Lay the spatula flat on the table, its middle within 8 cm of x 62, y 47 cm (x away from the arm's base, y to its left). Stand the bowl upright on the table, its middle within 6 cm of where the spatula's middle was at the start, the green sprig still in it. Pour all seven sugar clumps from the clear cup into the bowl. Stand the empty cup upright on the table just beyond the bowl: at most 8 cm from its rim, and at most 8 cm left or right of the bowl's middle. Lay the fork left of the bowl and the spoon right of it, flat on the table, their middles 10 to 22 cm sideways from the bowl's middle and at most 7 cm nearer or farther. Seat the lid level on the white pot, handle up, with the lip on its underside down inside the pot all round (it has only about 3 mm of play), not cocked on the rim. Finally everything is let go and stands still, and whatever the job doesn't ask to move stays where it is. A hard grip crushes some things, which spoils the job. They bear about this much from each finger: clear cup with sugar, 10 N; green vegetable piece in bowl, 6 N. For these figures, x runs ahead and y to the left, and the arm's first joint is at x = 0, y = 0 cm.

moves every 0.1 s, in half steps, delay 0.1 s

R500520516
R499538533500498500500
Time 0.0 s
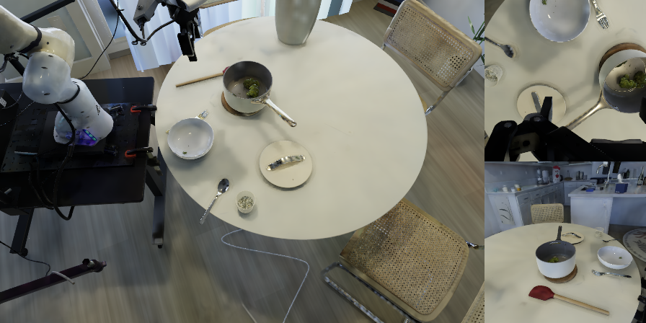C564 R468670420510599497503502600084e340603419

R499578564502494501500
R500608594502492501500
R498632615503488503500
R496644627503486503500
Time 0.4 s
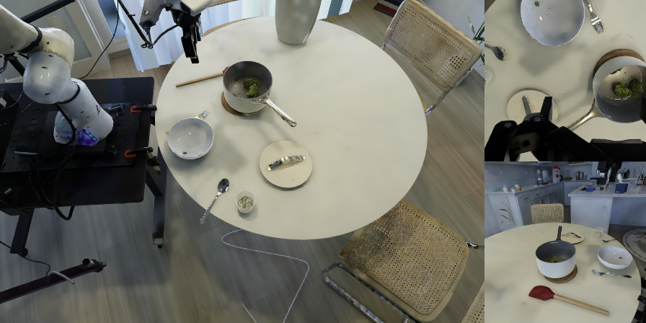C564 R467683430509600497498503600084e343603420

R495648628503484503500
R496648627505484504500
R496646627505484504500
R499644627505482504500
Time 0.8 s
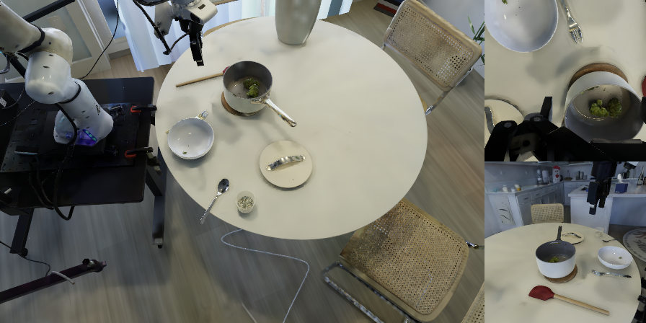C564 R466702446507600498489503599084e350602422

R501646628503482505500
R502646629505482507500
R503648628505482507500
R505650626503484505500
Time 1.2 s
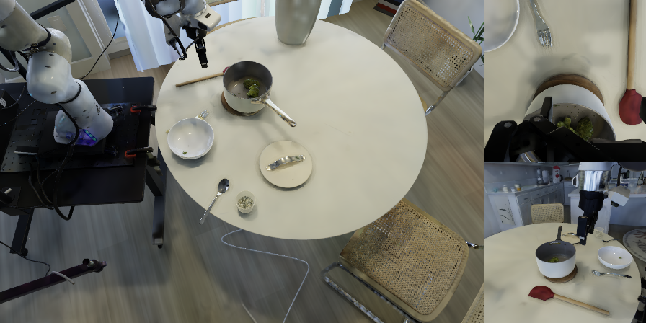C564 R465724464504600499478502598084e365603426

R507652623501484506500
R513654622499486504500
R516656615500488503500
R518658606500490503500
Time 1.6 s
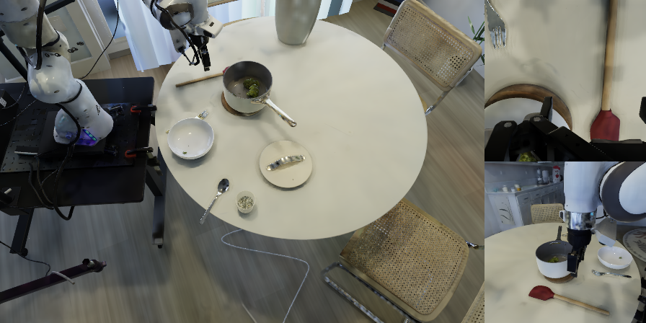C564 R463748483500600500468500595084e385609434

R518636575502494501500
R520612548
R523568522
R524532509
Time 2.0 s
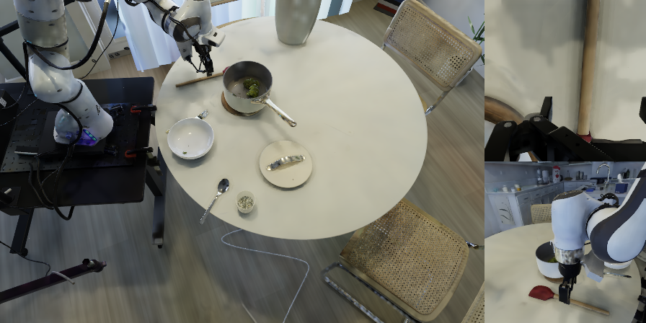C564 R462767492497600501465499594084e400617440

R522506508
R518494507
R515492507
R509494505
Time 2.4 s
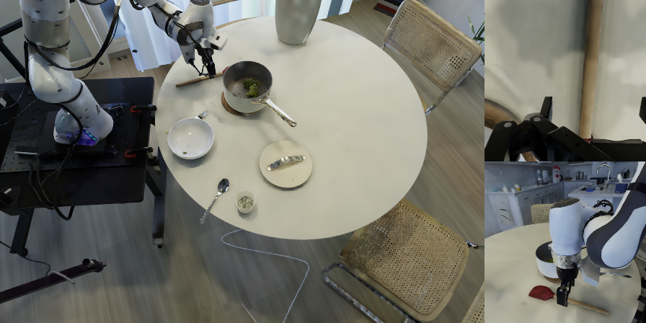C564 R464768492499600501465499594084e403620441

R504498501
hold
hold
hold
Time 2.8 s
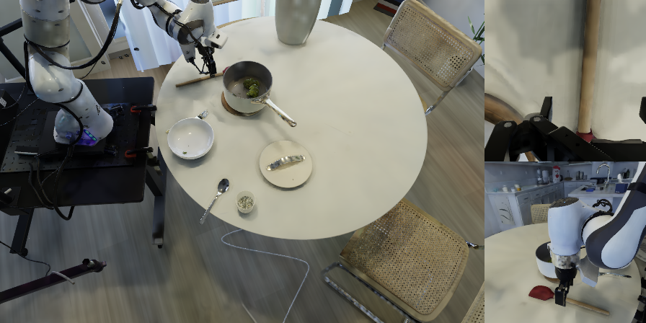C564 R465768493500600500466500594084e403620442

hold
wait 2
R507504501500500500461
R517510501500502500461
R517528501500502500464
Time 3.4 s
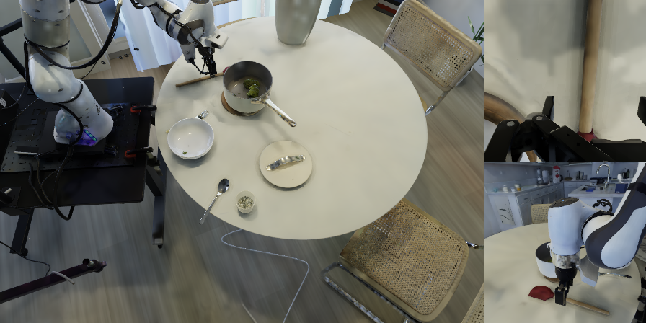C564 R465768493500600500466500594077e403620442

R514544502500502500473
R510550503500500503482
R508546506500500503491
R508534506
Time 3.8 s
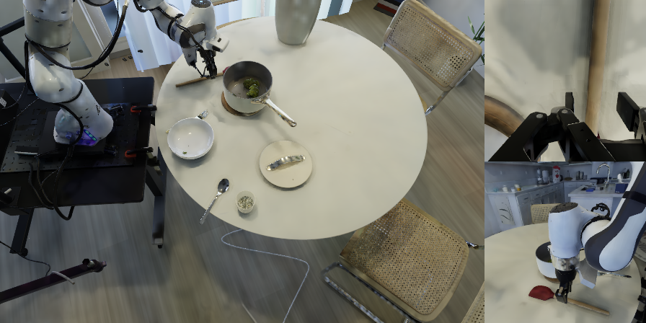C564 R466773492499600500467500594045e405622443

R509524508
R508516506
R508510506
R508508506
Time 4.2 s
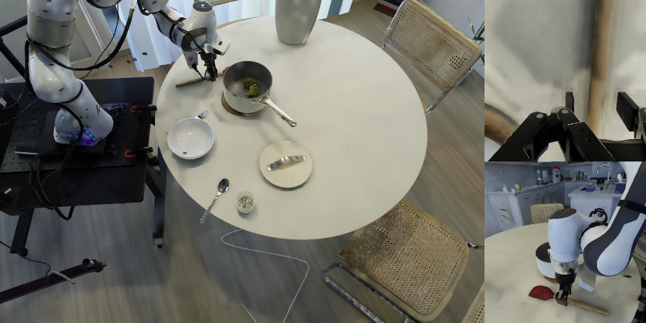C564 R467775492499600500466500594045e407624444

R506506505
R506506505500500500460
R506506505500500500460
R505506504500500500460
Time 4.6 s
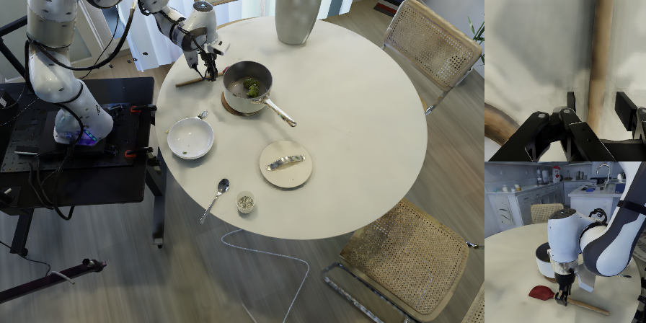C564 R467776492499600500466500594034e408624444

R503504503500500500466
R502502501500500500475
R500500500500500500483
R500480500500500500483
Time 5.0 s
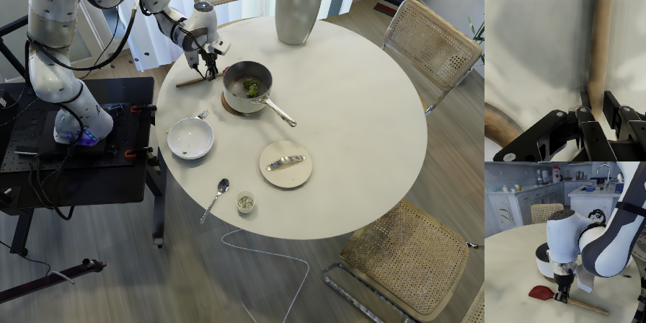C564 R468776493499600500466500594017e408624444

R500458500500500500483
R512426517500494500490
R519394534499486502490
R539388569499470502490
R557392597499458504490
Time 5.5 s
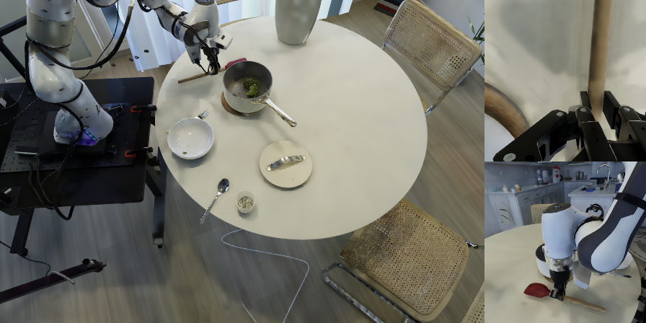C564 R472767498502600500462501592017e406623444

R572420620499448504490
R582448630499440507490
R590484639499438507490
R596512644499438507490
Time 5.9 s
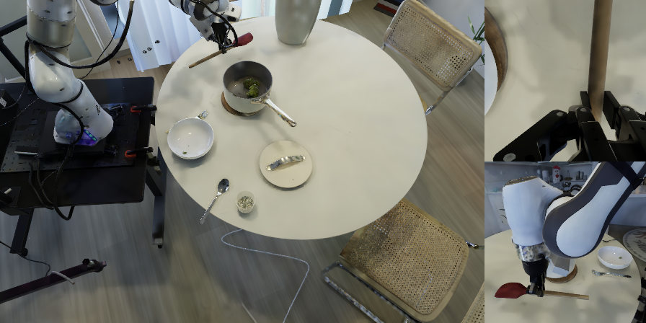C564 R483755516503600500439502580017e408627448

R597542640499444507490
R594560635499450507490
R575580601499464507490
R557590573501476506490
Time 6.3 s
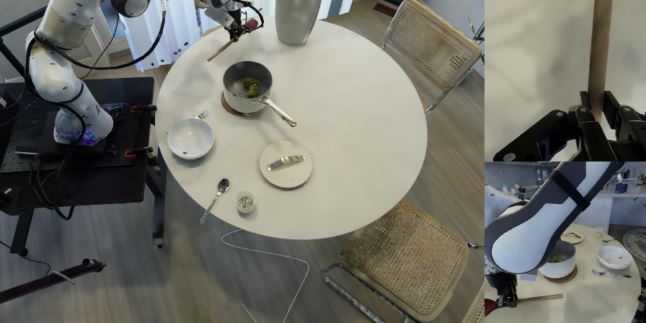C564 R493760533502600499424502564017e416641456

R538580539501486506490
R526562519501490506490
R521534507500492503490
R516512503500494503490
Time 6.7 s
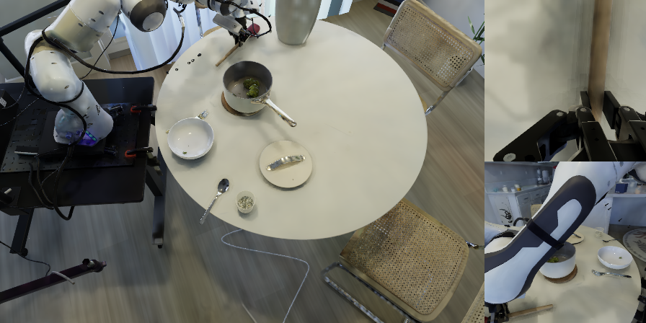C564 R497776539500600500420500560017e422657462

R512498502500494503490
R508494499500494503490
R504494498500494503490
R503494497500494503490
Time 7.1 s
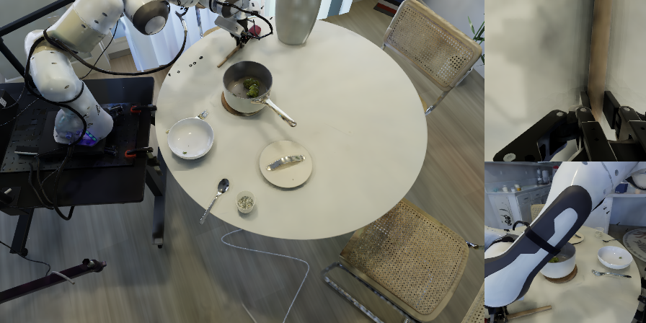C564 R499776540501600500420500560017e422660462

R501494496499494504490
R501494496499494504490
R501494496499494504490
R501494496
R500496497
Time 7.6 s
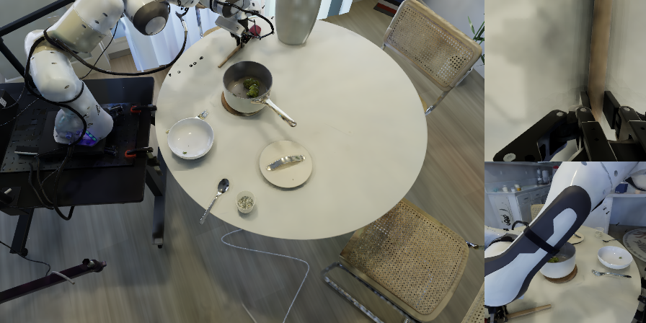C564 R499776540500600500419500558017e422660462

R498496499
R497496500
R496498502
R496498502
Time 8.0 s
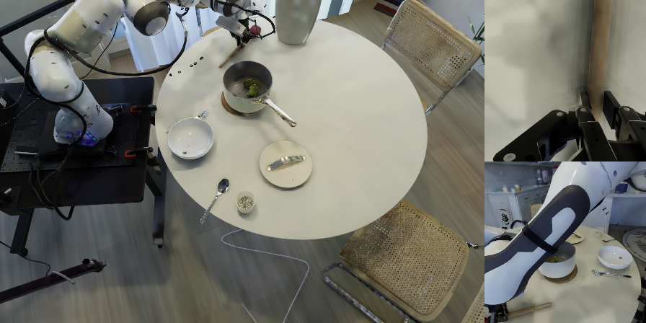C564 R499776539500600499418500557017e422660463

hold
hold
hold
hold
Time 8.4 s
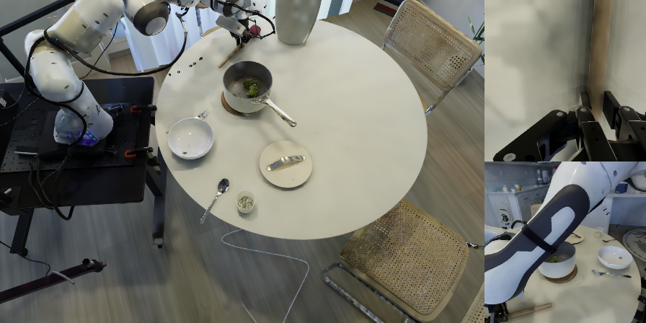C564 R499776540499600499418499558017e422660463

R500498500501500498519
R500498500501500498519
R501474498501500498519
R501450496501500498511
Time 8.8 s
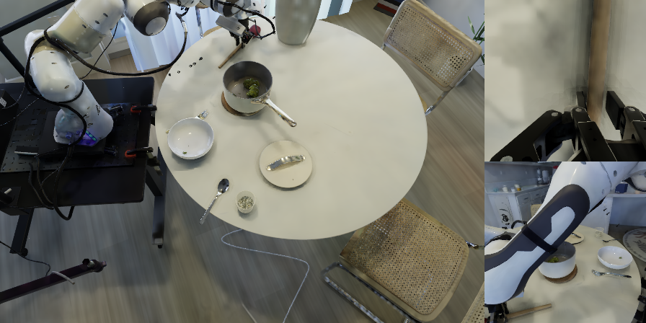C564 R499776540499600500418499558028e422660462

R511412465501504498500
R516382433500506500500
R522370389499510502500
R525370357496512502500
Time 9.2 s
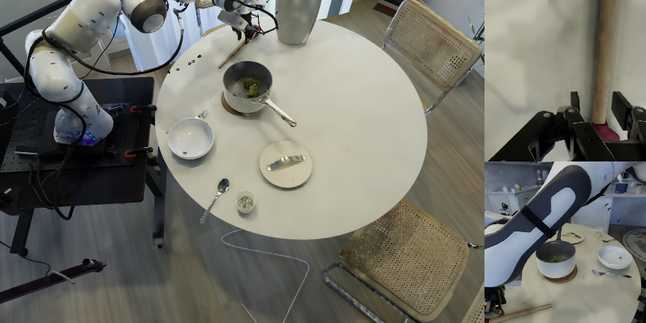C564 R503765537500600501420499559036e422654459

R520384338496514502518
R514398330496516502518
R506412326497518503515
R502422325497518503506
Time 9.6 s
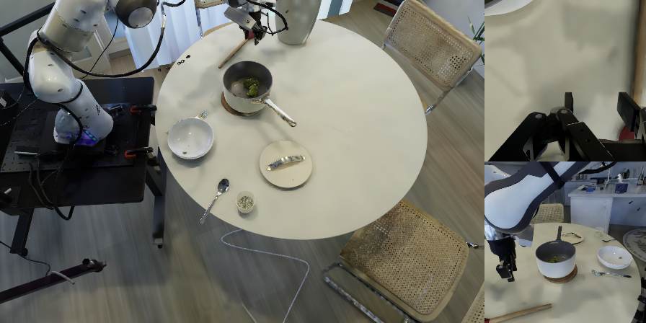C564 R512748515500600501425499566050e420641448

R496434320497520503500
R494444316496520502500
R487460312496522502500
R482472311497522500500
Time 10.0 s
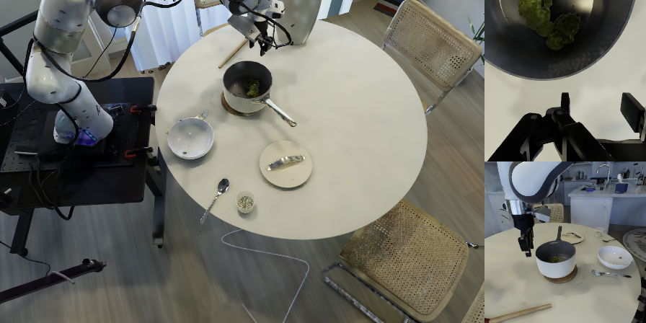C564 R516737485499600501433499574053e416630435

R480488312497524500500
R480498314498524499500
R486510317498524496500
R490518321498524496500
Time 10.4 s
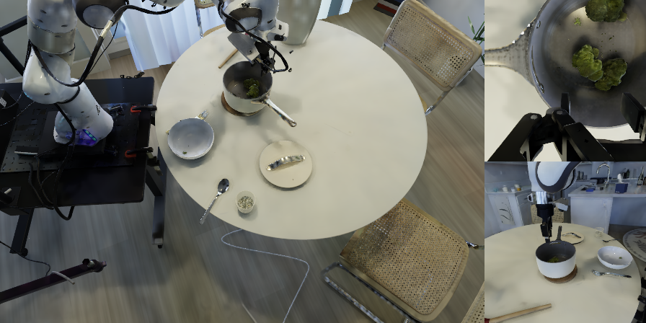C564 R516736456497600500443498582053e412624426

R502524322499522494500
R514528327501522496500
R530530332501522496500
R547532337501520496500
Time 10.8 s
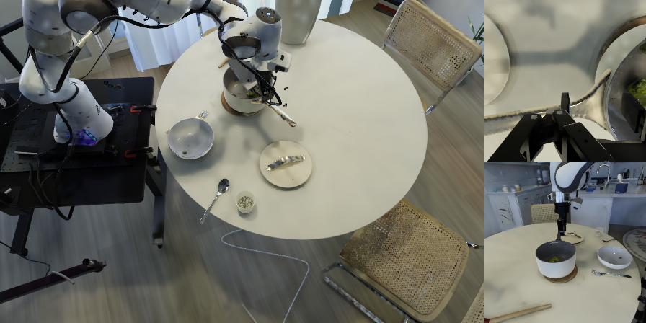C564 R518740428497600500453499589053e412624418

R568540346501520496500
R588546350501518496500
R604554355500516497500
R612562356498516499500
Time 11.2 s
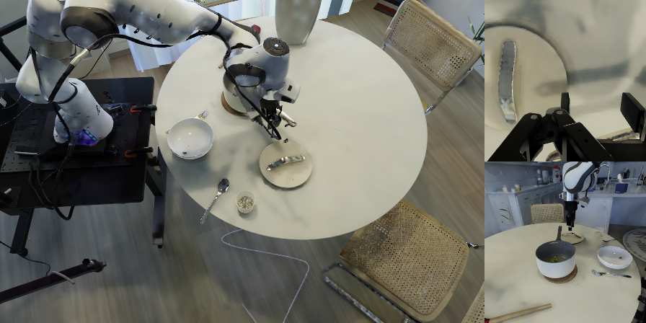C564 R526744403499600500463499593053e417630411

R606578375500512500500
R600592388500510500500
R574594429500506500500
R553592461
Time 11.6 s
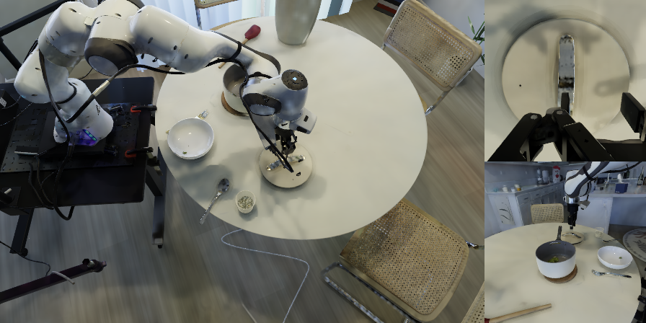C564 R537755385500600500468499595053e426644405

R534564487
R525532498
R520508501
R517498501
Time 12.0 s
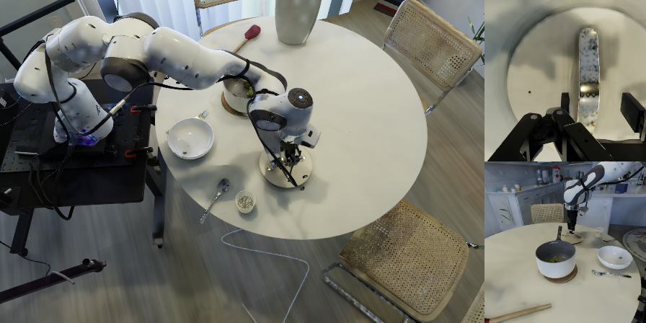C564 R540763383499600501469499595053e430653403

R510498503
R506502502
R504504501
R501506498
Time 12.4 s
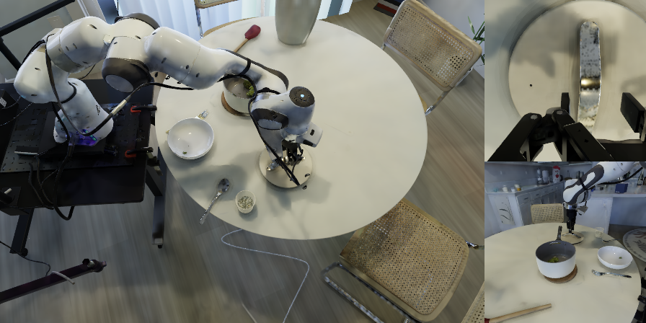C564 R542762384500600501469499595053e430654403

R500504497
R500502497
hold
hold
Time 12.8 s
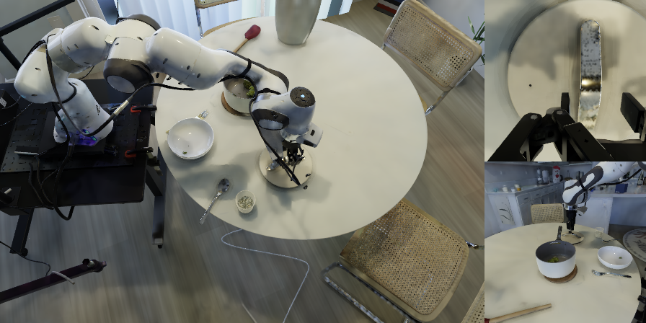C564 R542763384500600500468500595053e431655403

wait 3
R498516499
R498534496
R498544496
R501550496
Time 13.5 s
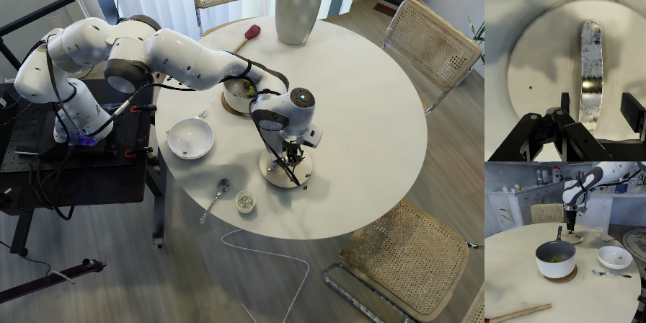C564 R541765383498600500469499595053e431656403

R508540496
R513528497
R515514497
R515506497
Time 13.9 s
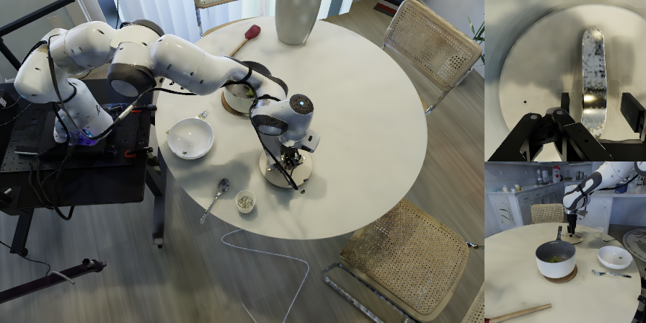C564 R540770383497600500469499595053e432659403

R514504496
R513504497
R513504497499500494460
R510504498500500497460
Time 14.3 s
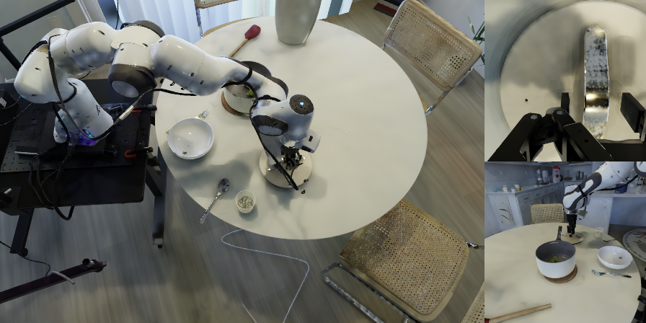C564 R541770383498600500469499595052e432659403

R506502499500500497460
R503502500501500498460
R501500498500500500467
R500498500500500500475
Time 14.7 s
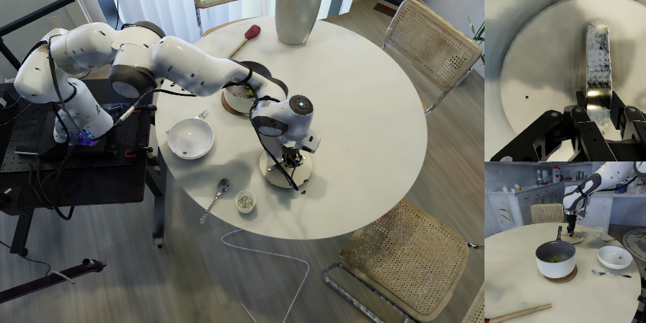C564 R542771383499600500469500595025e432660403

R487478503500500500475
R476458504500500500475
R430434515500510500490
R387408526502520501490
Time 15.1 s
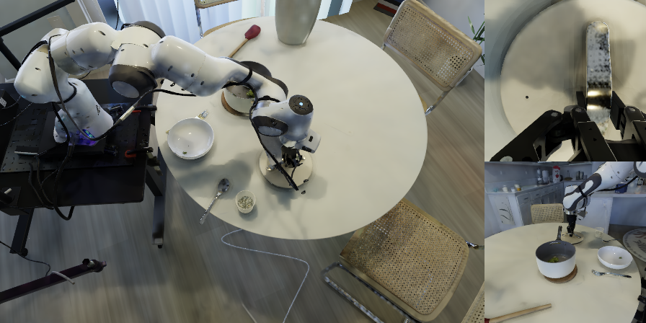C564 R541770383500600500469500595025e431656404

R346384544504540501490
R318368560506558502490
R312358583507574504490
R309358602507584504490
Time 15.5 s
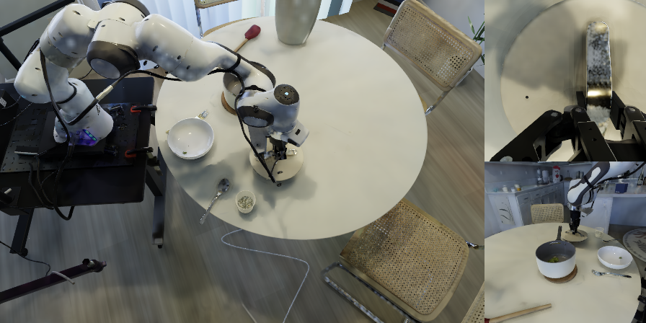C564 R527757389501600503493497600025e421638407

R336362626507594501490
R363366643507600498490
R407380662508604496490
R445394670507606495490
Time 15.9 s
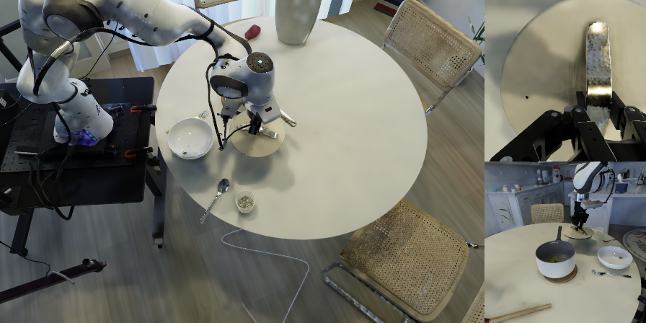C564 R512742404502600506534493594025e408621414

R481416674505604494490
R506434674506604492490
R518454673505600491490
R524466671504594493490
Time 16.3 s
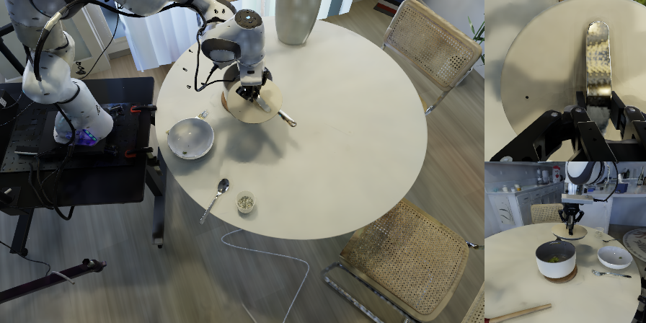C564 R512730435510599508580488558025e399614424

R524480663499582494490
R527494655497574495490
R521516616497554495490
R513532578495540496490
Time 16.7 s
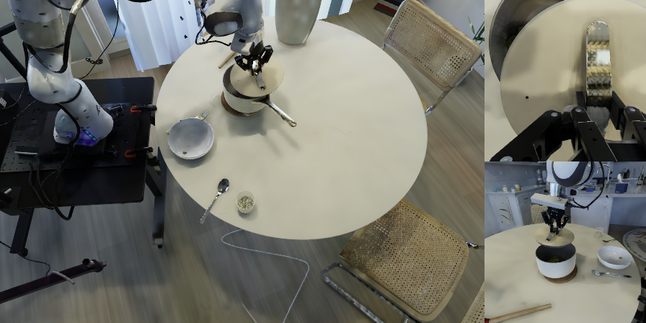C564 R514729458514599505595486527025e400615431

R509526533495524496490
R509512502494512498490
R508494491495506496490
R508484491495504496490
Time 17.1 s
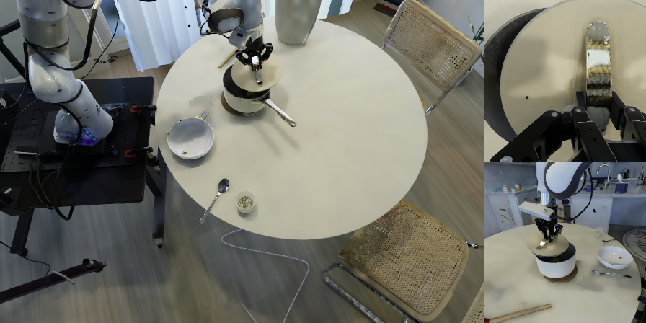C564 R515735466514599503598485515025e403618435

R504480495
R500482500
R497484500
R494488501
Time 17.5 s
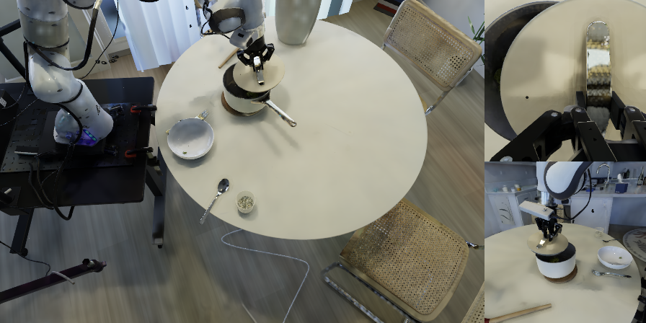C564 R516734465516599502598484514025e403618435

R493490499
R491494498
R490496497
R490500497
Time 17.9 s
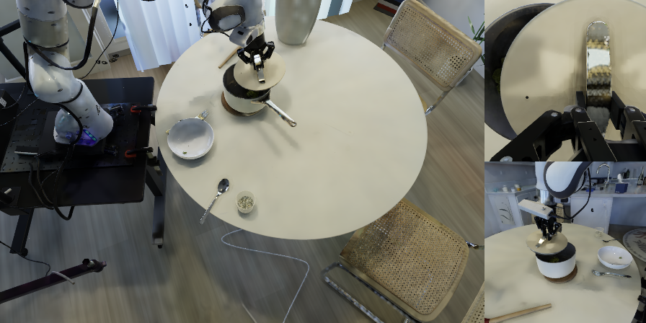C564 R516733466517599501598483514025e403618435

R490502497
R490502497
R493502496
R496500499
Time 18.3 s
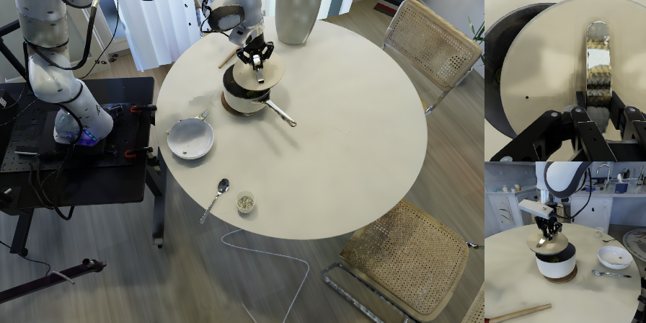C564 R515733465516599501598484514025e402618435

hold
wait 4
R488504495
R475508492
R464512491
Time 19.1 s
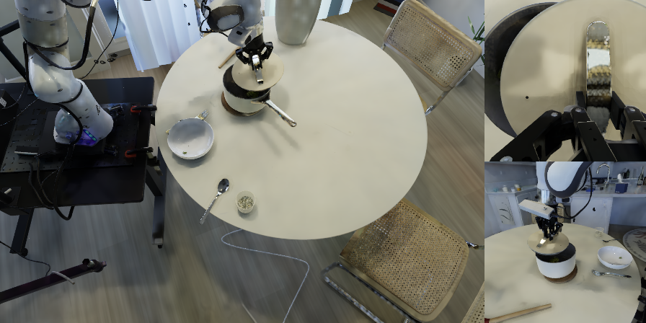C564 R514733465515599501598485514025e401617435

R456512490
R464514493
R471516497
R484518500
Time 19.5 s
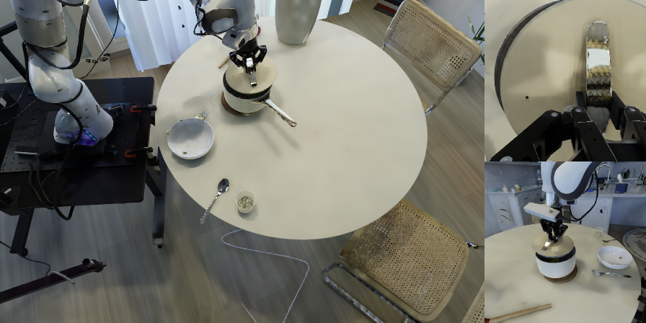C564 R508735463514599500598486514025e399615434

R494520501
R497518500
R496514502
R496510502
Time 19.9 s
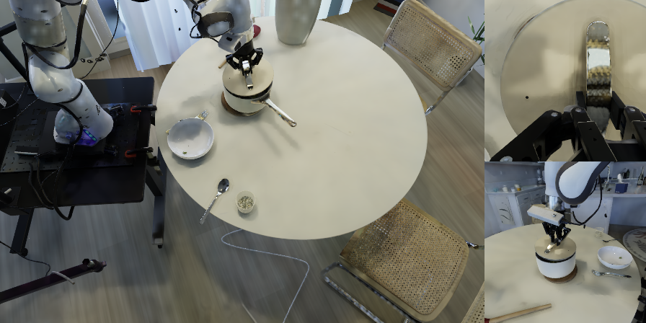C564 R505738463514599500598486514025e398615434

R493506502501500496490
R496508502502500501490
R497510500501500508490
R500516500500500513490
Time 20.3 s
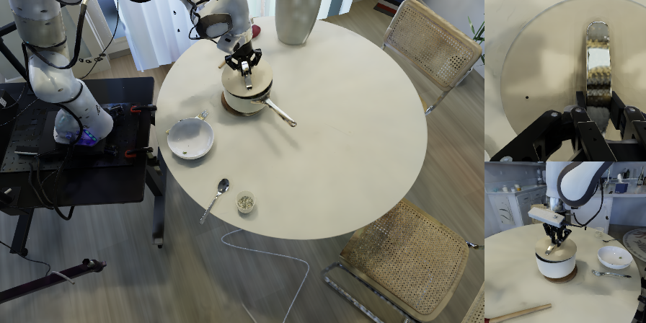C564 R505739463514599501598486514025e398615434

R500520500500500518490
R507524504501500521490
R513530506502500520490
R518532507503498518490
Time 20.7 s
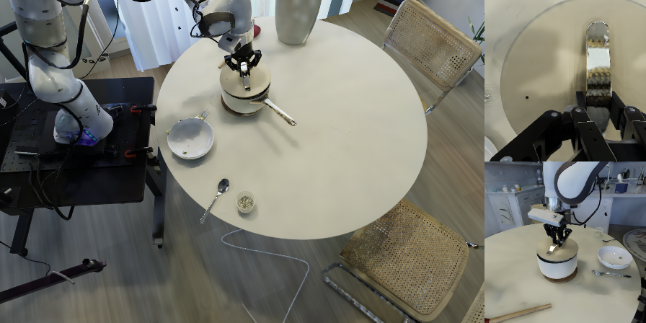C564 R503739462508600498599492514025e400616434

R521532509504498517490
R519528508505498512490
R518526510506498508490
R516524508506496505490
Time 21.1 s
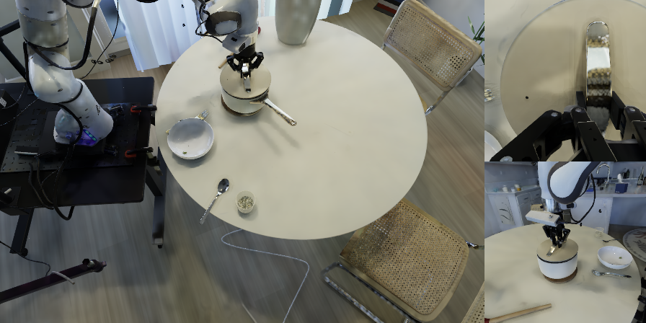C564 R504741462502600497599499513025e403618435

R515522510507496504490
R514520509507496504490
R514520509507496504490
R514520509506498502490
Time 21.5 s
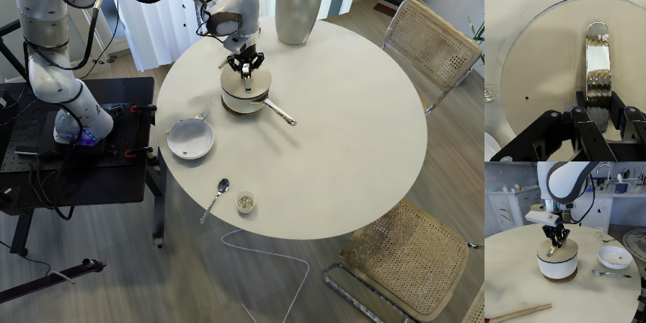C564 R504741463501600498599499514025e404618435

R513518506
R512516505
R507514504
R503514503
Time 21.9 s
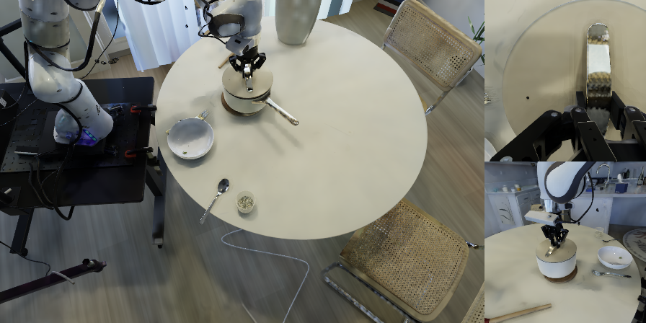C564 R506742463501600500599499514025e405619435

R499514502
R497514500
R498506499
hold
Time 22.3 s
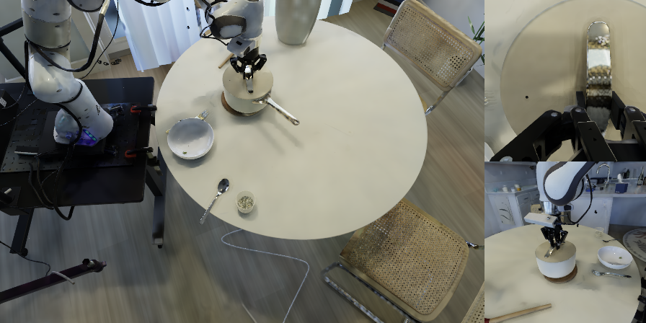C564 R506744463500600500599500514025e406620435

R496500499
R496500499
R496500499
R496500499
R496500499
R496500499
R496500499
R496500499
R496498499500500500521
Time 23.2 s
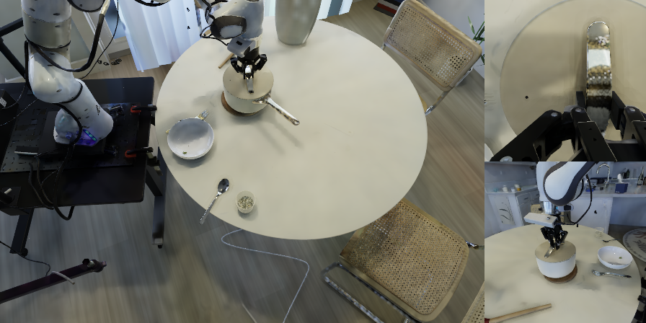C564 R506744463500600500599500514025e406621435

R496498499500500500521
R494476498500500500521
R495450496499500502514
R498424465493500499506
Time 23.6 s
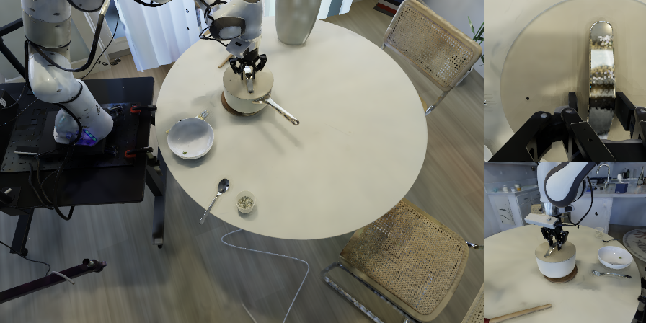C564 R506744463501600501599499514046e405620435

R495406434487502500500
R492414379474504500500
R486432338466506500500
R480458314456508500538
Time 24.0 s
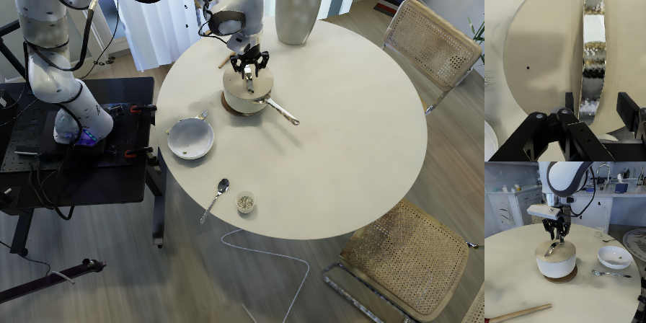C564 R508735451503600493599498514046e402617433

R476478309452510499538
R477492312449512499535
R480498314444514498527
R483504317443514497519
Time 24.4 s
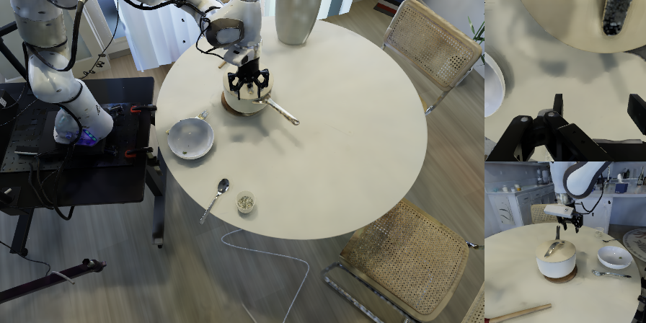C564 R506736422504595469599500511074e401616430

R489510319441514496510
R495518322441514496500
R500522321440512497500
R506526320441512496500
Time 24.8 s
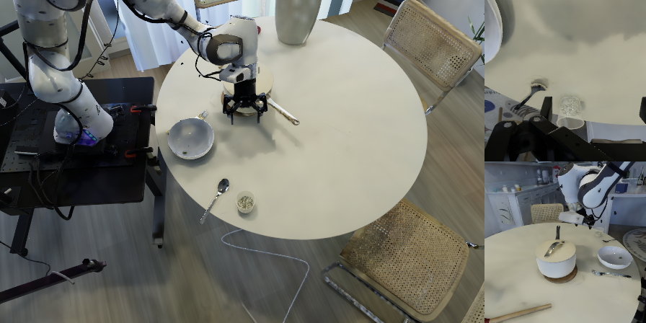C564 R503740396502583445600501506084e404618430

R509528320443510494500
R516528321447510495500
R522528320450508495500
R530534330460506495500
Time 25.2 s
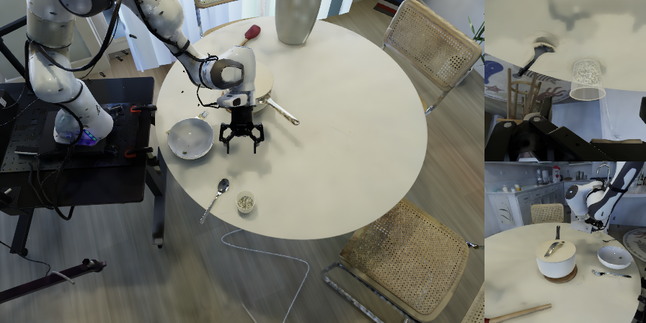C564 R499748370499568427600503501084e412625430

R533542338468504494500
R535542373477502494500
R537538406482500493500
R536516444487498494500
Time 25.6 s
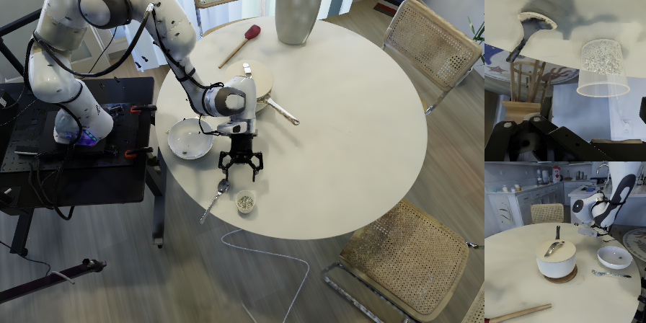C564 R499757352497562421600503499084e420634430

R537496471488498495500
R535478482489498494500
R533470486489500494500
R530470486489500494500
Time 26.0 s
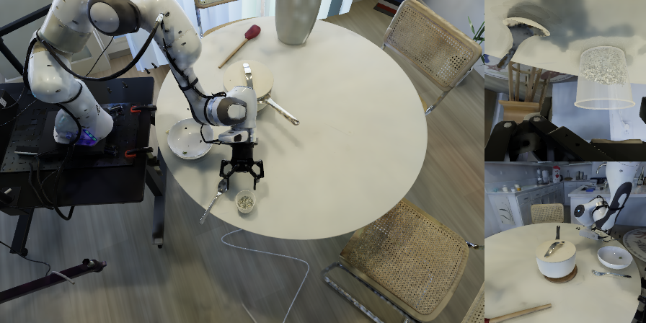C564 R500761349498561421600503499084e424638429

R526472485489500494500
R520476485491500495500
R510482488493502499500
R504490493
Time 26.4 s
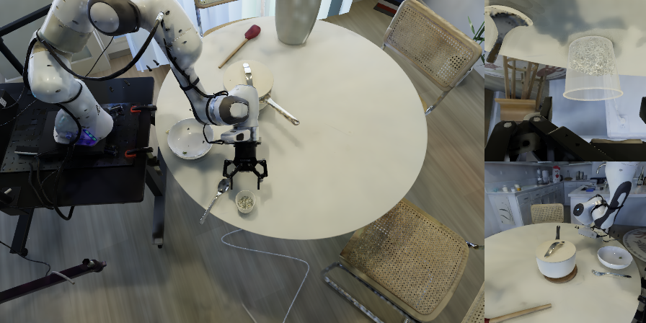C564 R503758347500559419600500500084e424638429

R500496497
hold
R497502503
R497502503
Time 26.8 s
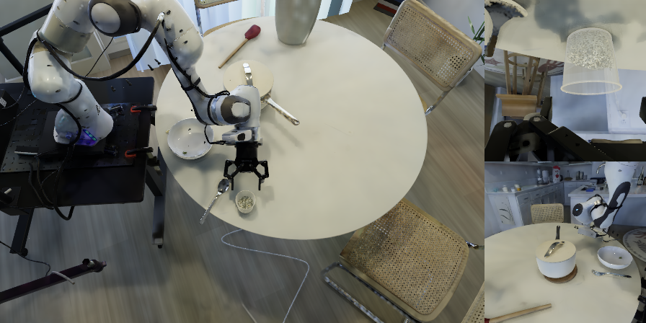C564 R504757346499557418600500499084e424639429

R499500504
R499500504
R499500504
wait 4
R497518500
R497536500
R496554492
R498566483
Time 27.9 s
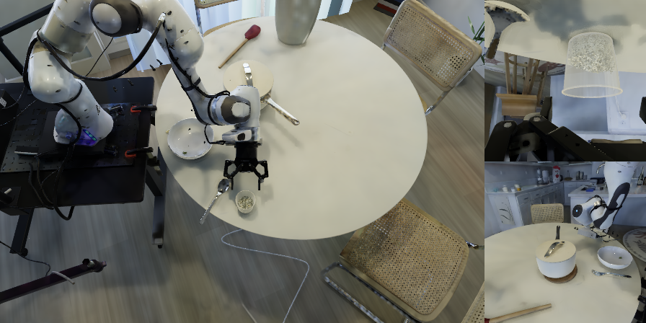C564 R503760347498557418600501499084e425641429

R502566466
R507564454
R511554452504498495500
R513542456504498495500
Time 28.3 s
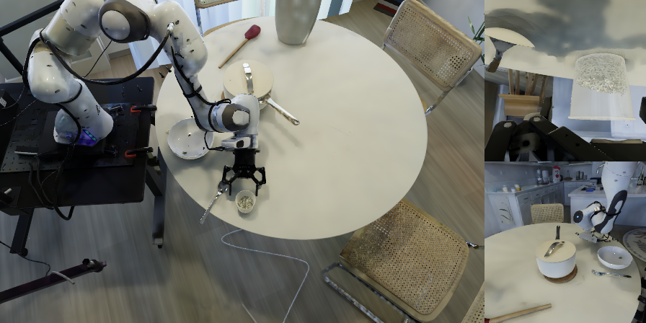C564 R501767343497556417600502498084e428646428

R514530467504496495500
R515522476502496494500
R516514484502496494500
R513510487501496496500
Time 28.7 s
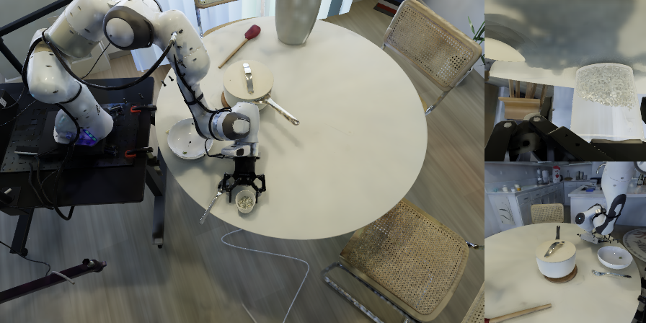C564 R501770339497557418600502497084e430649427

R512510489503496497500
R510510490
R509508489503496497480
R508508491503496497480
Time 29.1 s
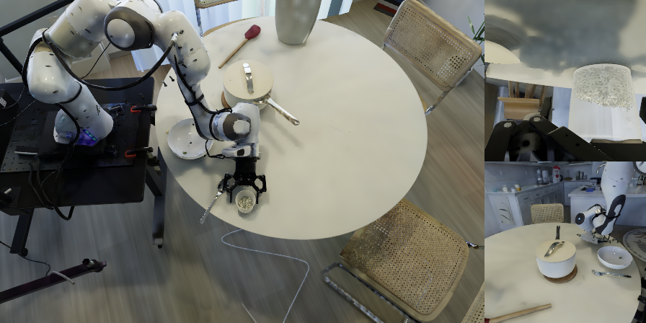C564 R502771339497557418600501498081e430649426

R506508492503496497484
R505504494501498498493
R503502497
hold
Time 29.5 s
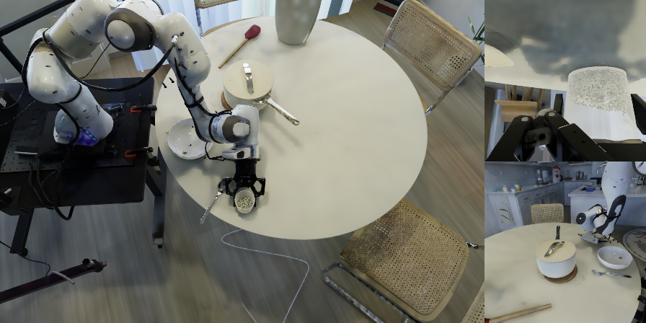C564 R503772338498558418600501499065e430650426

R503476503
R500454503
R492418509500498500500
R481386520500496500500
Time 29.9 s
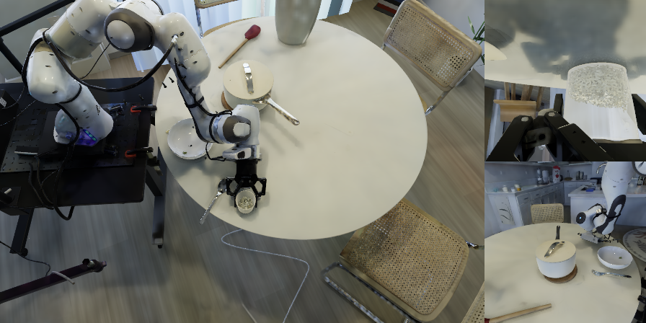C564 R504770337499557418600500499065e430648426

R449382546502488504500
R417390572502482507500
R387418596504478514500
R371442609504476517500
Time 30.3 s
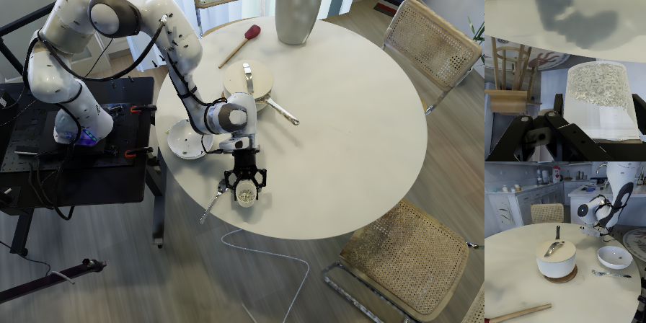C564 R501754342507555417600500508065e422636429

R363460615505472522500
R361468614502470525500
R363470609498468534500
R364470605494466539500
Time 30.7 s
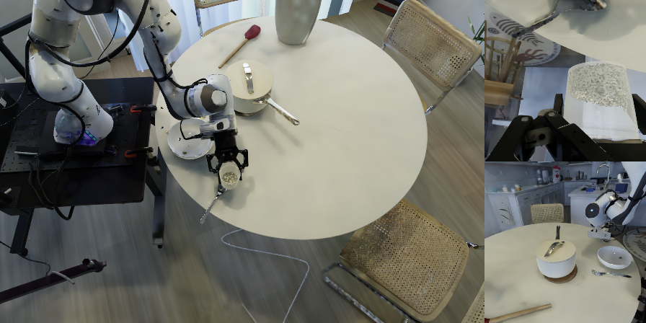C564 R487751357514556418596512524065e410624433

R369468602486466548500
R371468599482464556500
R377470595477466559500
R382472592473466561500
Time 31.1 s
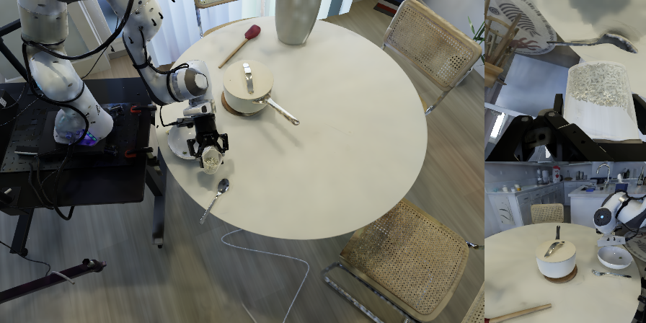C564 R473750369515554417587532537065e401617435

R386476587469468563500
R386478585466472563500
R383480585463476560500
R382482586461478559500
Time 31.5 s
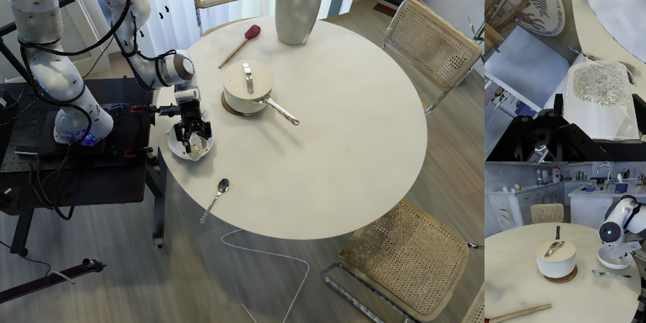C564 R458749384517545412565562544065e394614440

R395482574468482548500
R409482557471488538500
R437482529478494526500
R457482508485500518500
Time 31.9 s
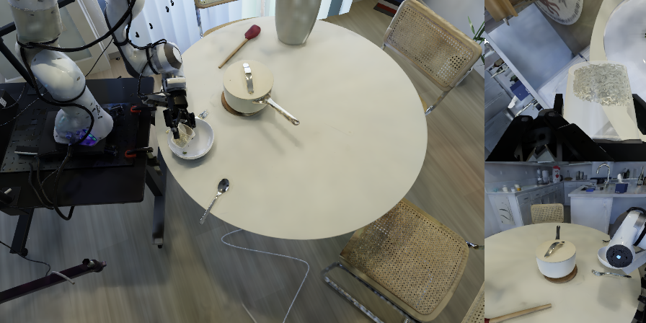C564 R448749395518537409549577541065e392614445

R470482496490502512500
R475482492491504511500
R477482494492504509500
R477482494492504509500
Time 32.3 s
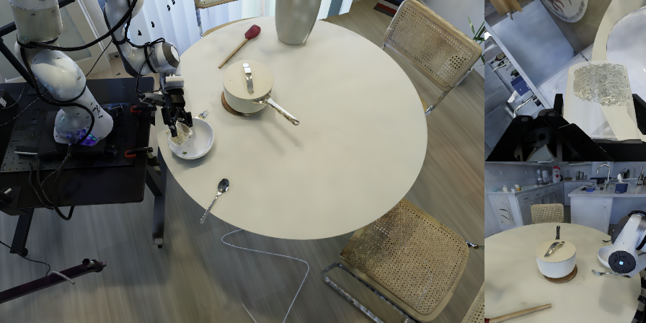C564 R446749395518535408546579539065e392615447

R480486496495504506500
R486490501
R492492504
R496494505
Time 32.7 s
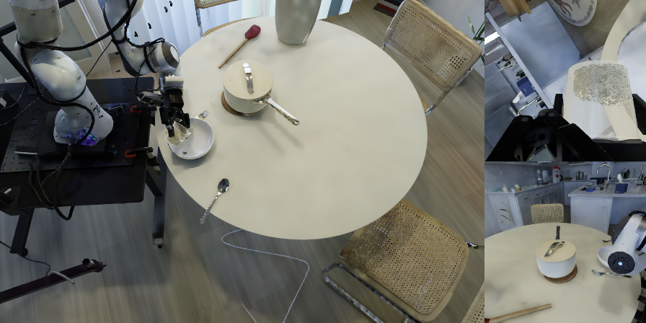C564 R443748394515533407544582536065e391615447

R497496503
hold
hold
hold
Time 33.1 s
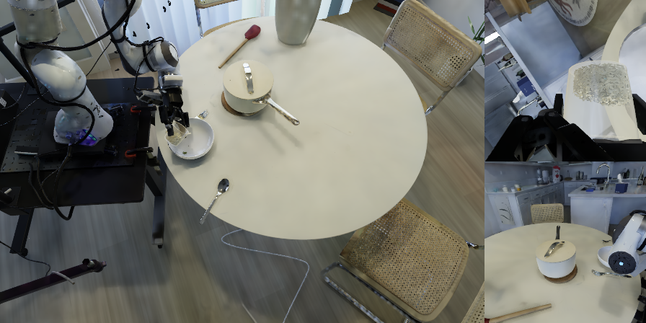C564 R443747395515533407544582536065e391614447

hold
hold
hold
R500496497491500511500
R498492496482500522500
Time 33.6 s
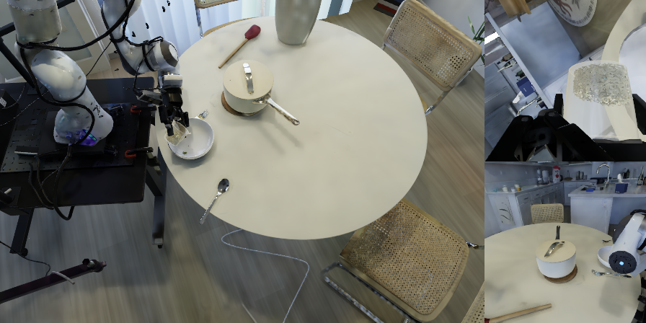C564 R443747395515533407543583536065e391614447

R499488494472500534500
R504488495464500543500
R508488496458500548500
R510490498454500553500
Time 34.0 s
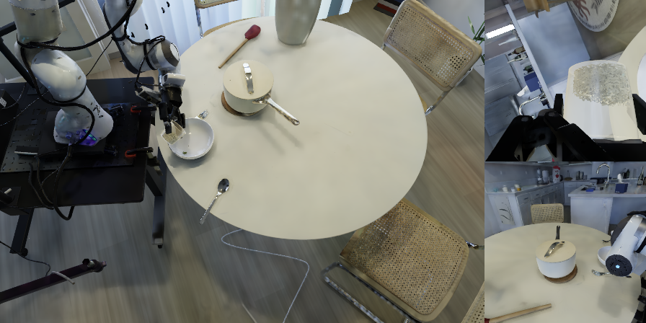C564 R440742393509522403526594524065e392617450

R513492497451498553500
R516494500451498553500
R516498503454498550500
R516500506457498545500
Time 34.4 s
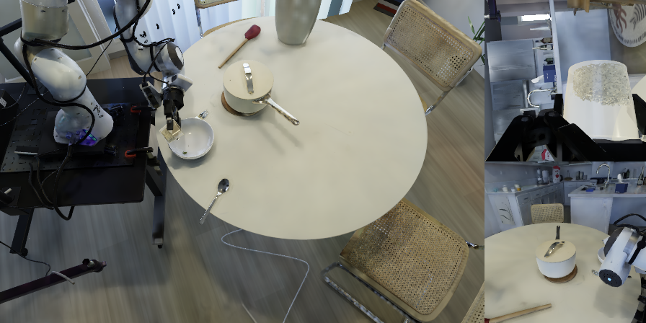C564 R440739393507505400503600505065e397623457

R516504506464500540500
R516508506471500535500
R515512504479502535500
R513512506485504537500
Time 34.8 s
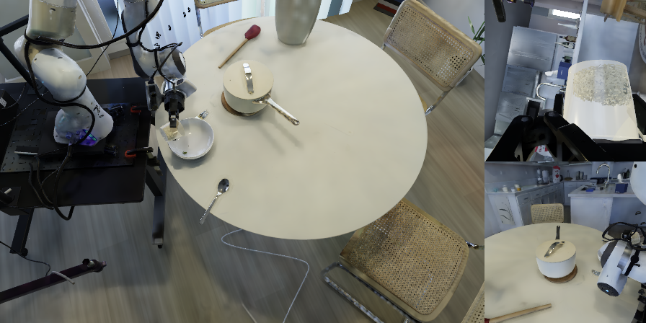C564 R441738393508490401481598489065e401630463

R512512505491506539500
R512512505494508539500
R510512503494510539500
R509514502497512539500
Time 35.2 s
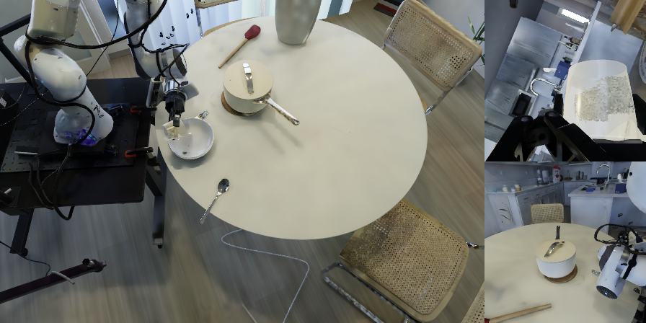C564 R442738394508487401462591485065e402632464

R508516499497514539500
R508518499498516540500
R507518498498512527500
R507520498498508514500
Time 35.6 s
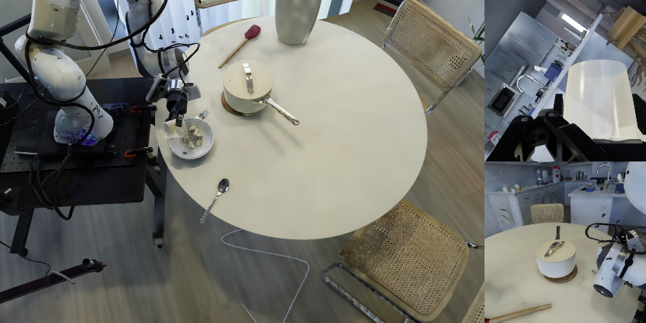C564 R442737394505486401443581486065e403632464

R507520498498504506500
R507520498
R507520498
R507520498
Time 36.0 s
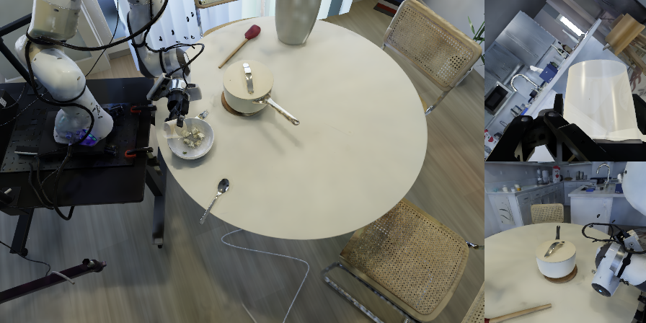C564 R442737394503486401439578487065e404633463

R505516497
R504512498
R501506498
hold
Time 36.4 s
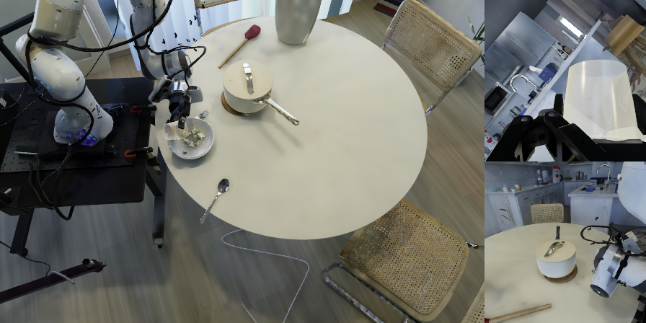C564 R443740394502485401439578487065e406635464

hold
hold
hold
hold
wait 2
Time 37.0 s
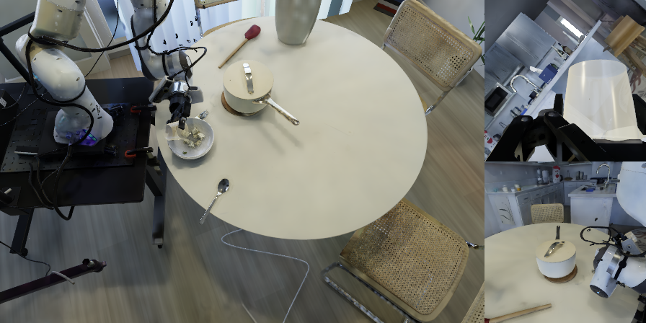C564 R443740394502485401439578487065e406636464

hold
hold
hold
R501482506503496490500
R502466510504490477500
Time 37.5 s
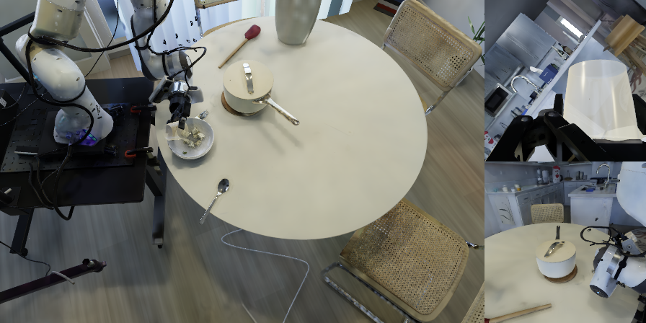C564 R443740394502485401440579487065e406635464

R509458533503484459500
R517454558505476444500
R524462577508476434500
R527470587512478429500
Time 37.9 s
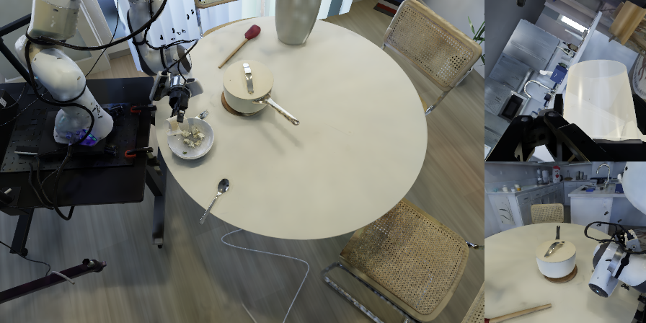C564 R444735399505486401459590485065e402631463

R526480600530486426500
R530486611545492423500
R534490622564494420500
R535494627573494418500
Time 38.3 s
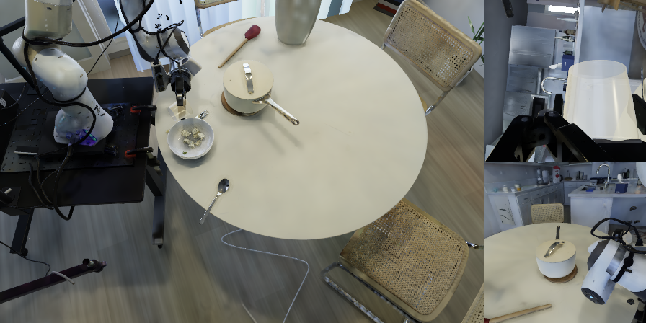C564 R448731416510500401502600500065e394624462

R529498631579492417500
R524502634582492417500
R516510638582490420500
R510516638582490420500
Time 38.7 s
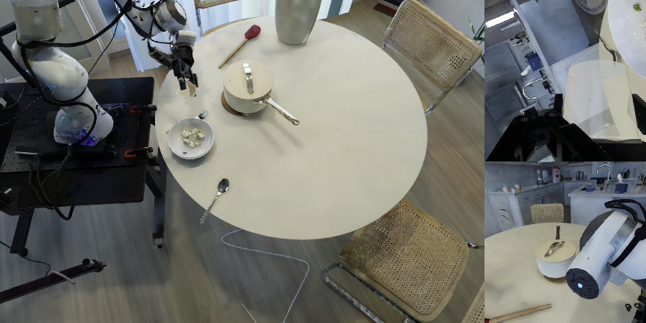C564 R454730436521531407543582538065e384614454

R509520645582488423500
R514524652582486423500
R536526660578484425500
R551528664574484429500
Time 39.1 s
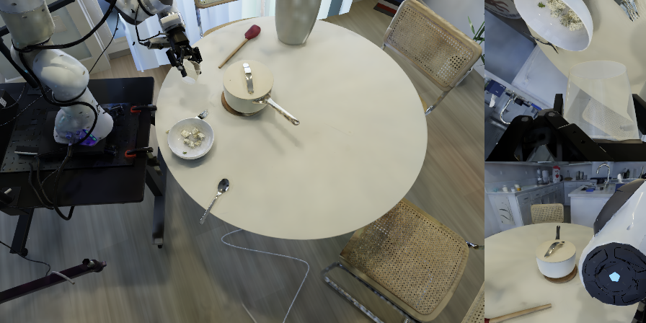C564 R455732456539552424565543563065e377609447

R580534657556484448500
R602538650539484465500
R633548637520486483500
R656560629508488491500
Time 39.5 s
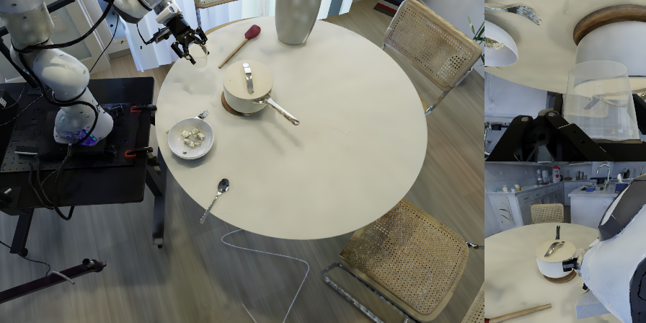C564 R464734478559558444568503574065e377610449

R668586614500488497500
R673610602496488499500
R645646579493486502500
R615672562492486501500
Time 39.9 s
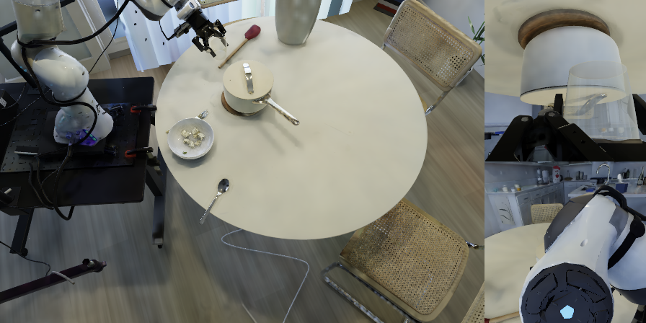C564 R485743494562559448567497575065e388622463

R576666543490488502500
R553650531493488502500
R536610525496490499500
R530578520498490499500
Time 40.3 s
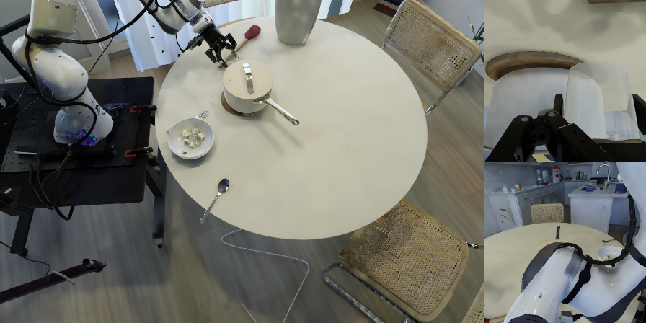C564 R492764497561558447565500576065e397636473

R527550517498490499500
R525536513498490499500
R522526511498490499500
R521524509497490500500
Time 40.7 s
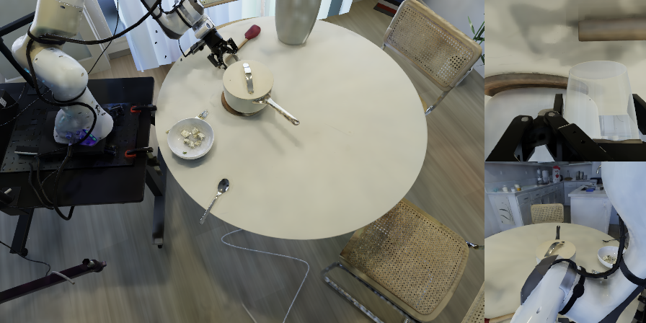C564 R493768498562558447565499576065e399640475

R519522508497490500500
R518522507497490500500
R518522507497490500500
R516524506497490500500
R515522504497492500500
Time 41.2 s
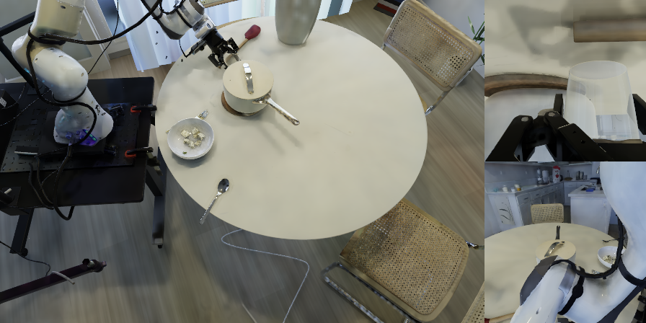C564 R494769498563558448564499577065e399641476

R510516503
R506508505
R502500504
R499494504
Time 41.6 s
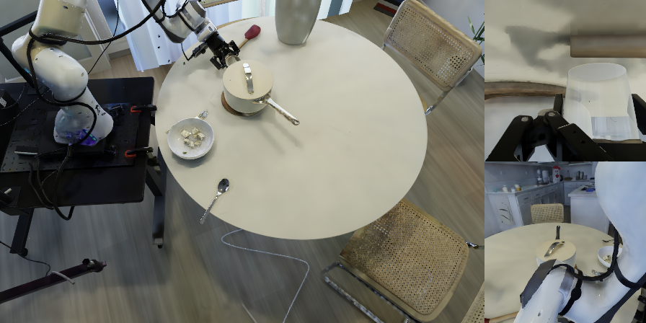C564 R495771499564557449562500578065e400643476

R497494500
R497494500
R496496499
R497496497
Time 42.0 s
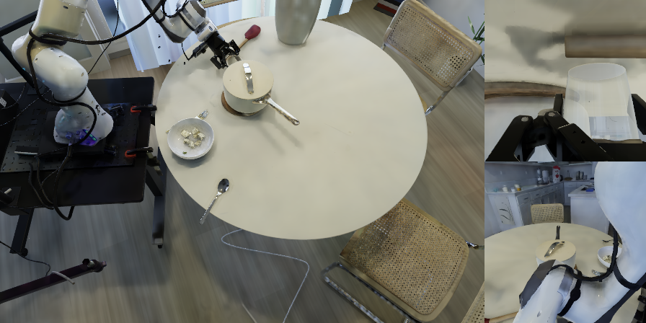C564 R495771499564557449562500578065e400644477

R497496497
R495496496
R495496496
R495496496
R495496496500500503519
R495496496500500503519
R488484498500500503516
R482474500500500503508
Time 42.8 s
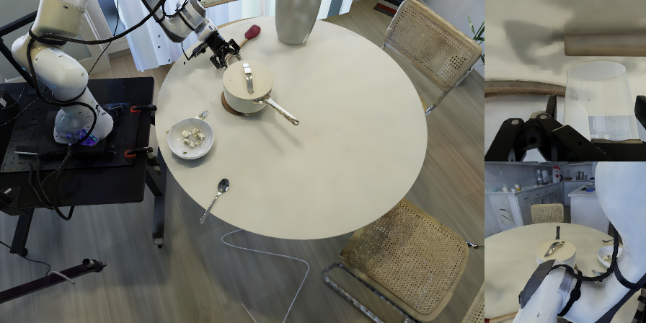C564 R495771499565557449562500579080e400643477

R473464504
R468456504
R463454503
R460452501
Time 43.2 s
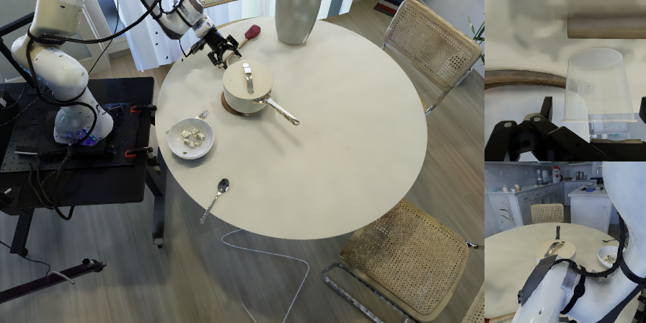C564 R493766501565558451561499579084e398639475

R448438493499504507500
R435426488503504513500
R416418454507504526500
R403414420511504537500
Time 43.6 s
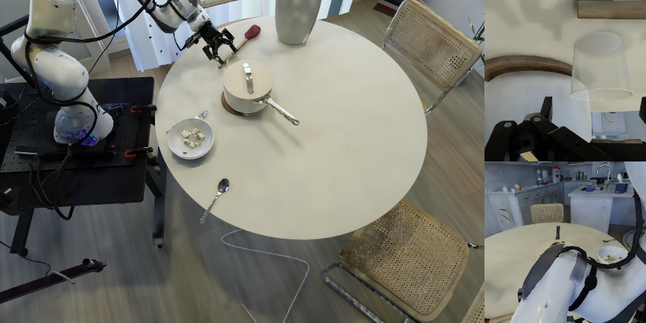C564 R487757501563561452560501580084e393630469

R400428376515502554500
R406444347520500563500
R416456326522498573500
R422464321524498574500
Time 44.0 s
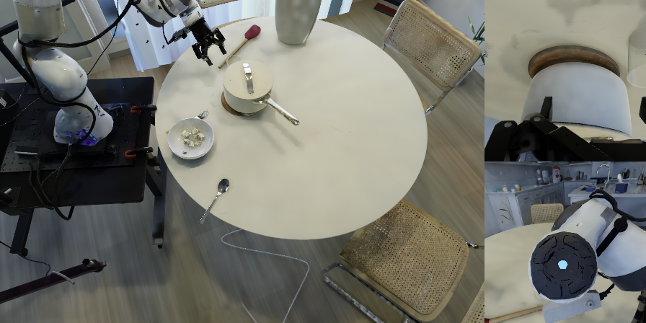C564 R475749482542579455559514579084e387616452

R430472325521496575460
R437478331521496572460
R451494337519496568460
R463508337514496564466
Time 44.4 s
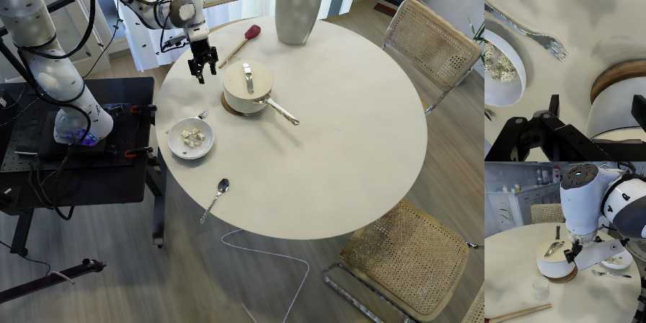C564 R466745454509593463551528582063e383608435

R473530348509496555474
R479548363507498545483
R484562409504500529492
R491572448500500518500
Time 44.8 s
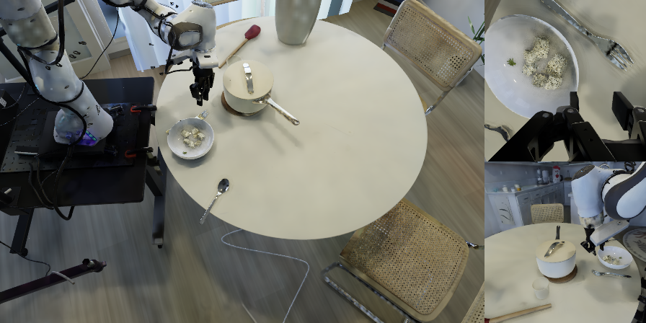C564 R463748433490594467542534584037e384607430

R497556485500500510500
R505538504
R511522506
R514510509
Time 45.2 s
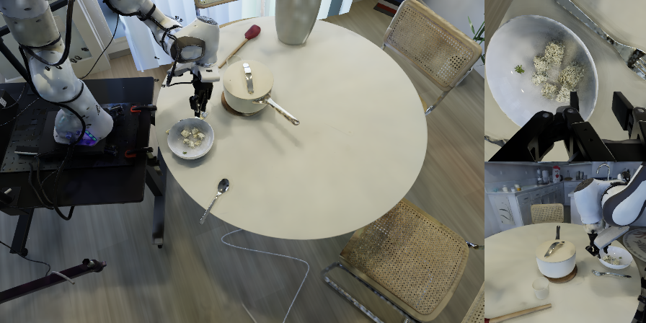C564 R460756427484593466539537584037e389609431

R516506508
R516506508
R515506507
R512506505
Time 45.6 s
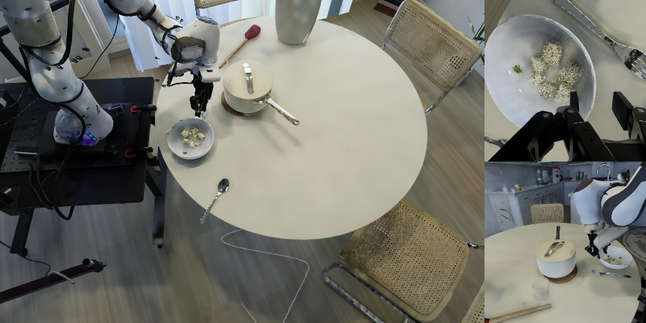C564 R461756428485593467540536584037e390610431

R507506501
R504504498
hold
hold
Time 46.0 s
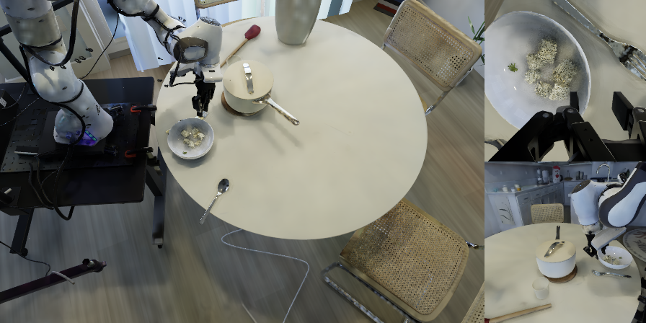C564 R462757429484593467540537584037e392611432

R497496500
R497496500
R497496500
R497496500
R496496499
R496496499
R496496499
R494512495
R490528490
R487546484
R488564480
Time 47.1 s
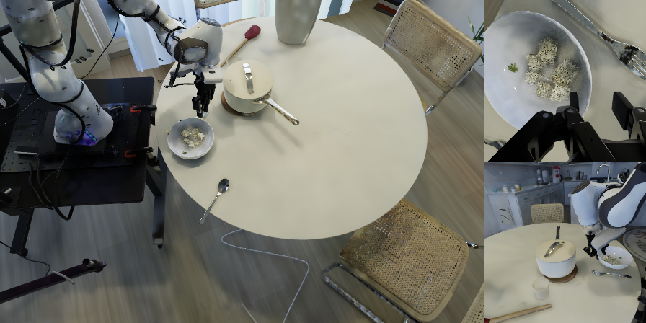C564 R461758428483593467540537584037e393611432

R490566481
R494562482
R497546485
R502532486
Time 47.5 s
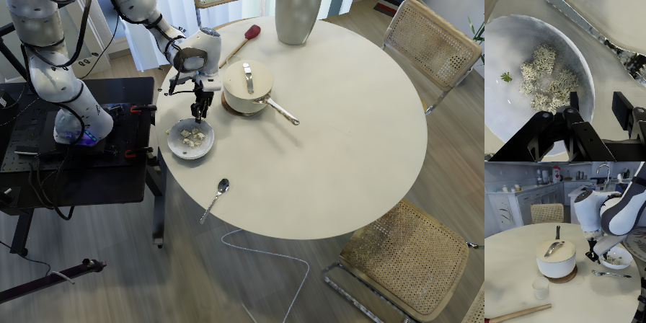C564 R459766426482593468540536584037e397613433

R505520488
R506514489
R505510491
R505510491
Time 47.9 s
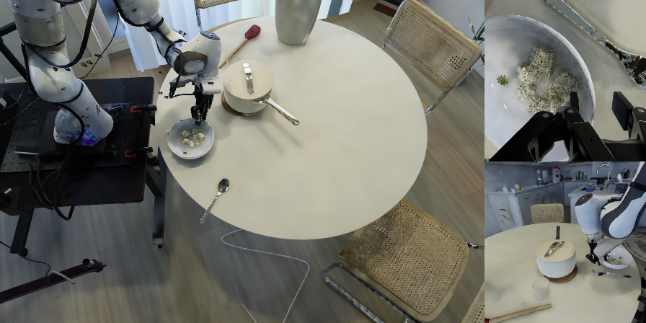C564 R459767426482593468540536584037e398614433

R505510491498500496463
R505510491498500496463
R502508491497500497466
R501506493497500497475
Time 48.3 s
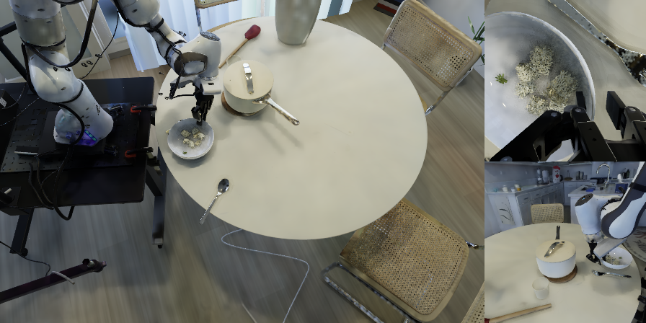C564 R460768425483593468540536584016e398615433

R500502497497500497484
R500500503498500499491
R499480504500500500491
R499460504500500500491
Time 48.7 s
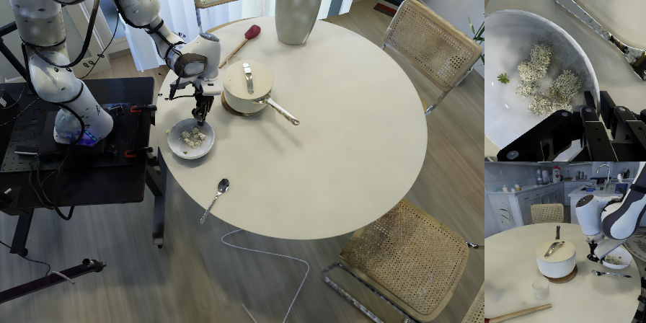C564 R460768425484593467540537584009e398615433

R498434524
R496406546
R491400589
R485402625
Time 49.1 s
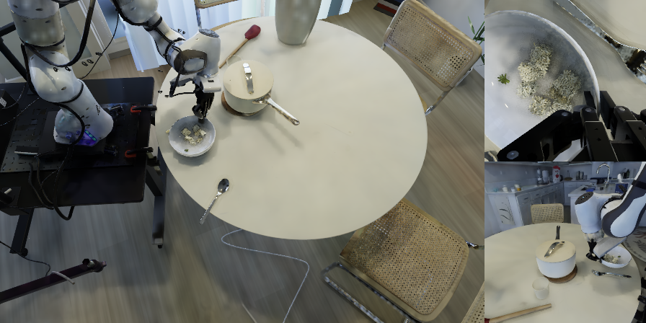C564 R461763429485593467540536584009e395613434

R479420654
R478436664
R477450665499504504491
R478458661498504506491
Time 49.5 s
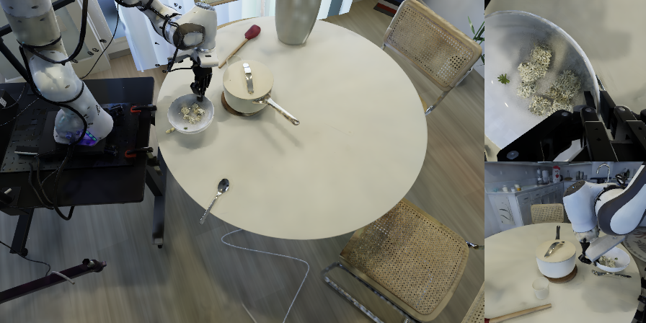C564 R459756452487594468540535585009e390611437

R485462659498504506491
R491466659498504509491
R505466660498504509491
R514464662498506509491
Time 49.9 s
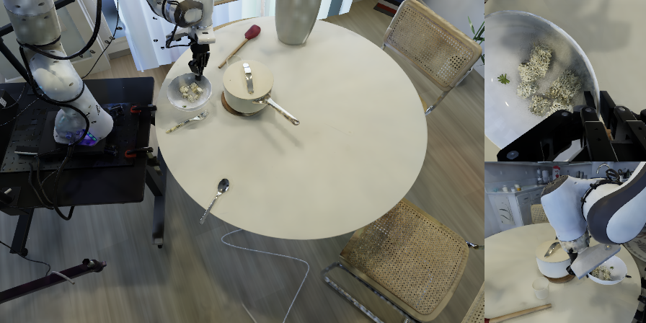C564 R457753475488594468540534585009e391613444

R529464662498506509491
R539466663498504509491
R542490644498504509491
R540512627497504510491
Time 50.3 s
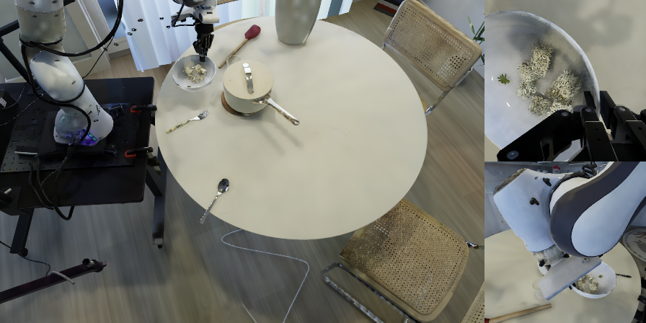C564 R462750497489594468540534585009e396620453

R528552591497504510491
R517580561498504512491
R506578536498504512491
R501564524500504510491
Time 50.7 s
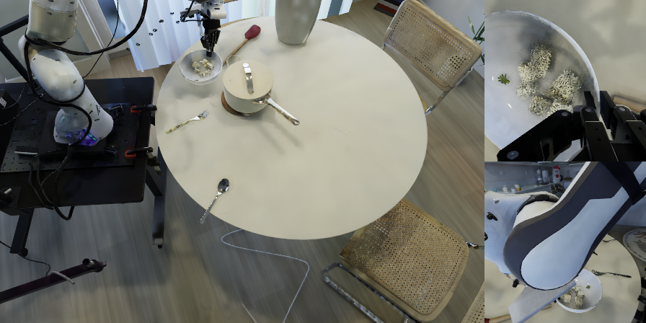C564 R466760506488594467540535585009e402628460

R501536521502504507491
R501512521502504504491
R500494518
R497492516
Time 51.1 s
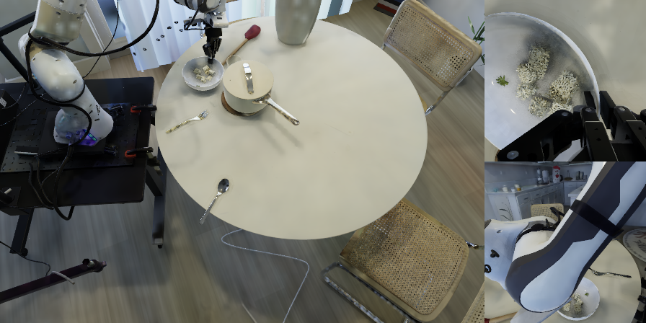C564 R466769507486593466540536584009e406635463

R496492515
R496492515
R496492515
R496492515
R496492515
R494494511
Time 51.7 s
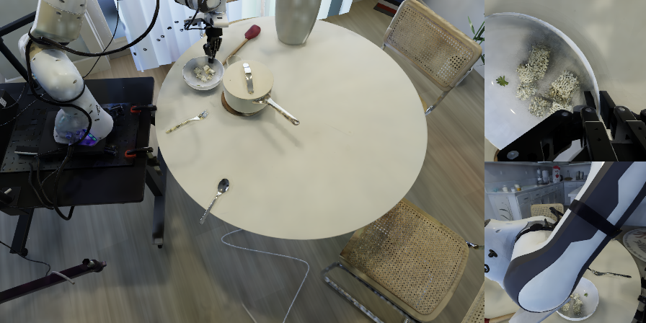C564 R466769508486593467541536584009e406635464

R493494505
R494494501
R495494496
R497494495
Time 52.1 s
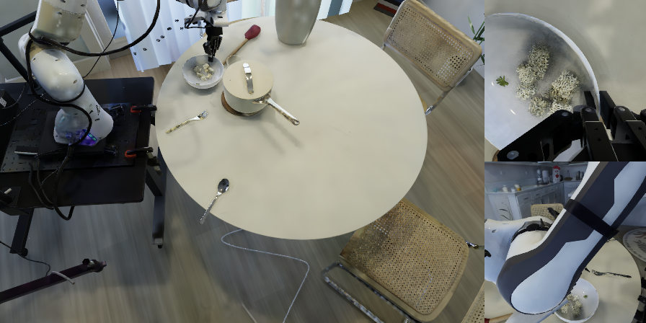C564 R466769510484593468542536584009e406636464

R499494494
R501494496
R501494496
R503494497
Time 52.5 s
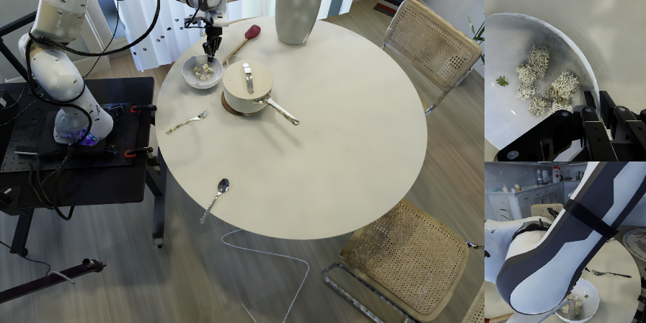C564 R466769509484593467541537584009e406636464

R503494497
R503494497
R500496497
R500496497
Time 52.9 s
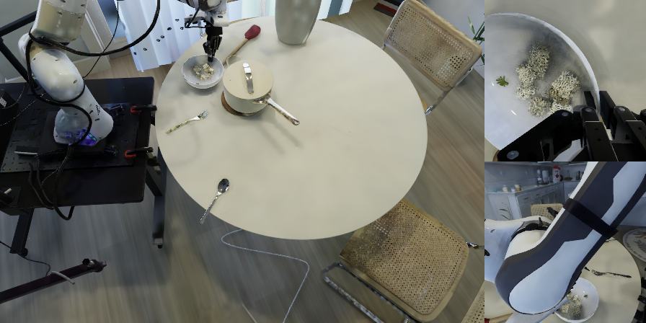C564 R466768509484593467541536584009e406636464

R500496497
R500496497
R500496497
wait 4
R497502497
R497502497500500500521
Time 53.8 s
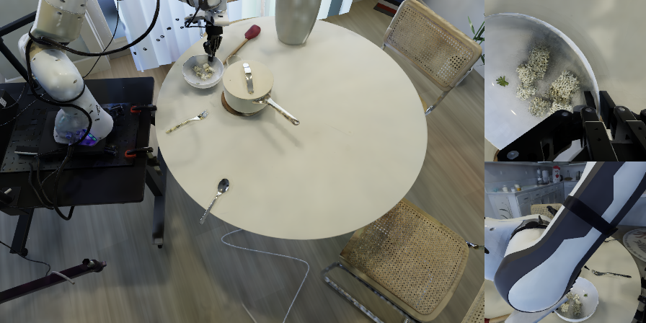C564 R466768509484593467541536584009e406635464

R497500497500500500521
R501480506500500500520
R506464515502500501512
R509430520503496500500
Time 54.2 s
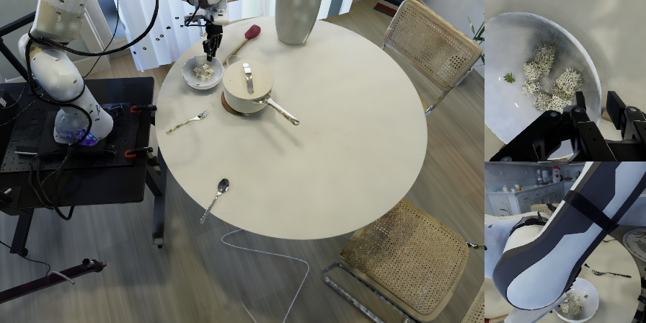C564 R466765509484593467541537584028e405634463

R512404526504492498500
R502404491510482498500
R490414450511474496500
R470446395514464496510
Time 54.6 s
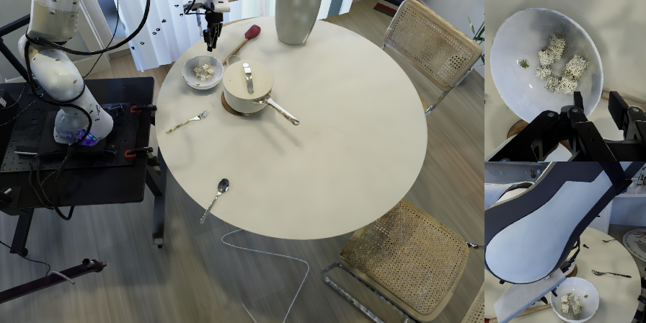C564 R467749509486594468535535587030e400626458

R458472353518454494510
R450496331524444494507
R442508322528438492500
R438516324529434493500
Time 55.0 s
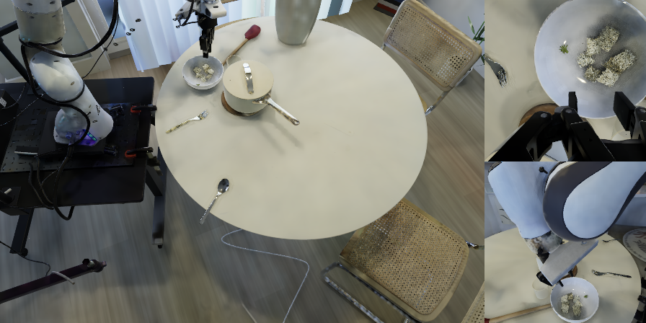C564 R463745487493596475513526596040e390614444

R436520327529432493500
R436526333529432493500
R441532339529434496500
R443542346528438497500
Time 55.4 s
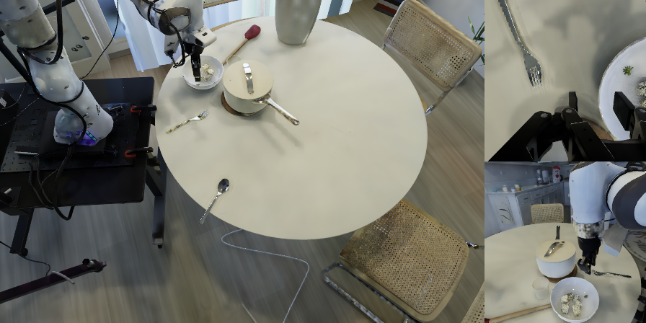C564 R454749459498599486480513597039e378606430

R447550354527444499500
R455564372523454498500
R465576388518462497500
R486576429509476495500
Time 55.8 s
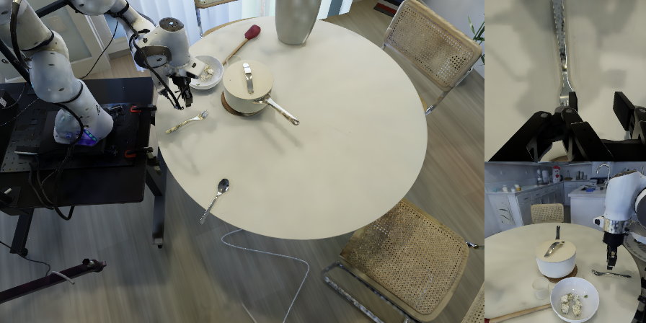C564 R444757437497600498457500590039e374604424

R503576461505486494500
R517558488501492493500
R524542499499496494500
R527526502499498494500
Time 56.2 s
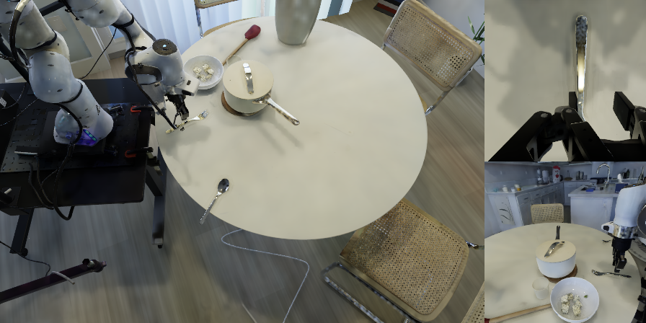C564 R440765432497600501451498587039e379605424

R530516504499498494500
R533510504498500493500
R533510504498500493500
R527510502
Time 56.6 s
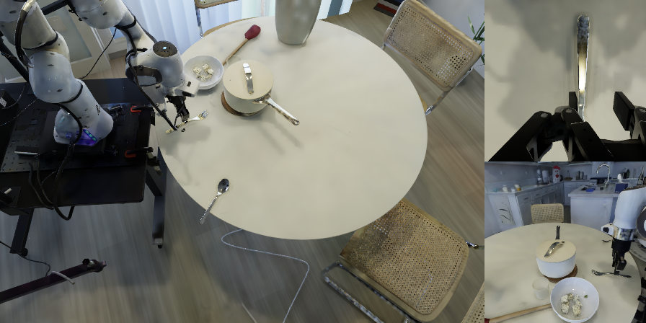C564 R441766432498600501451498587039e381606425

R517510501
R509508502
R503504503
hold
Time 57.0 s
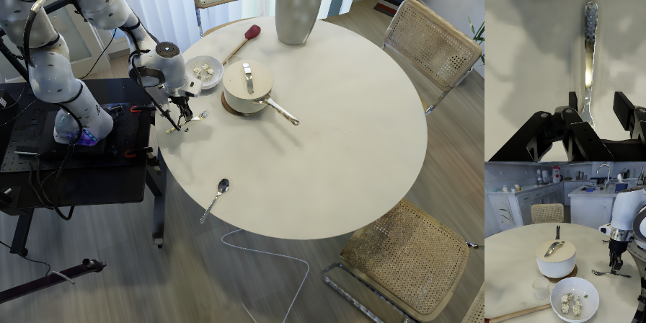C564 R444767432499600500451500587039e384607426

hold
R497496500
R497496500
R497496500
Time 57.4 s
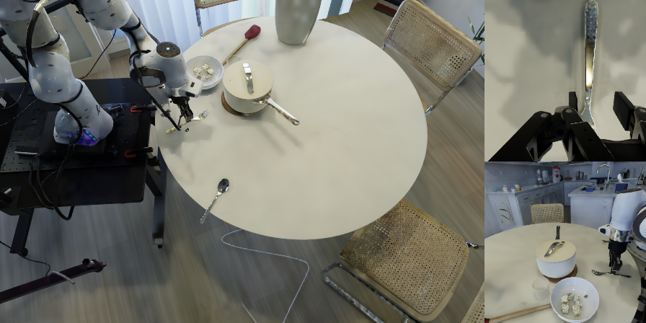C564 R444768432499600500451500587039e385607426

R497496500
R497496500
R497496500
R497496500
R497514497
R495532496
R497544495502498501500
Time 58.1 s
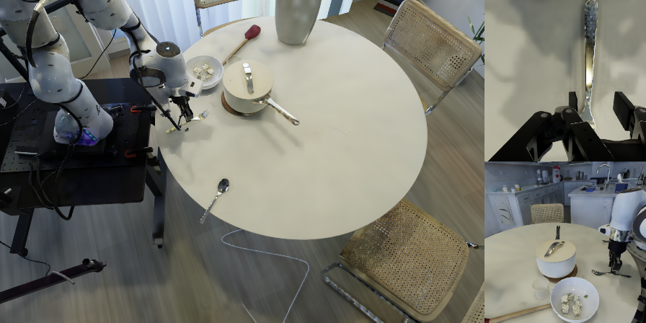C564 R445768432500600500451500587039e386607426

R495556493
R498550490
R502542488
R506530489
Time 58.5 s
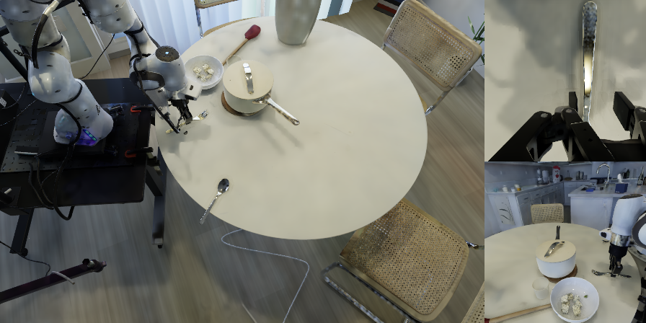C564 R443773432500600500451500587039e390609427

R508520494
R509516495
R507512495
R507512495500498500460
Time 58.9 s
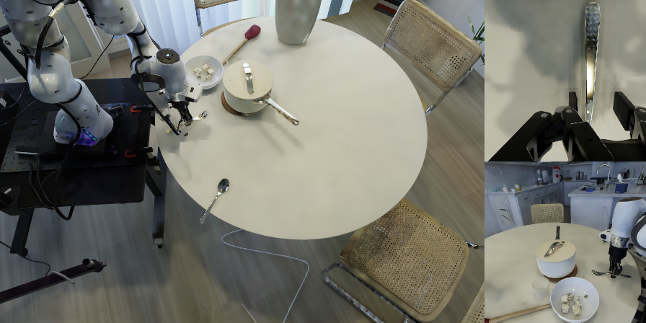C564 R443774432499600500451500587039e392611428

R506512492500498500460
R505510494500498500463
R504508495500498500473
R504504498500498500481
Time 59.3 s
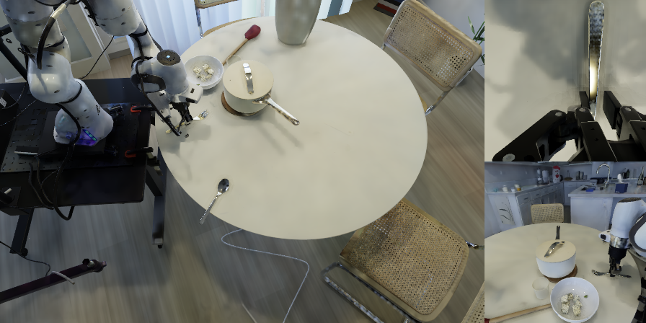C564 R444775431500600500451500587010e394611428

R502502501500498500490
R499478502500500500490
R497454503500500500490
R505420535500502500490
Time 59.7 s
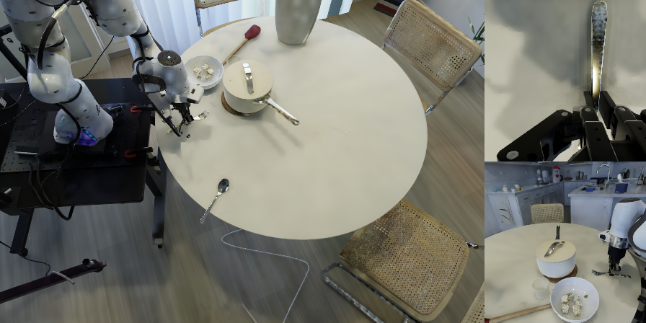C564 R445775431500600500450500587010e392610428

R509386567502504501490
R516376615502508501490
R518378647502512501490
R518398663499516502490
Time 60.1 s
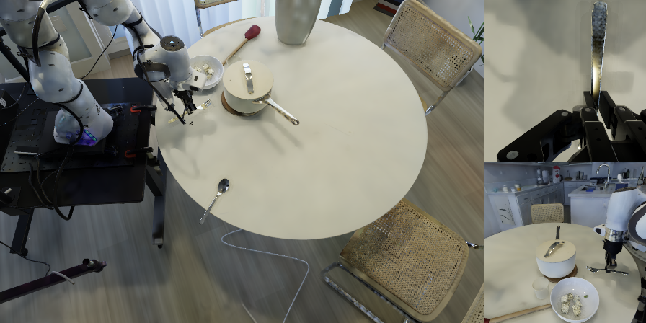C564 R449762444500600501452499587010e383607428

R517418670497518500490
R517444670496518502490
R520462670495520503490
R521480668495520503490
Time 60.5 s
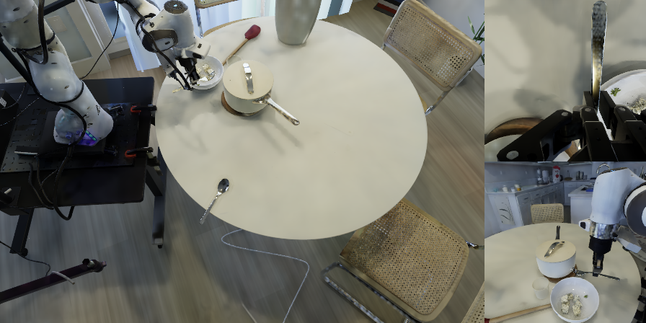C564 R452751471501600503457498590010e378606432

R524494671492522504490
R526504672492522504490
R530510673490522502490
R533512673490520502490
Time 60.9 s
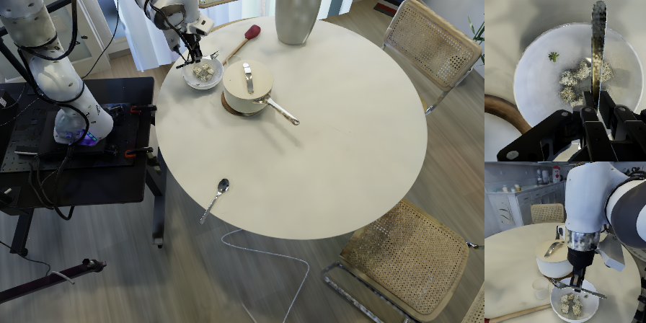C564 R454750498500600504465497594010e384610441

R537514671490520502490
R537536656490518500490
R537556640490516500490
R531588594490512500490
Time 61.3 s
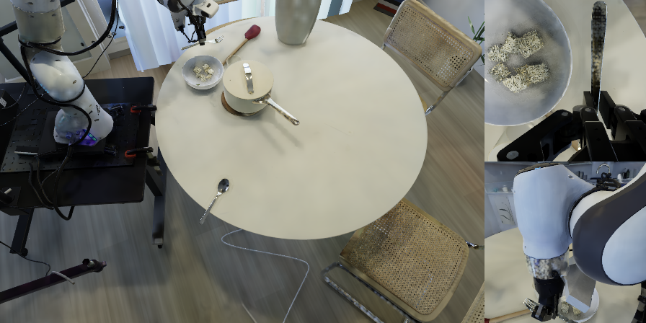C564 R458754524499600504472496596009e393619453

R527610559490510500490
R522600524488508498490
R524580509491506495490
R522546502492506494490
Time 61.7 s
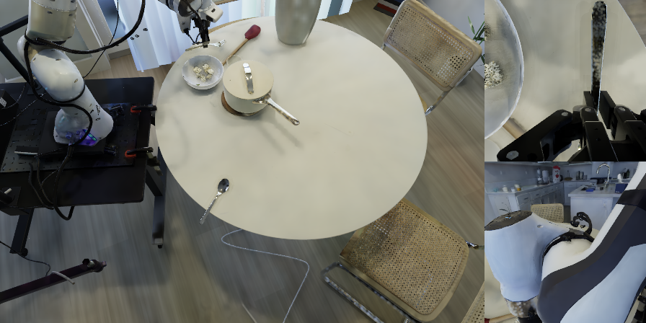C564 R458769531496600502474497597009e400628462

R520522501494504492490
R517504498495504491490
R515496497494504492490
R514496493494504492490
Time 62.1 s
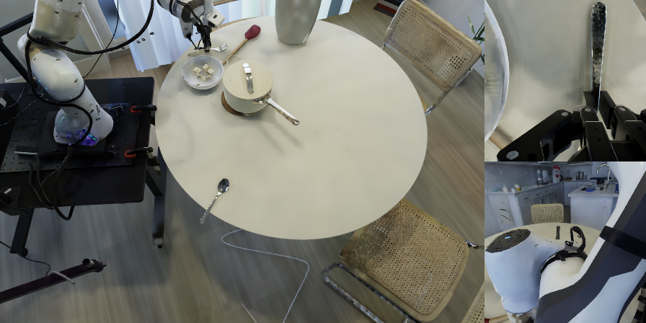C564 R459775532496600502475497597009e403633465

R512496492494504492490
R512496492494504492490
R510496490494504492490
R510496490494502492490
R508496494495502493490
R505496497495502496490
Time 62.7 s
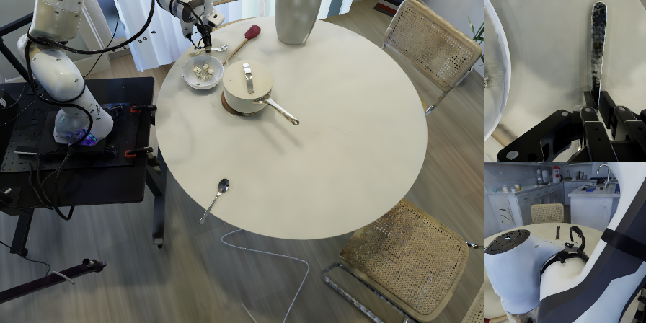C564 R460775532498600501475499597009e403633465

R503494497
R501494498
R501496498
R498496499
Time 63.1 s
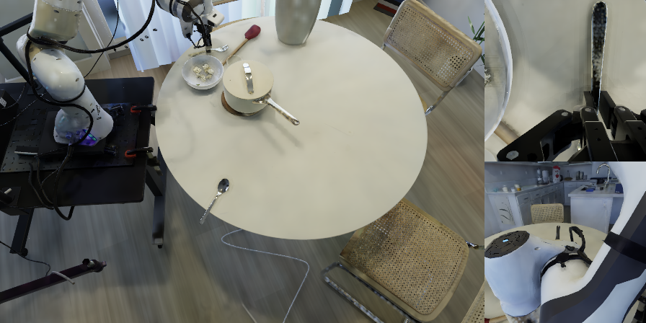C564 R461775531500600499476501597009e402633466

R498496499
R497496500
R497496500
R497496500
R496496499
R496498499
R496496499499500502516
R496496499500500500516
R497472500502500501516
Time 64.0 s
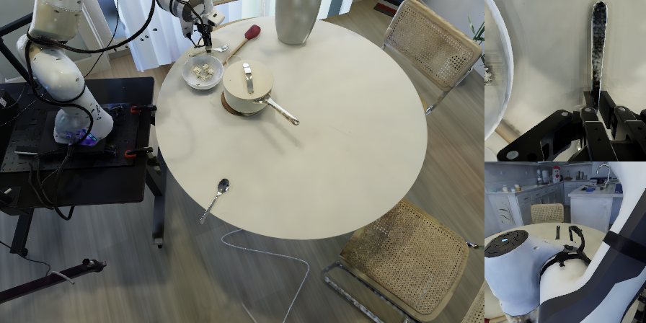C564 R461775531500600499476501597018e402633466

R497448497502500501508
R499408479502498501500
R499378460502496501500
R500380406502492501500
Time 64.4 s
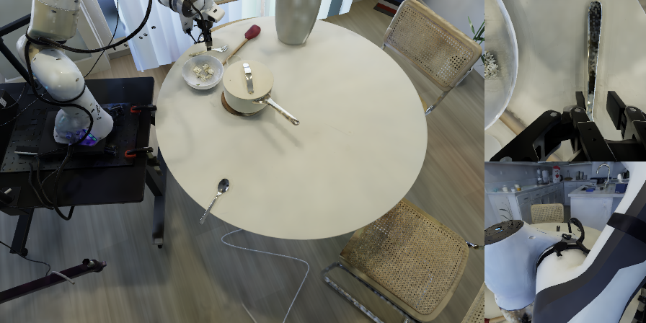C564 R462766531501600498477502597026e399628462

R500396359502486501500
R497428318503480503514
R495454299503478503514
R491472295503476503511
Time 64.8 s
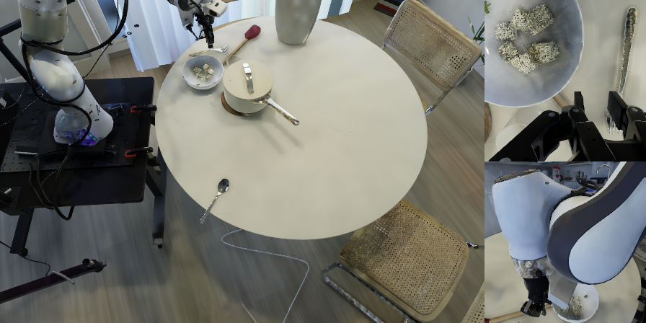C564 R466753510500600497470503595037e394618450

R492480303506474502500
R492486309507472501500
R495490314508470499500
R497492316510470498500
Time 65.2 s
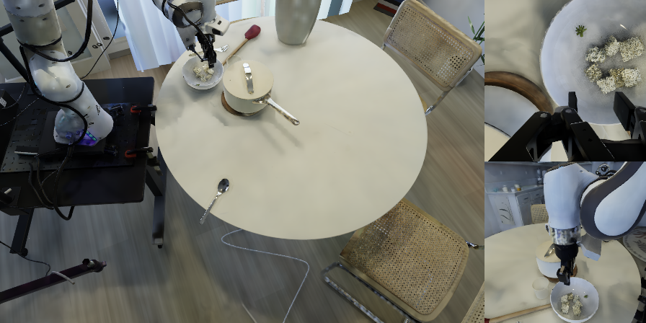C564 R467751480498600496459503591040e389611438

R499494317508470496500
R500496318509468495500
R502498319509468495500
R503502321509468495500
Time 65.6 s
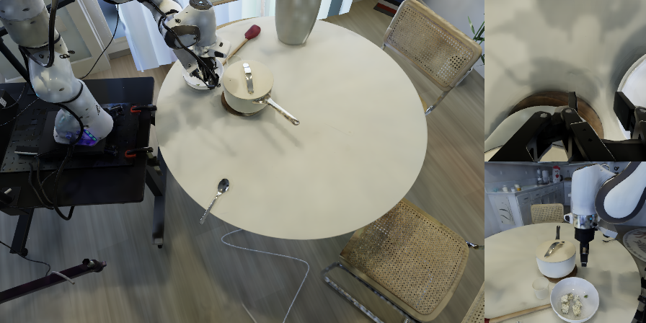C564 R468750452497600497446501584040e385608429

R505504322507468495500
R509506323507468495500
R511508324507468495500
R513510324508468494500
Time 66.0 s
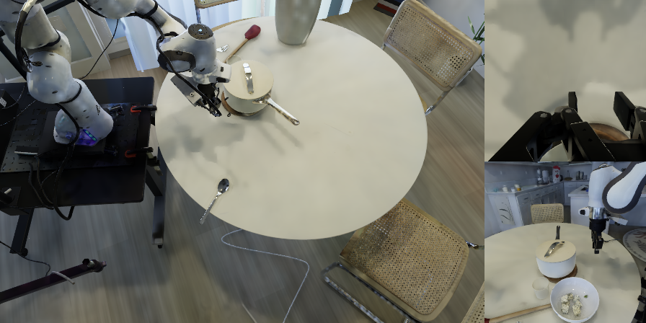C564 R469751424496600497435500576040e384607422

R515512323506468492500
R519518321505470494500
R524522320502470494500
R531528318502472494500
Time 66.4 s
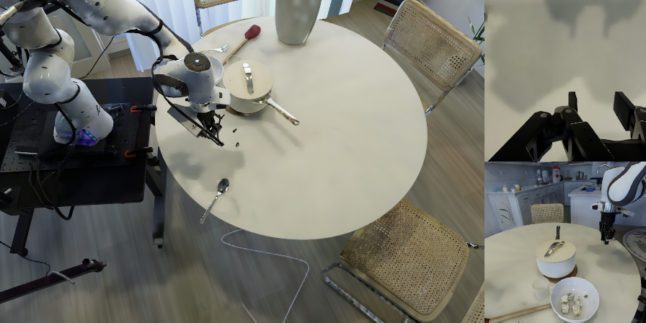C564 R469751396497600499425498566040e386608416

R535532316502472494500
R536538312501474496500
R535542311501476496500
R534554321501480498500
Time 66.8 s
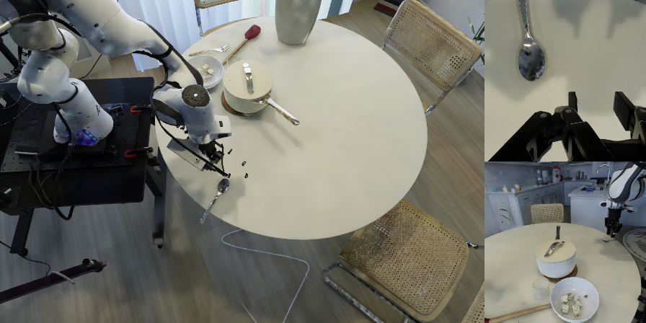C564 R471753369499600499418499557040e393611409

R533562332501482498500
R530574382503488500500
R526582428504492498500
R524566471504494498500
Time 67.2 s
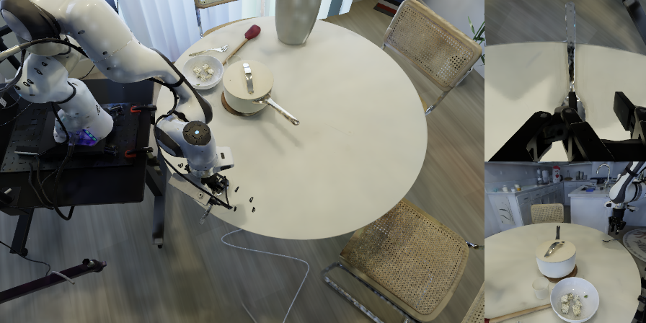C564 R472759350498600499415499552040e400617402

R523544491504494495500
R522524492501496493500
R519510490501498493500
R515506489501498493500
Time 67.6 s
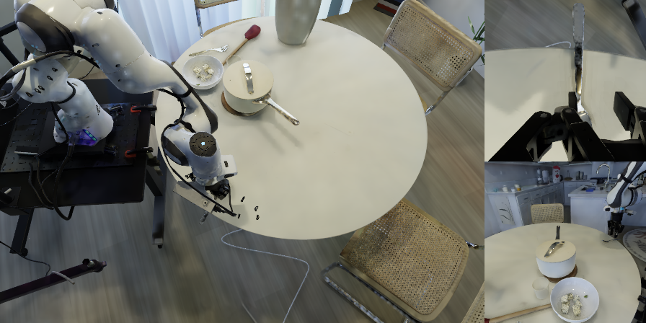C564 R473765349496600500414497551040e405621400

R512508489501498493500
R509510489501498493500
R506510492
R504508495
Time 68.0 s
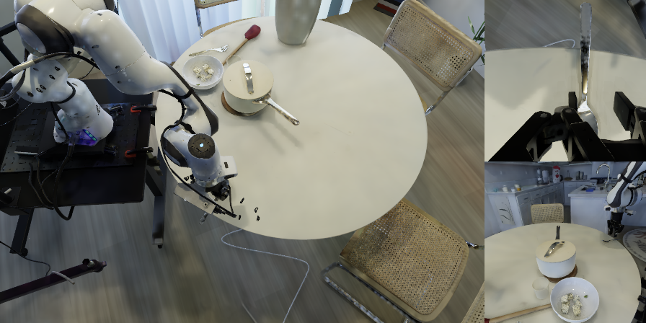C564 R475766347499600500414499550040e405622399

R503504500
hold
R503498503
hold
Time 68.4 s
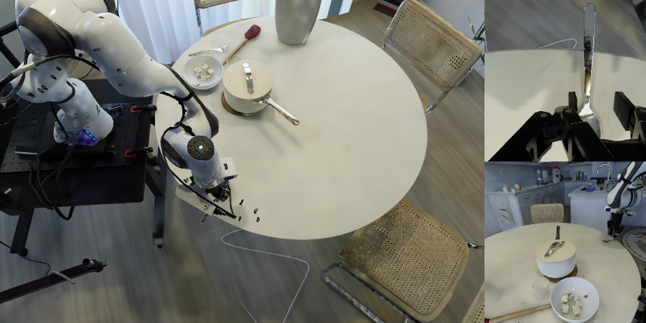C564 R475767347500600500413500550040e406622398

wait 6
R499518502499498502500
R499536502499496502500
R500552500499494502500
R503560500500492500500
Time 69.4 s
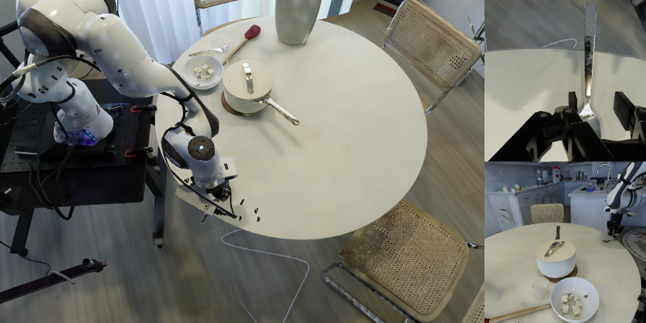C564 R475769347499600500413499549040e407624398

R504550498
R507536495
R508520494
R508510496
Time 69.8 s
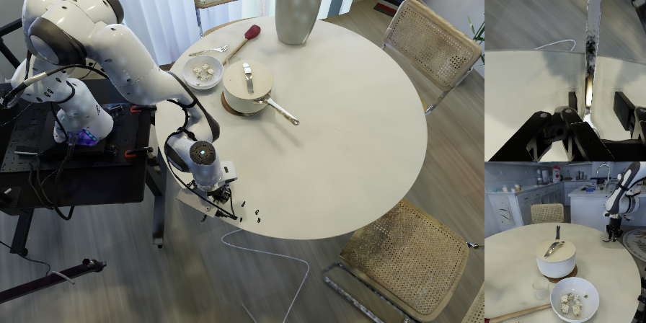C564 R475775348499600500412499547040e410627396

R508504496
R505504497
R504504498500498500460
R504504498500498500460
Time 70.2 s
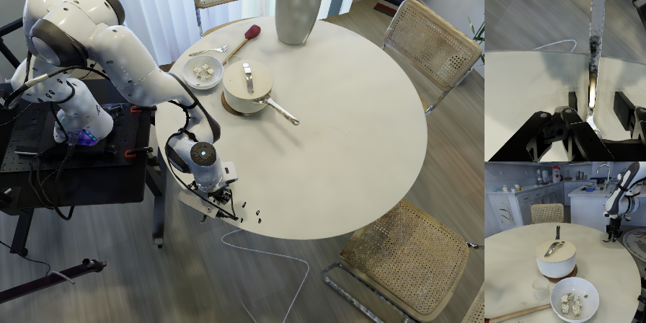C564 R475775347499600500412499547037e410627396

R504502498500500500463
R501502498500500500472
R501500498500500500481
R500500500500500500490
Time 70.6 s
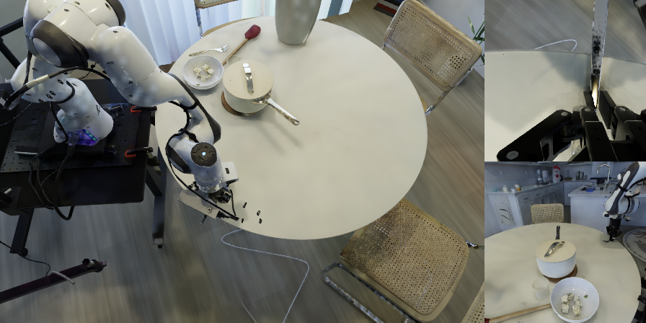C564 R476776347499600500412499547008e410628396

R499476502500500500492
R499454502500500500492
R492424535500508500492
R481398567500518500492
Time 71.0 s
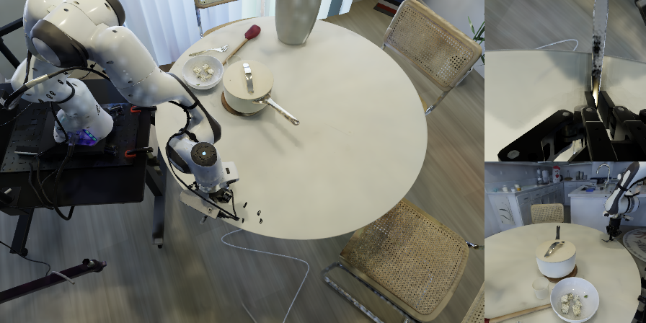C564 R477774347500600500412500547008e410627397

R464394618500532503492
R445400660501544506492
R432416685501554506492
R423432693501562506492
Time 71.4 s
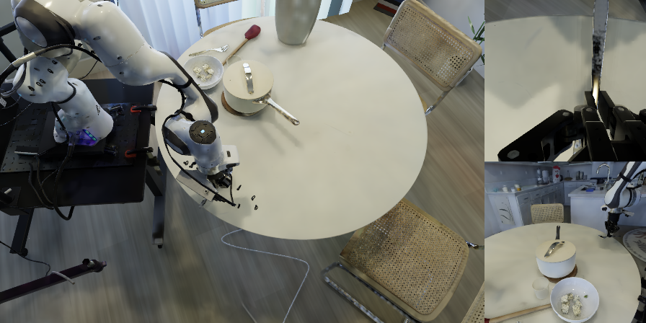C564 R477763360502600500420501559008e403619404

R420446691501568506492
R419454685499572504492
R423462680497574503492
R427468676497576500492
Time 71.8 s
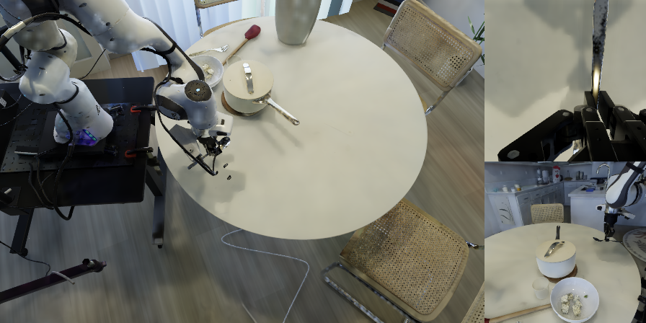C564 R471757389499600502443498582008e392610414

R430472676496574499492
R433476675497574497492
R435482675497570497492
R438490675498566499492
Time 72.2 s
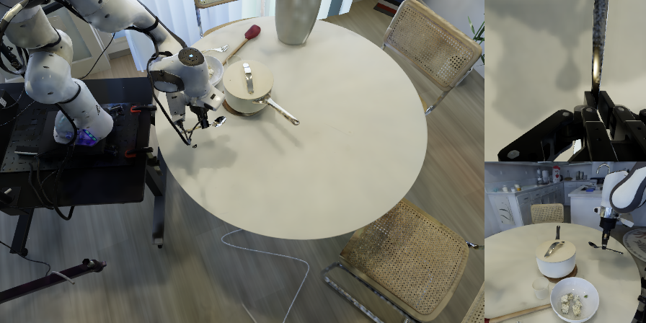C564 R463754420499600501480498598008e383606421

R442516655498558499492
R449542634496550499492
R458578588496538499492
R471606551496528502492
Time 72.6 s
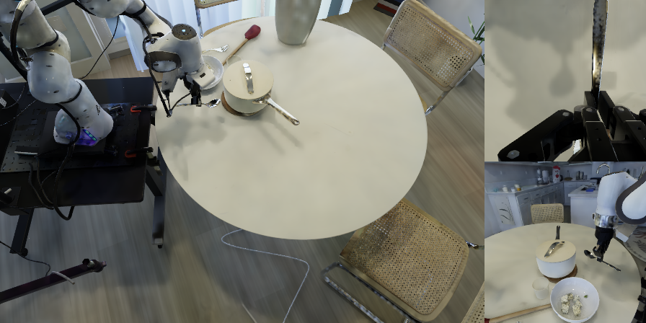C564 R457757443500600502505498600008e383607426

R480606517496518502492
R489596501496512502492
R496570499496508502492
R499546502497506500492
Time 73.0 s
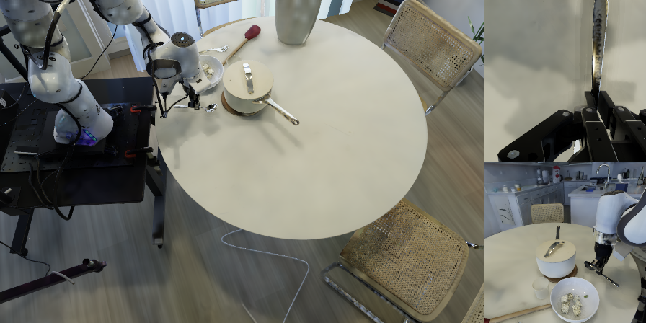C564 R454771445500600501511499599008e393611430

R502526504
R500516503
R497508503
R497504503
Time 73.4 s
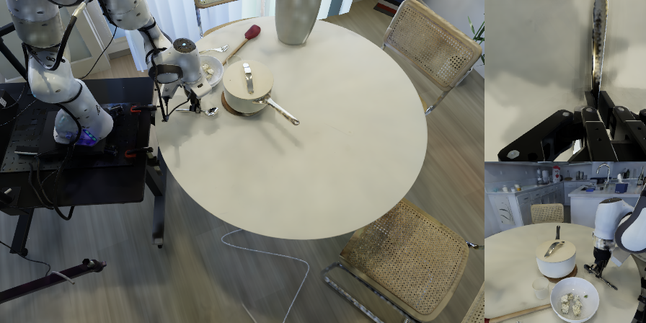C564 R455774445500600501511499599008e397614431

R495504503
R495504503
R495504503
R495504503
R495504503
R496502502
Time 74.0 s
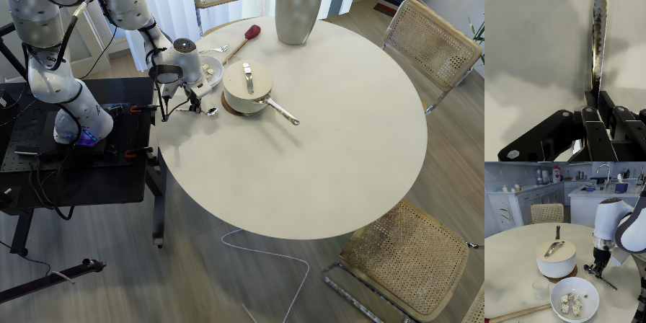C564 R455775445500600501513499599008e398614432

hold
R498500496
R498500496
R498500496
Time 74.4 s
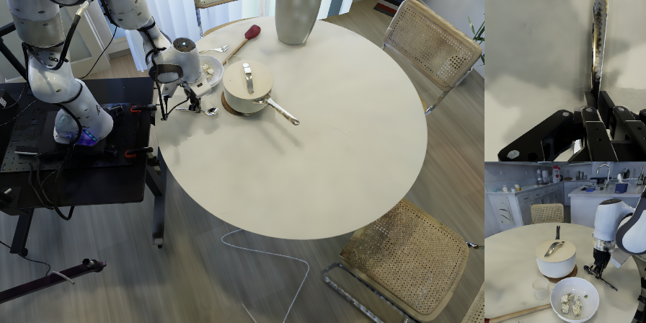C564 R455775446500600500513500599008e398614432

hold
hold
hold
hold
R498498499502498501518
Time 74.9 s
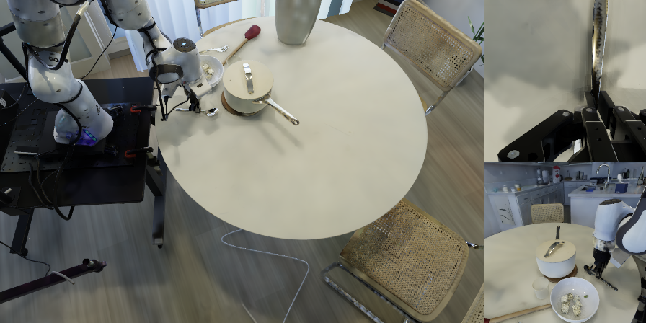C564 R455775445500600500513500599008e398614432

R498498499502498501518
R498472499502500501518
R498448499502500501510
R497394497
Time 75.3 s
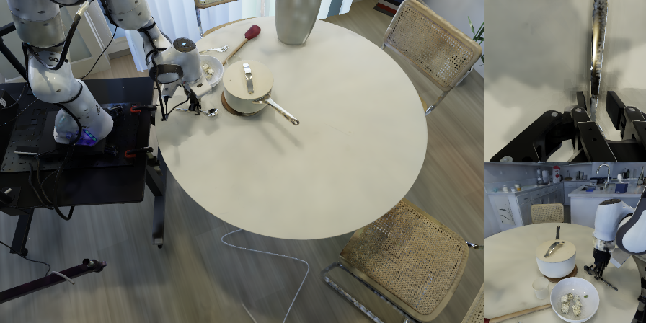C564 R455774445500600500513500599026e395612431

R492346494
R475320471
R457310446
R444344436
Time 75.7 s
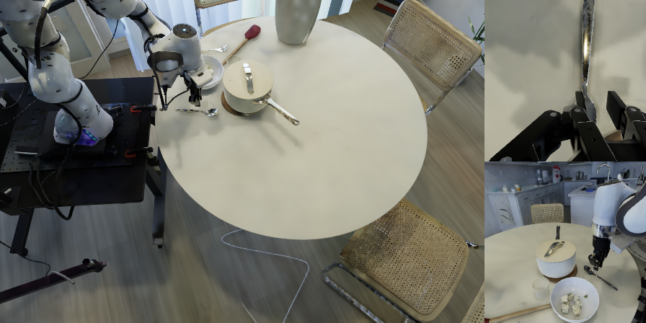C564 R456755444500600500514500599026e380606426

R440380435
R450428454
R463462472
R476484485
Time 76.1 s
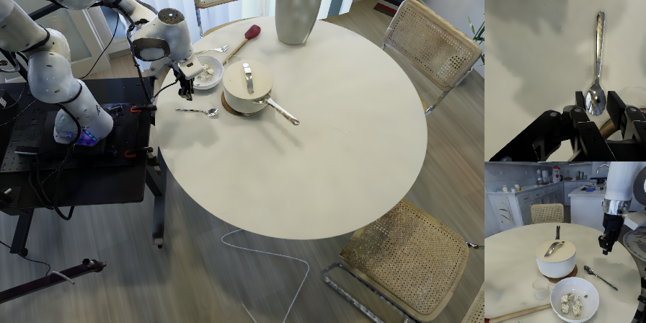C564 R451741437501600501515499599026e362602420

R483494489497494503500
R491494492
R497494495
R498494499
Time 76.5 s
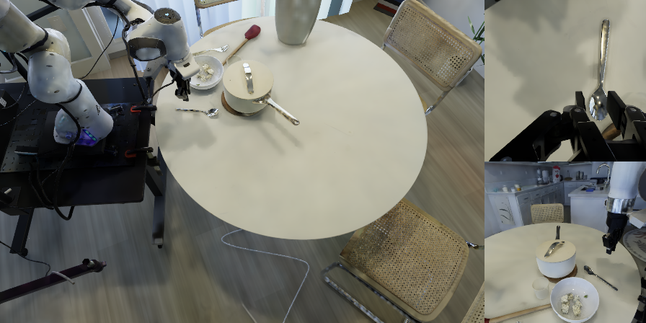C564 R449740436500600500513500599026e359602419

R502496501
hold
hold
hold
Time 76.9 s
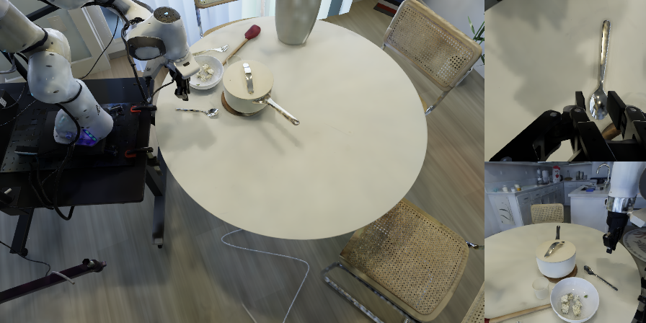C564 R449740436500600500512500599026e358602419

hold
hold
hold
hold
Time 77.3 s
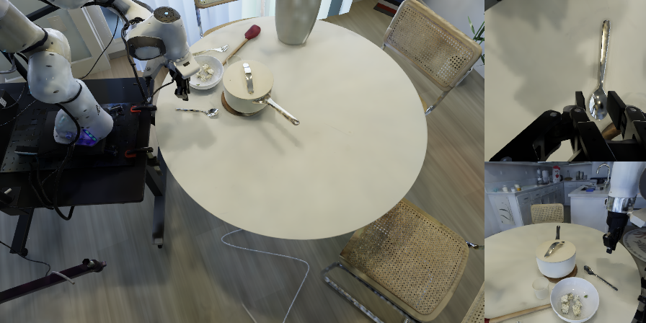C564 R449740436500600500512500599026e358602419

hold
hold
hold
hold
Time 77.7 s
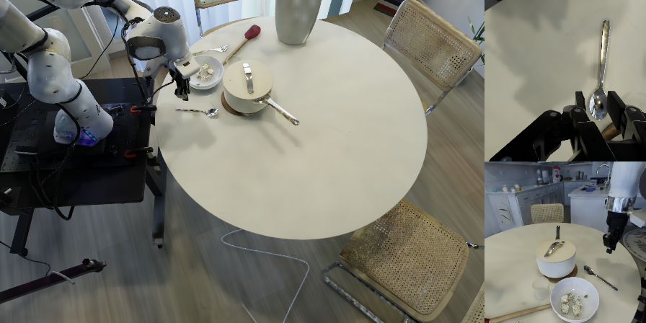C564 R449740436500600500512500599026e358602419

hold
hold
hold
hold
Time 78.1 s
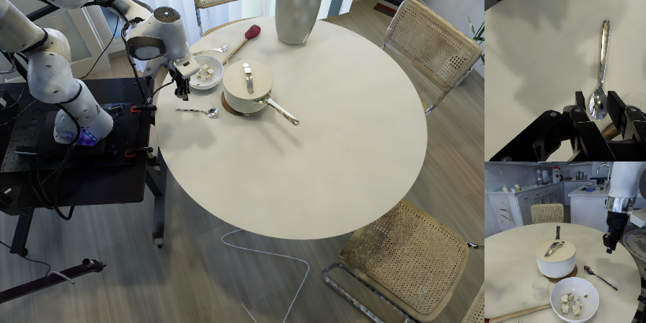C564 R449740436500600500512500599026e358602419

done
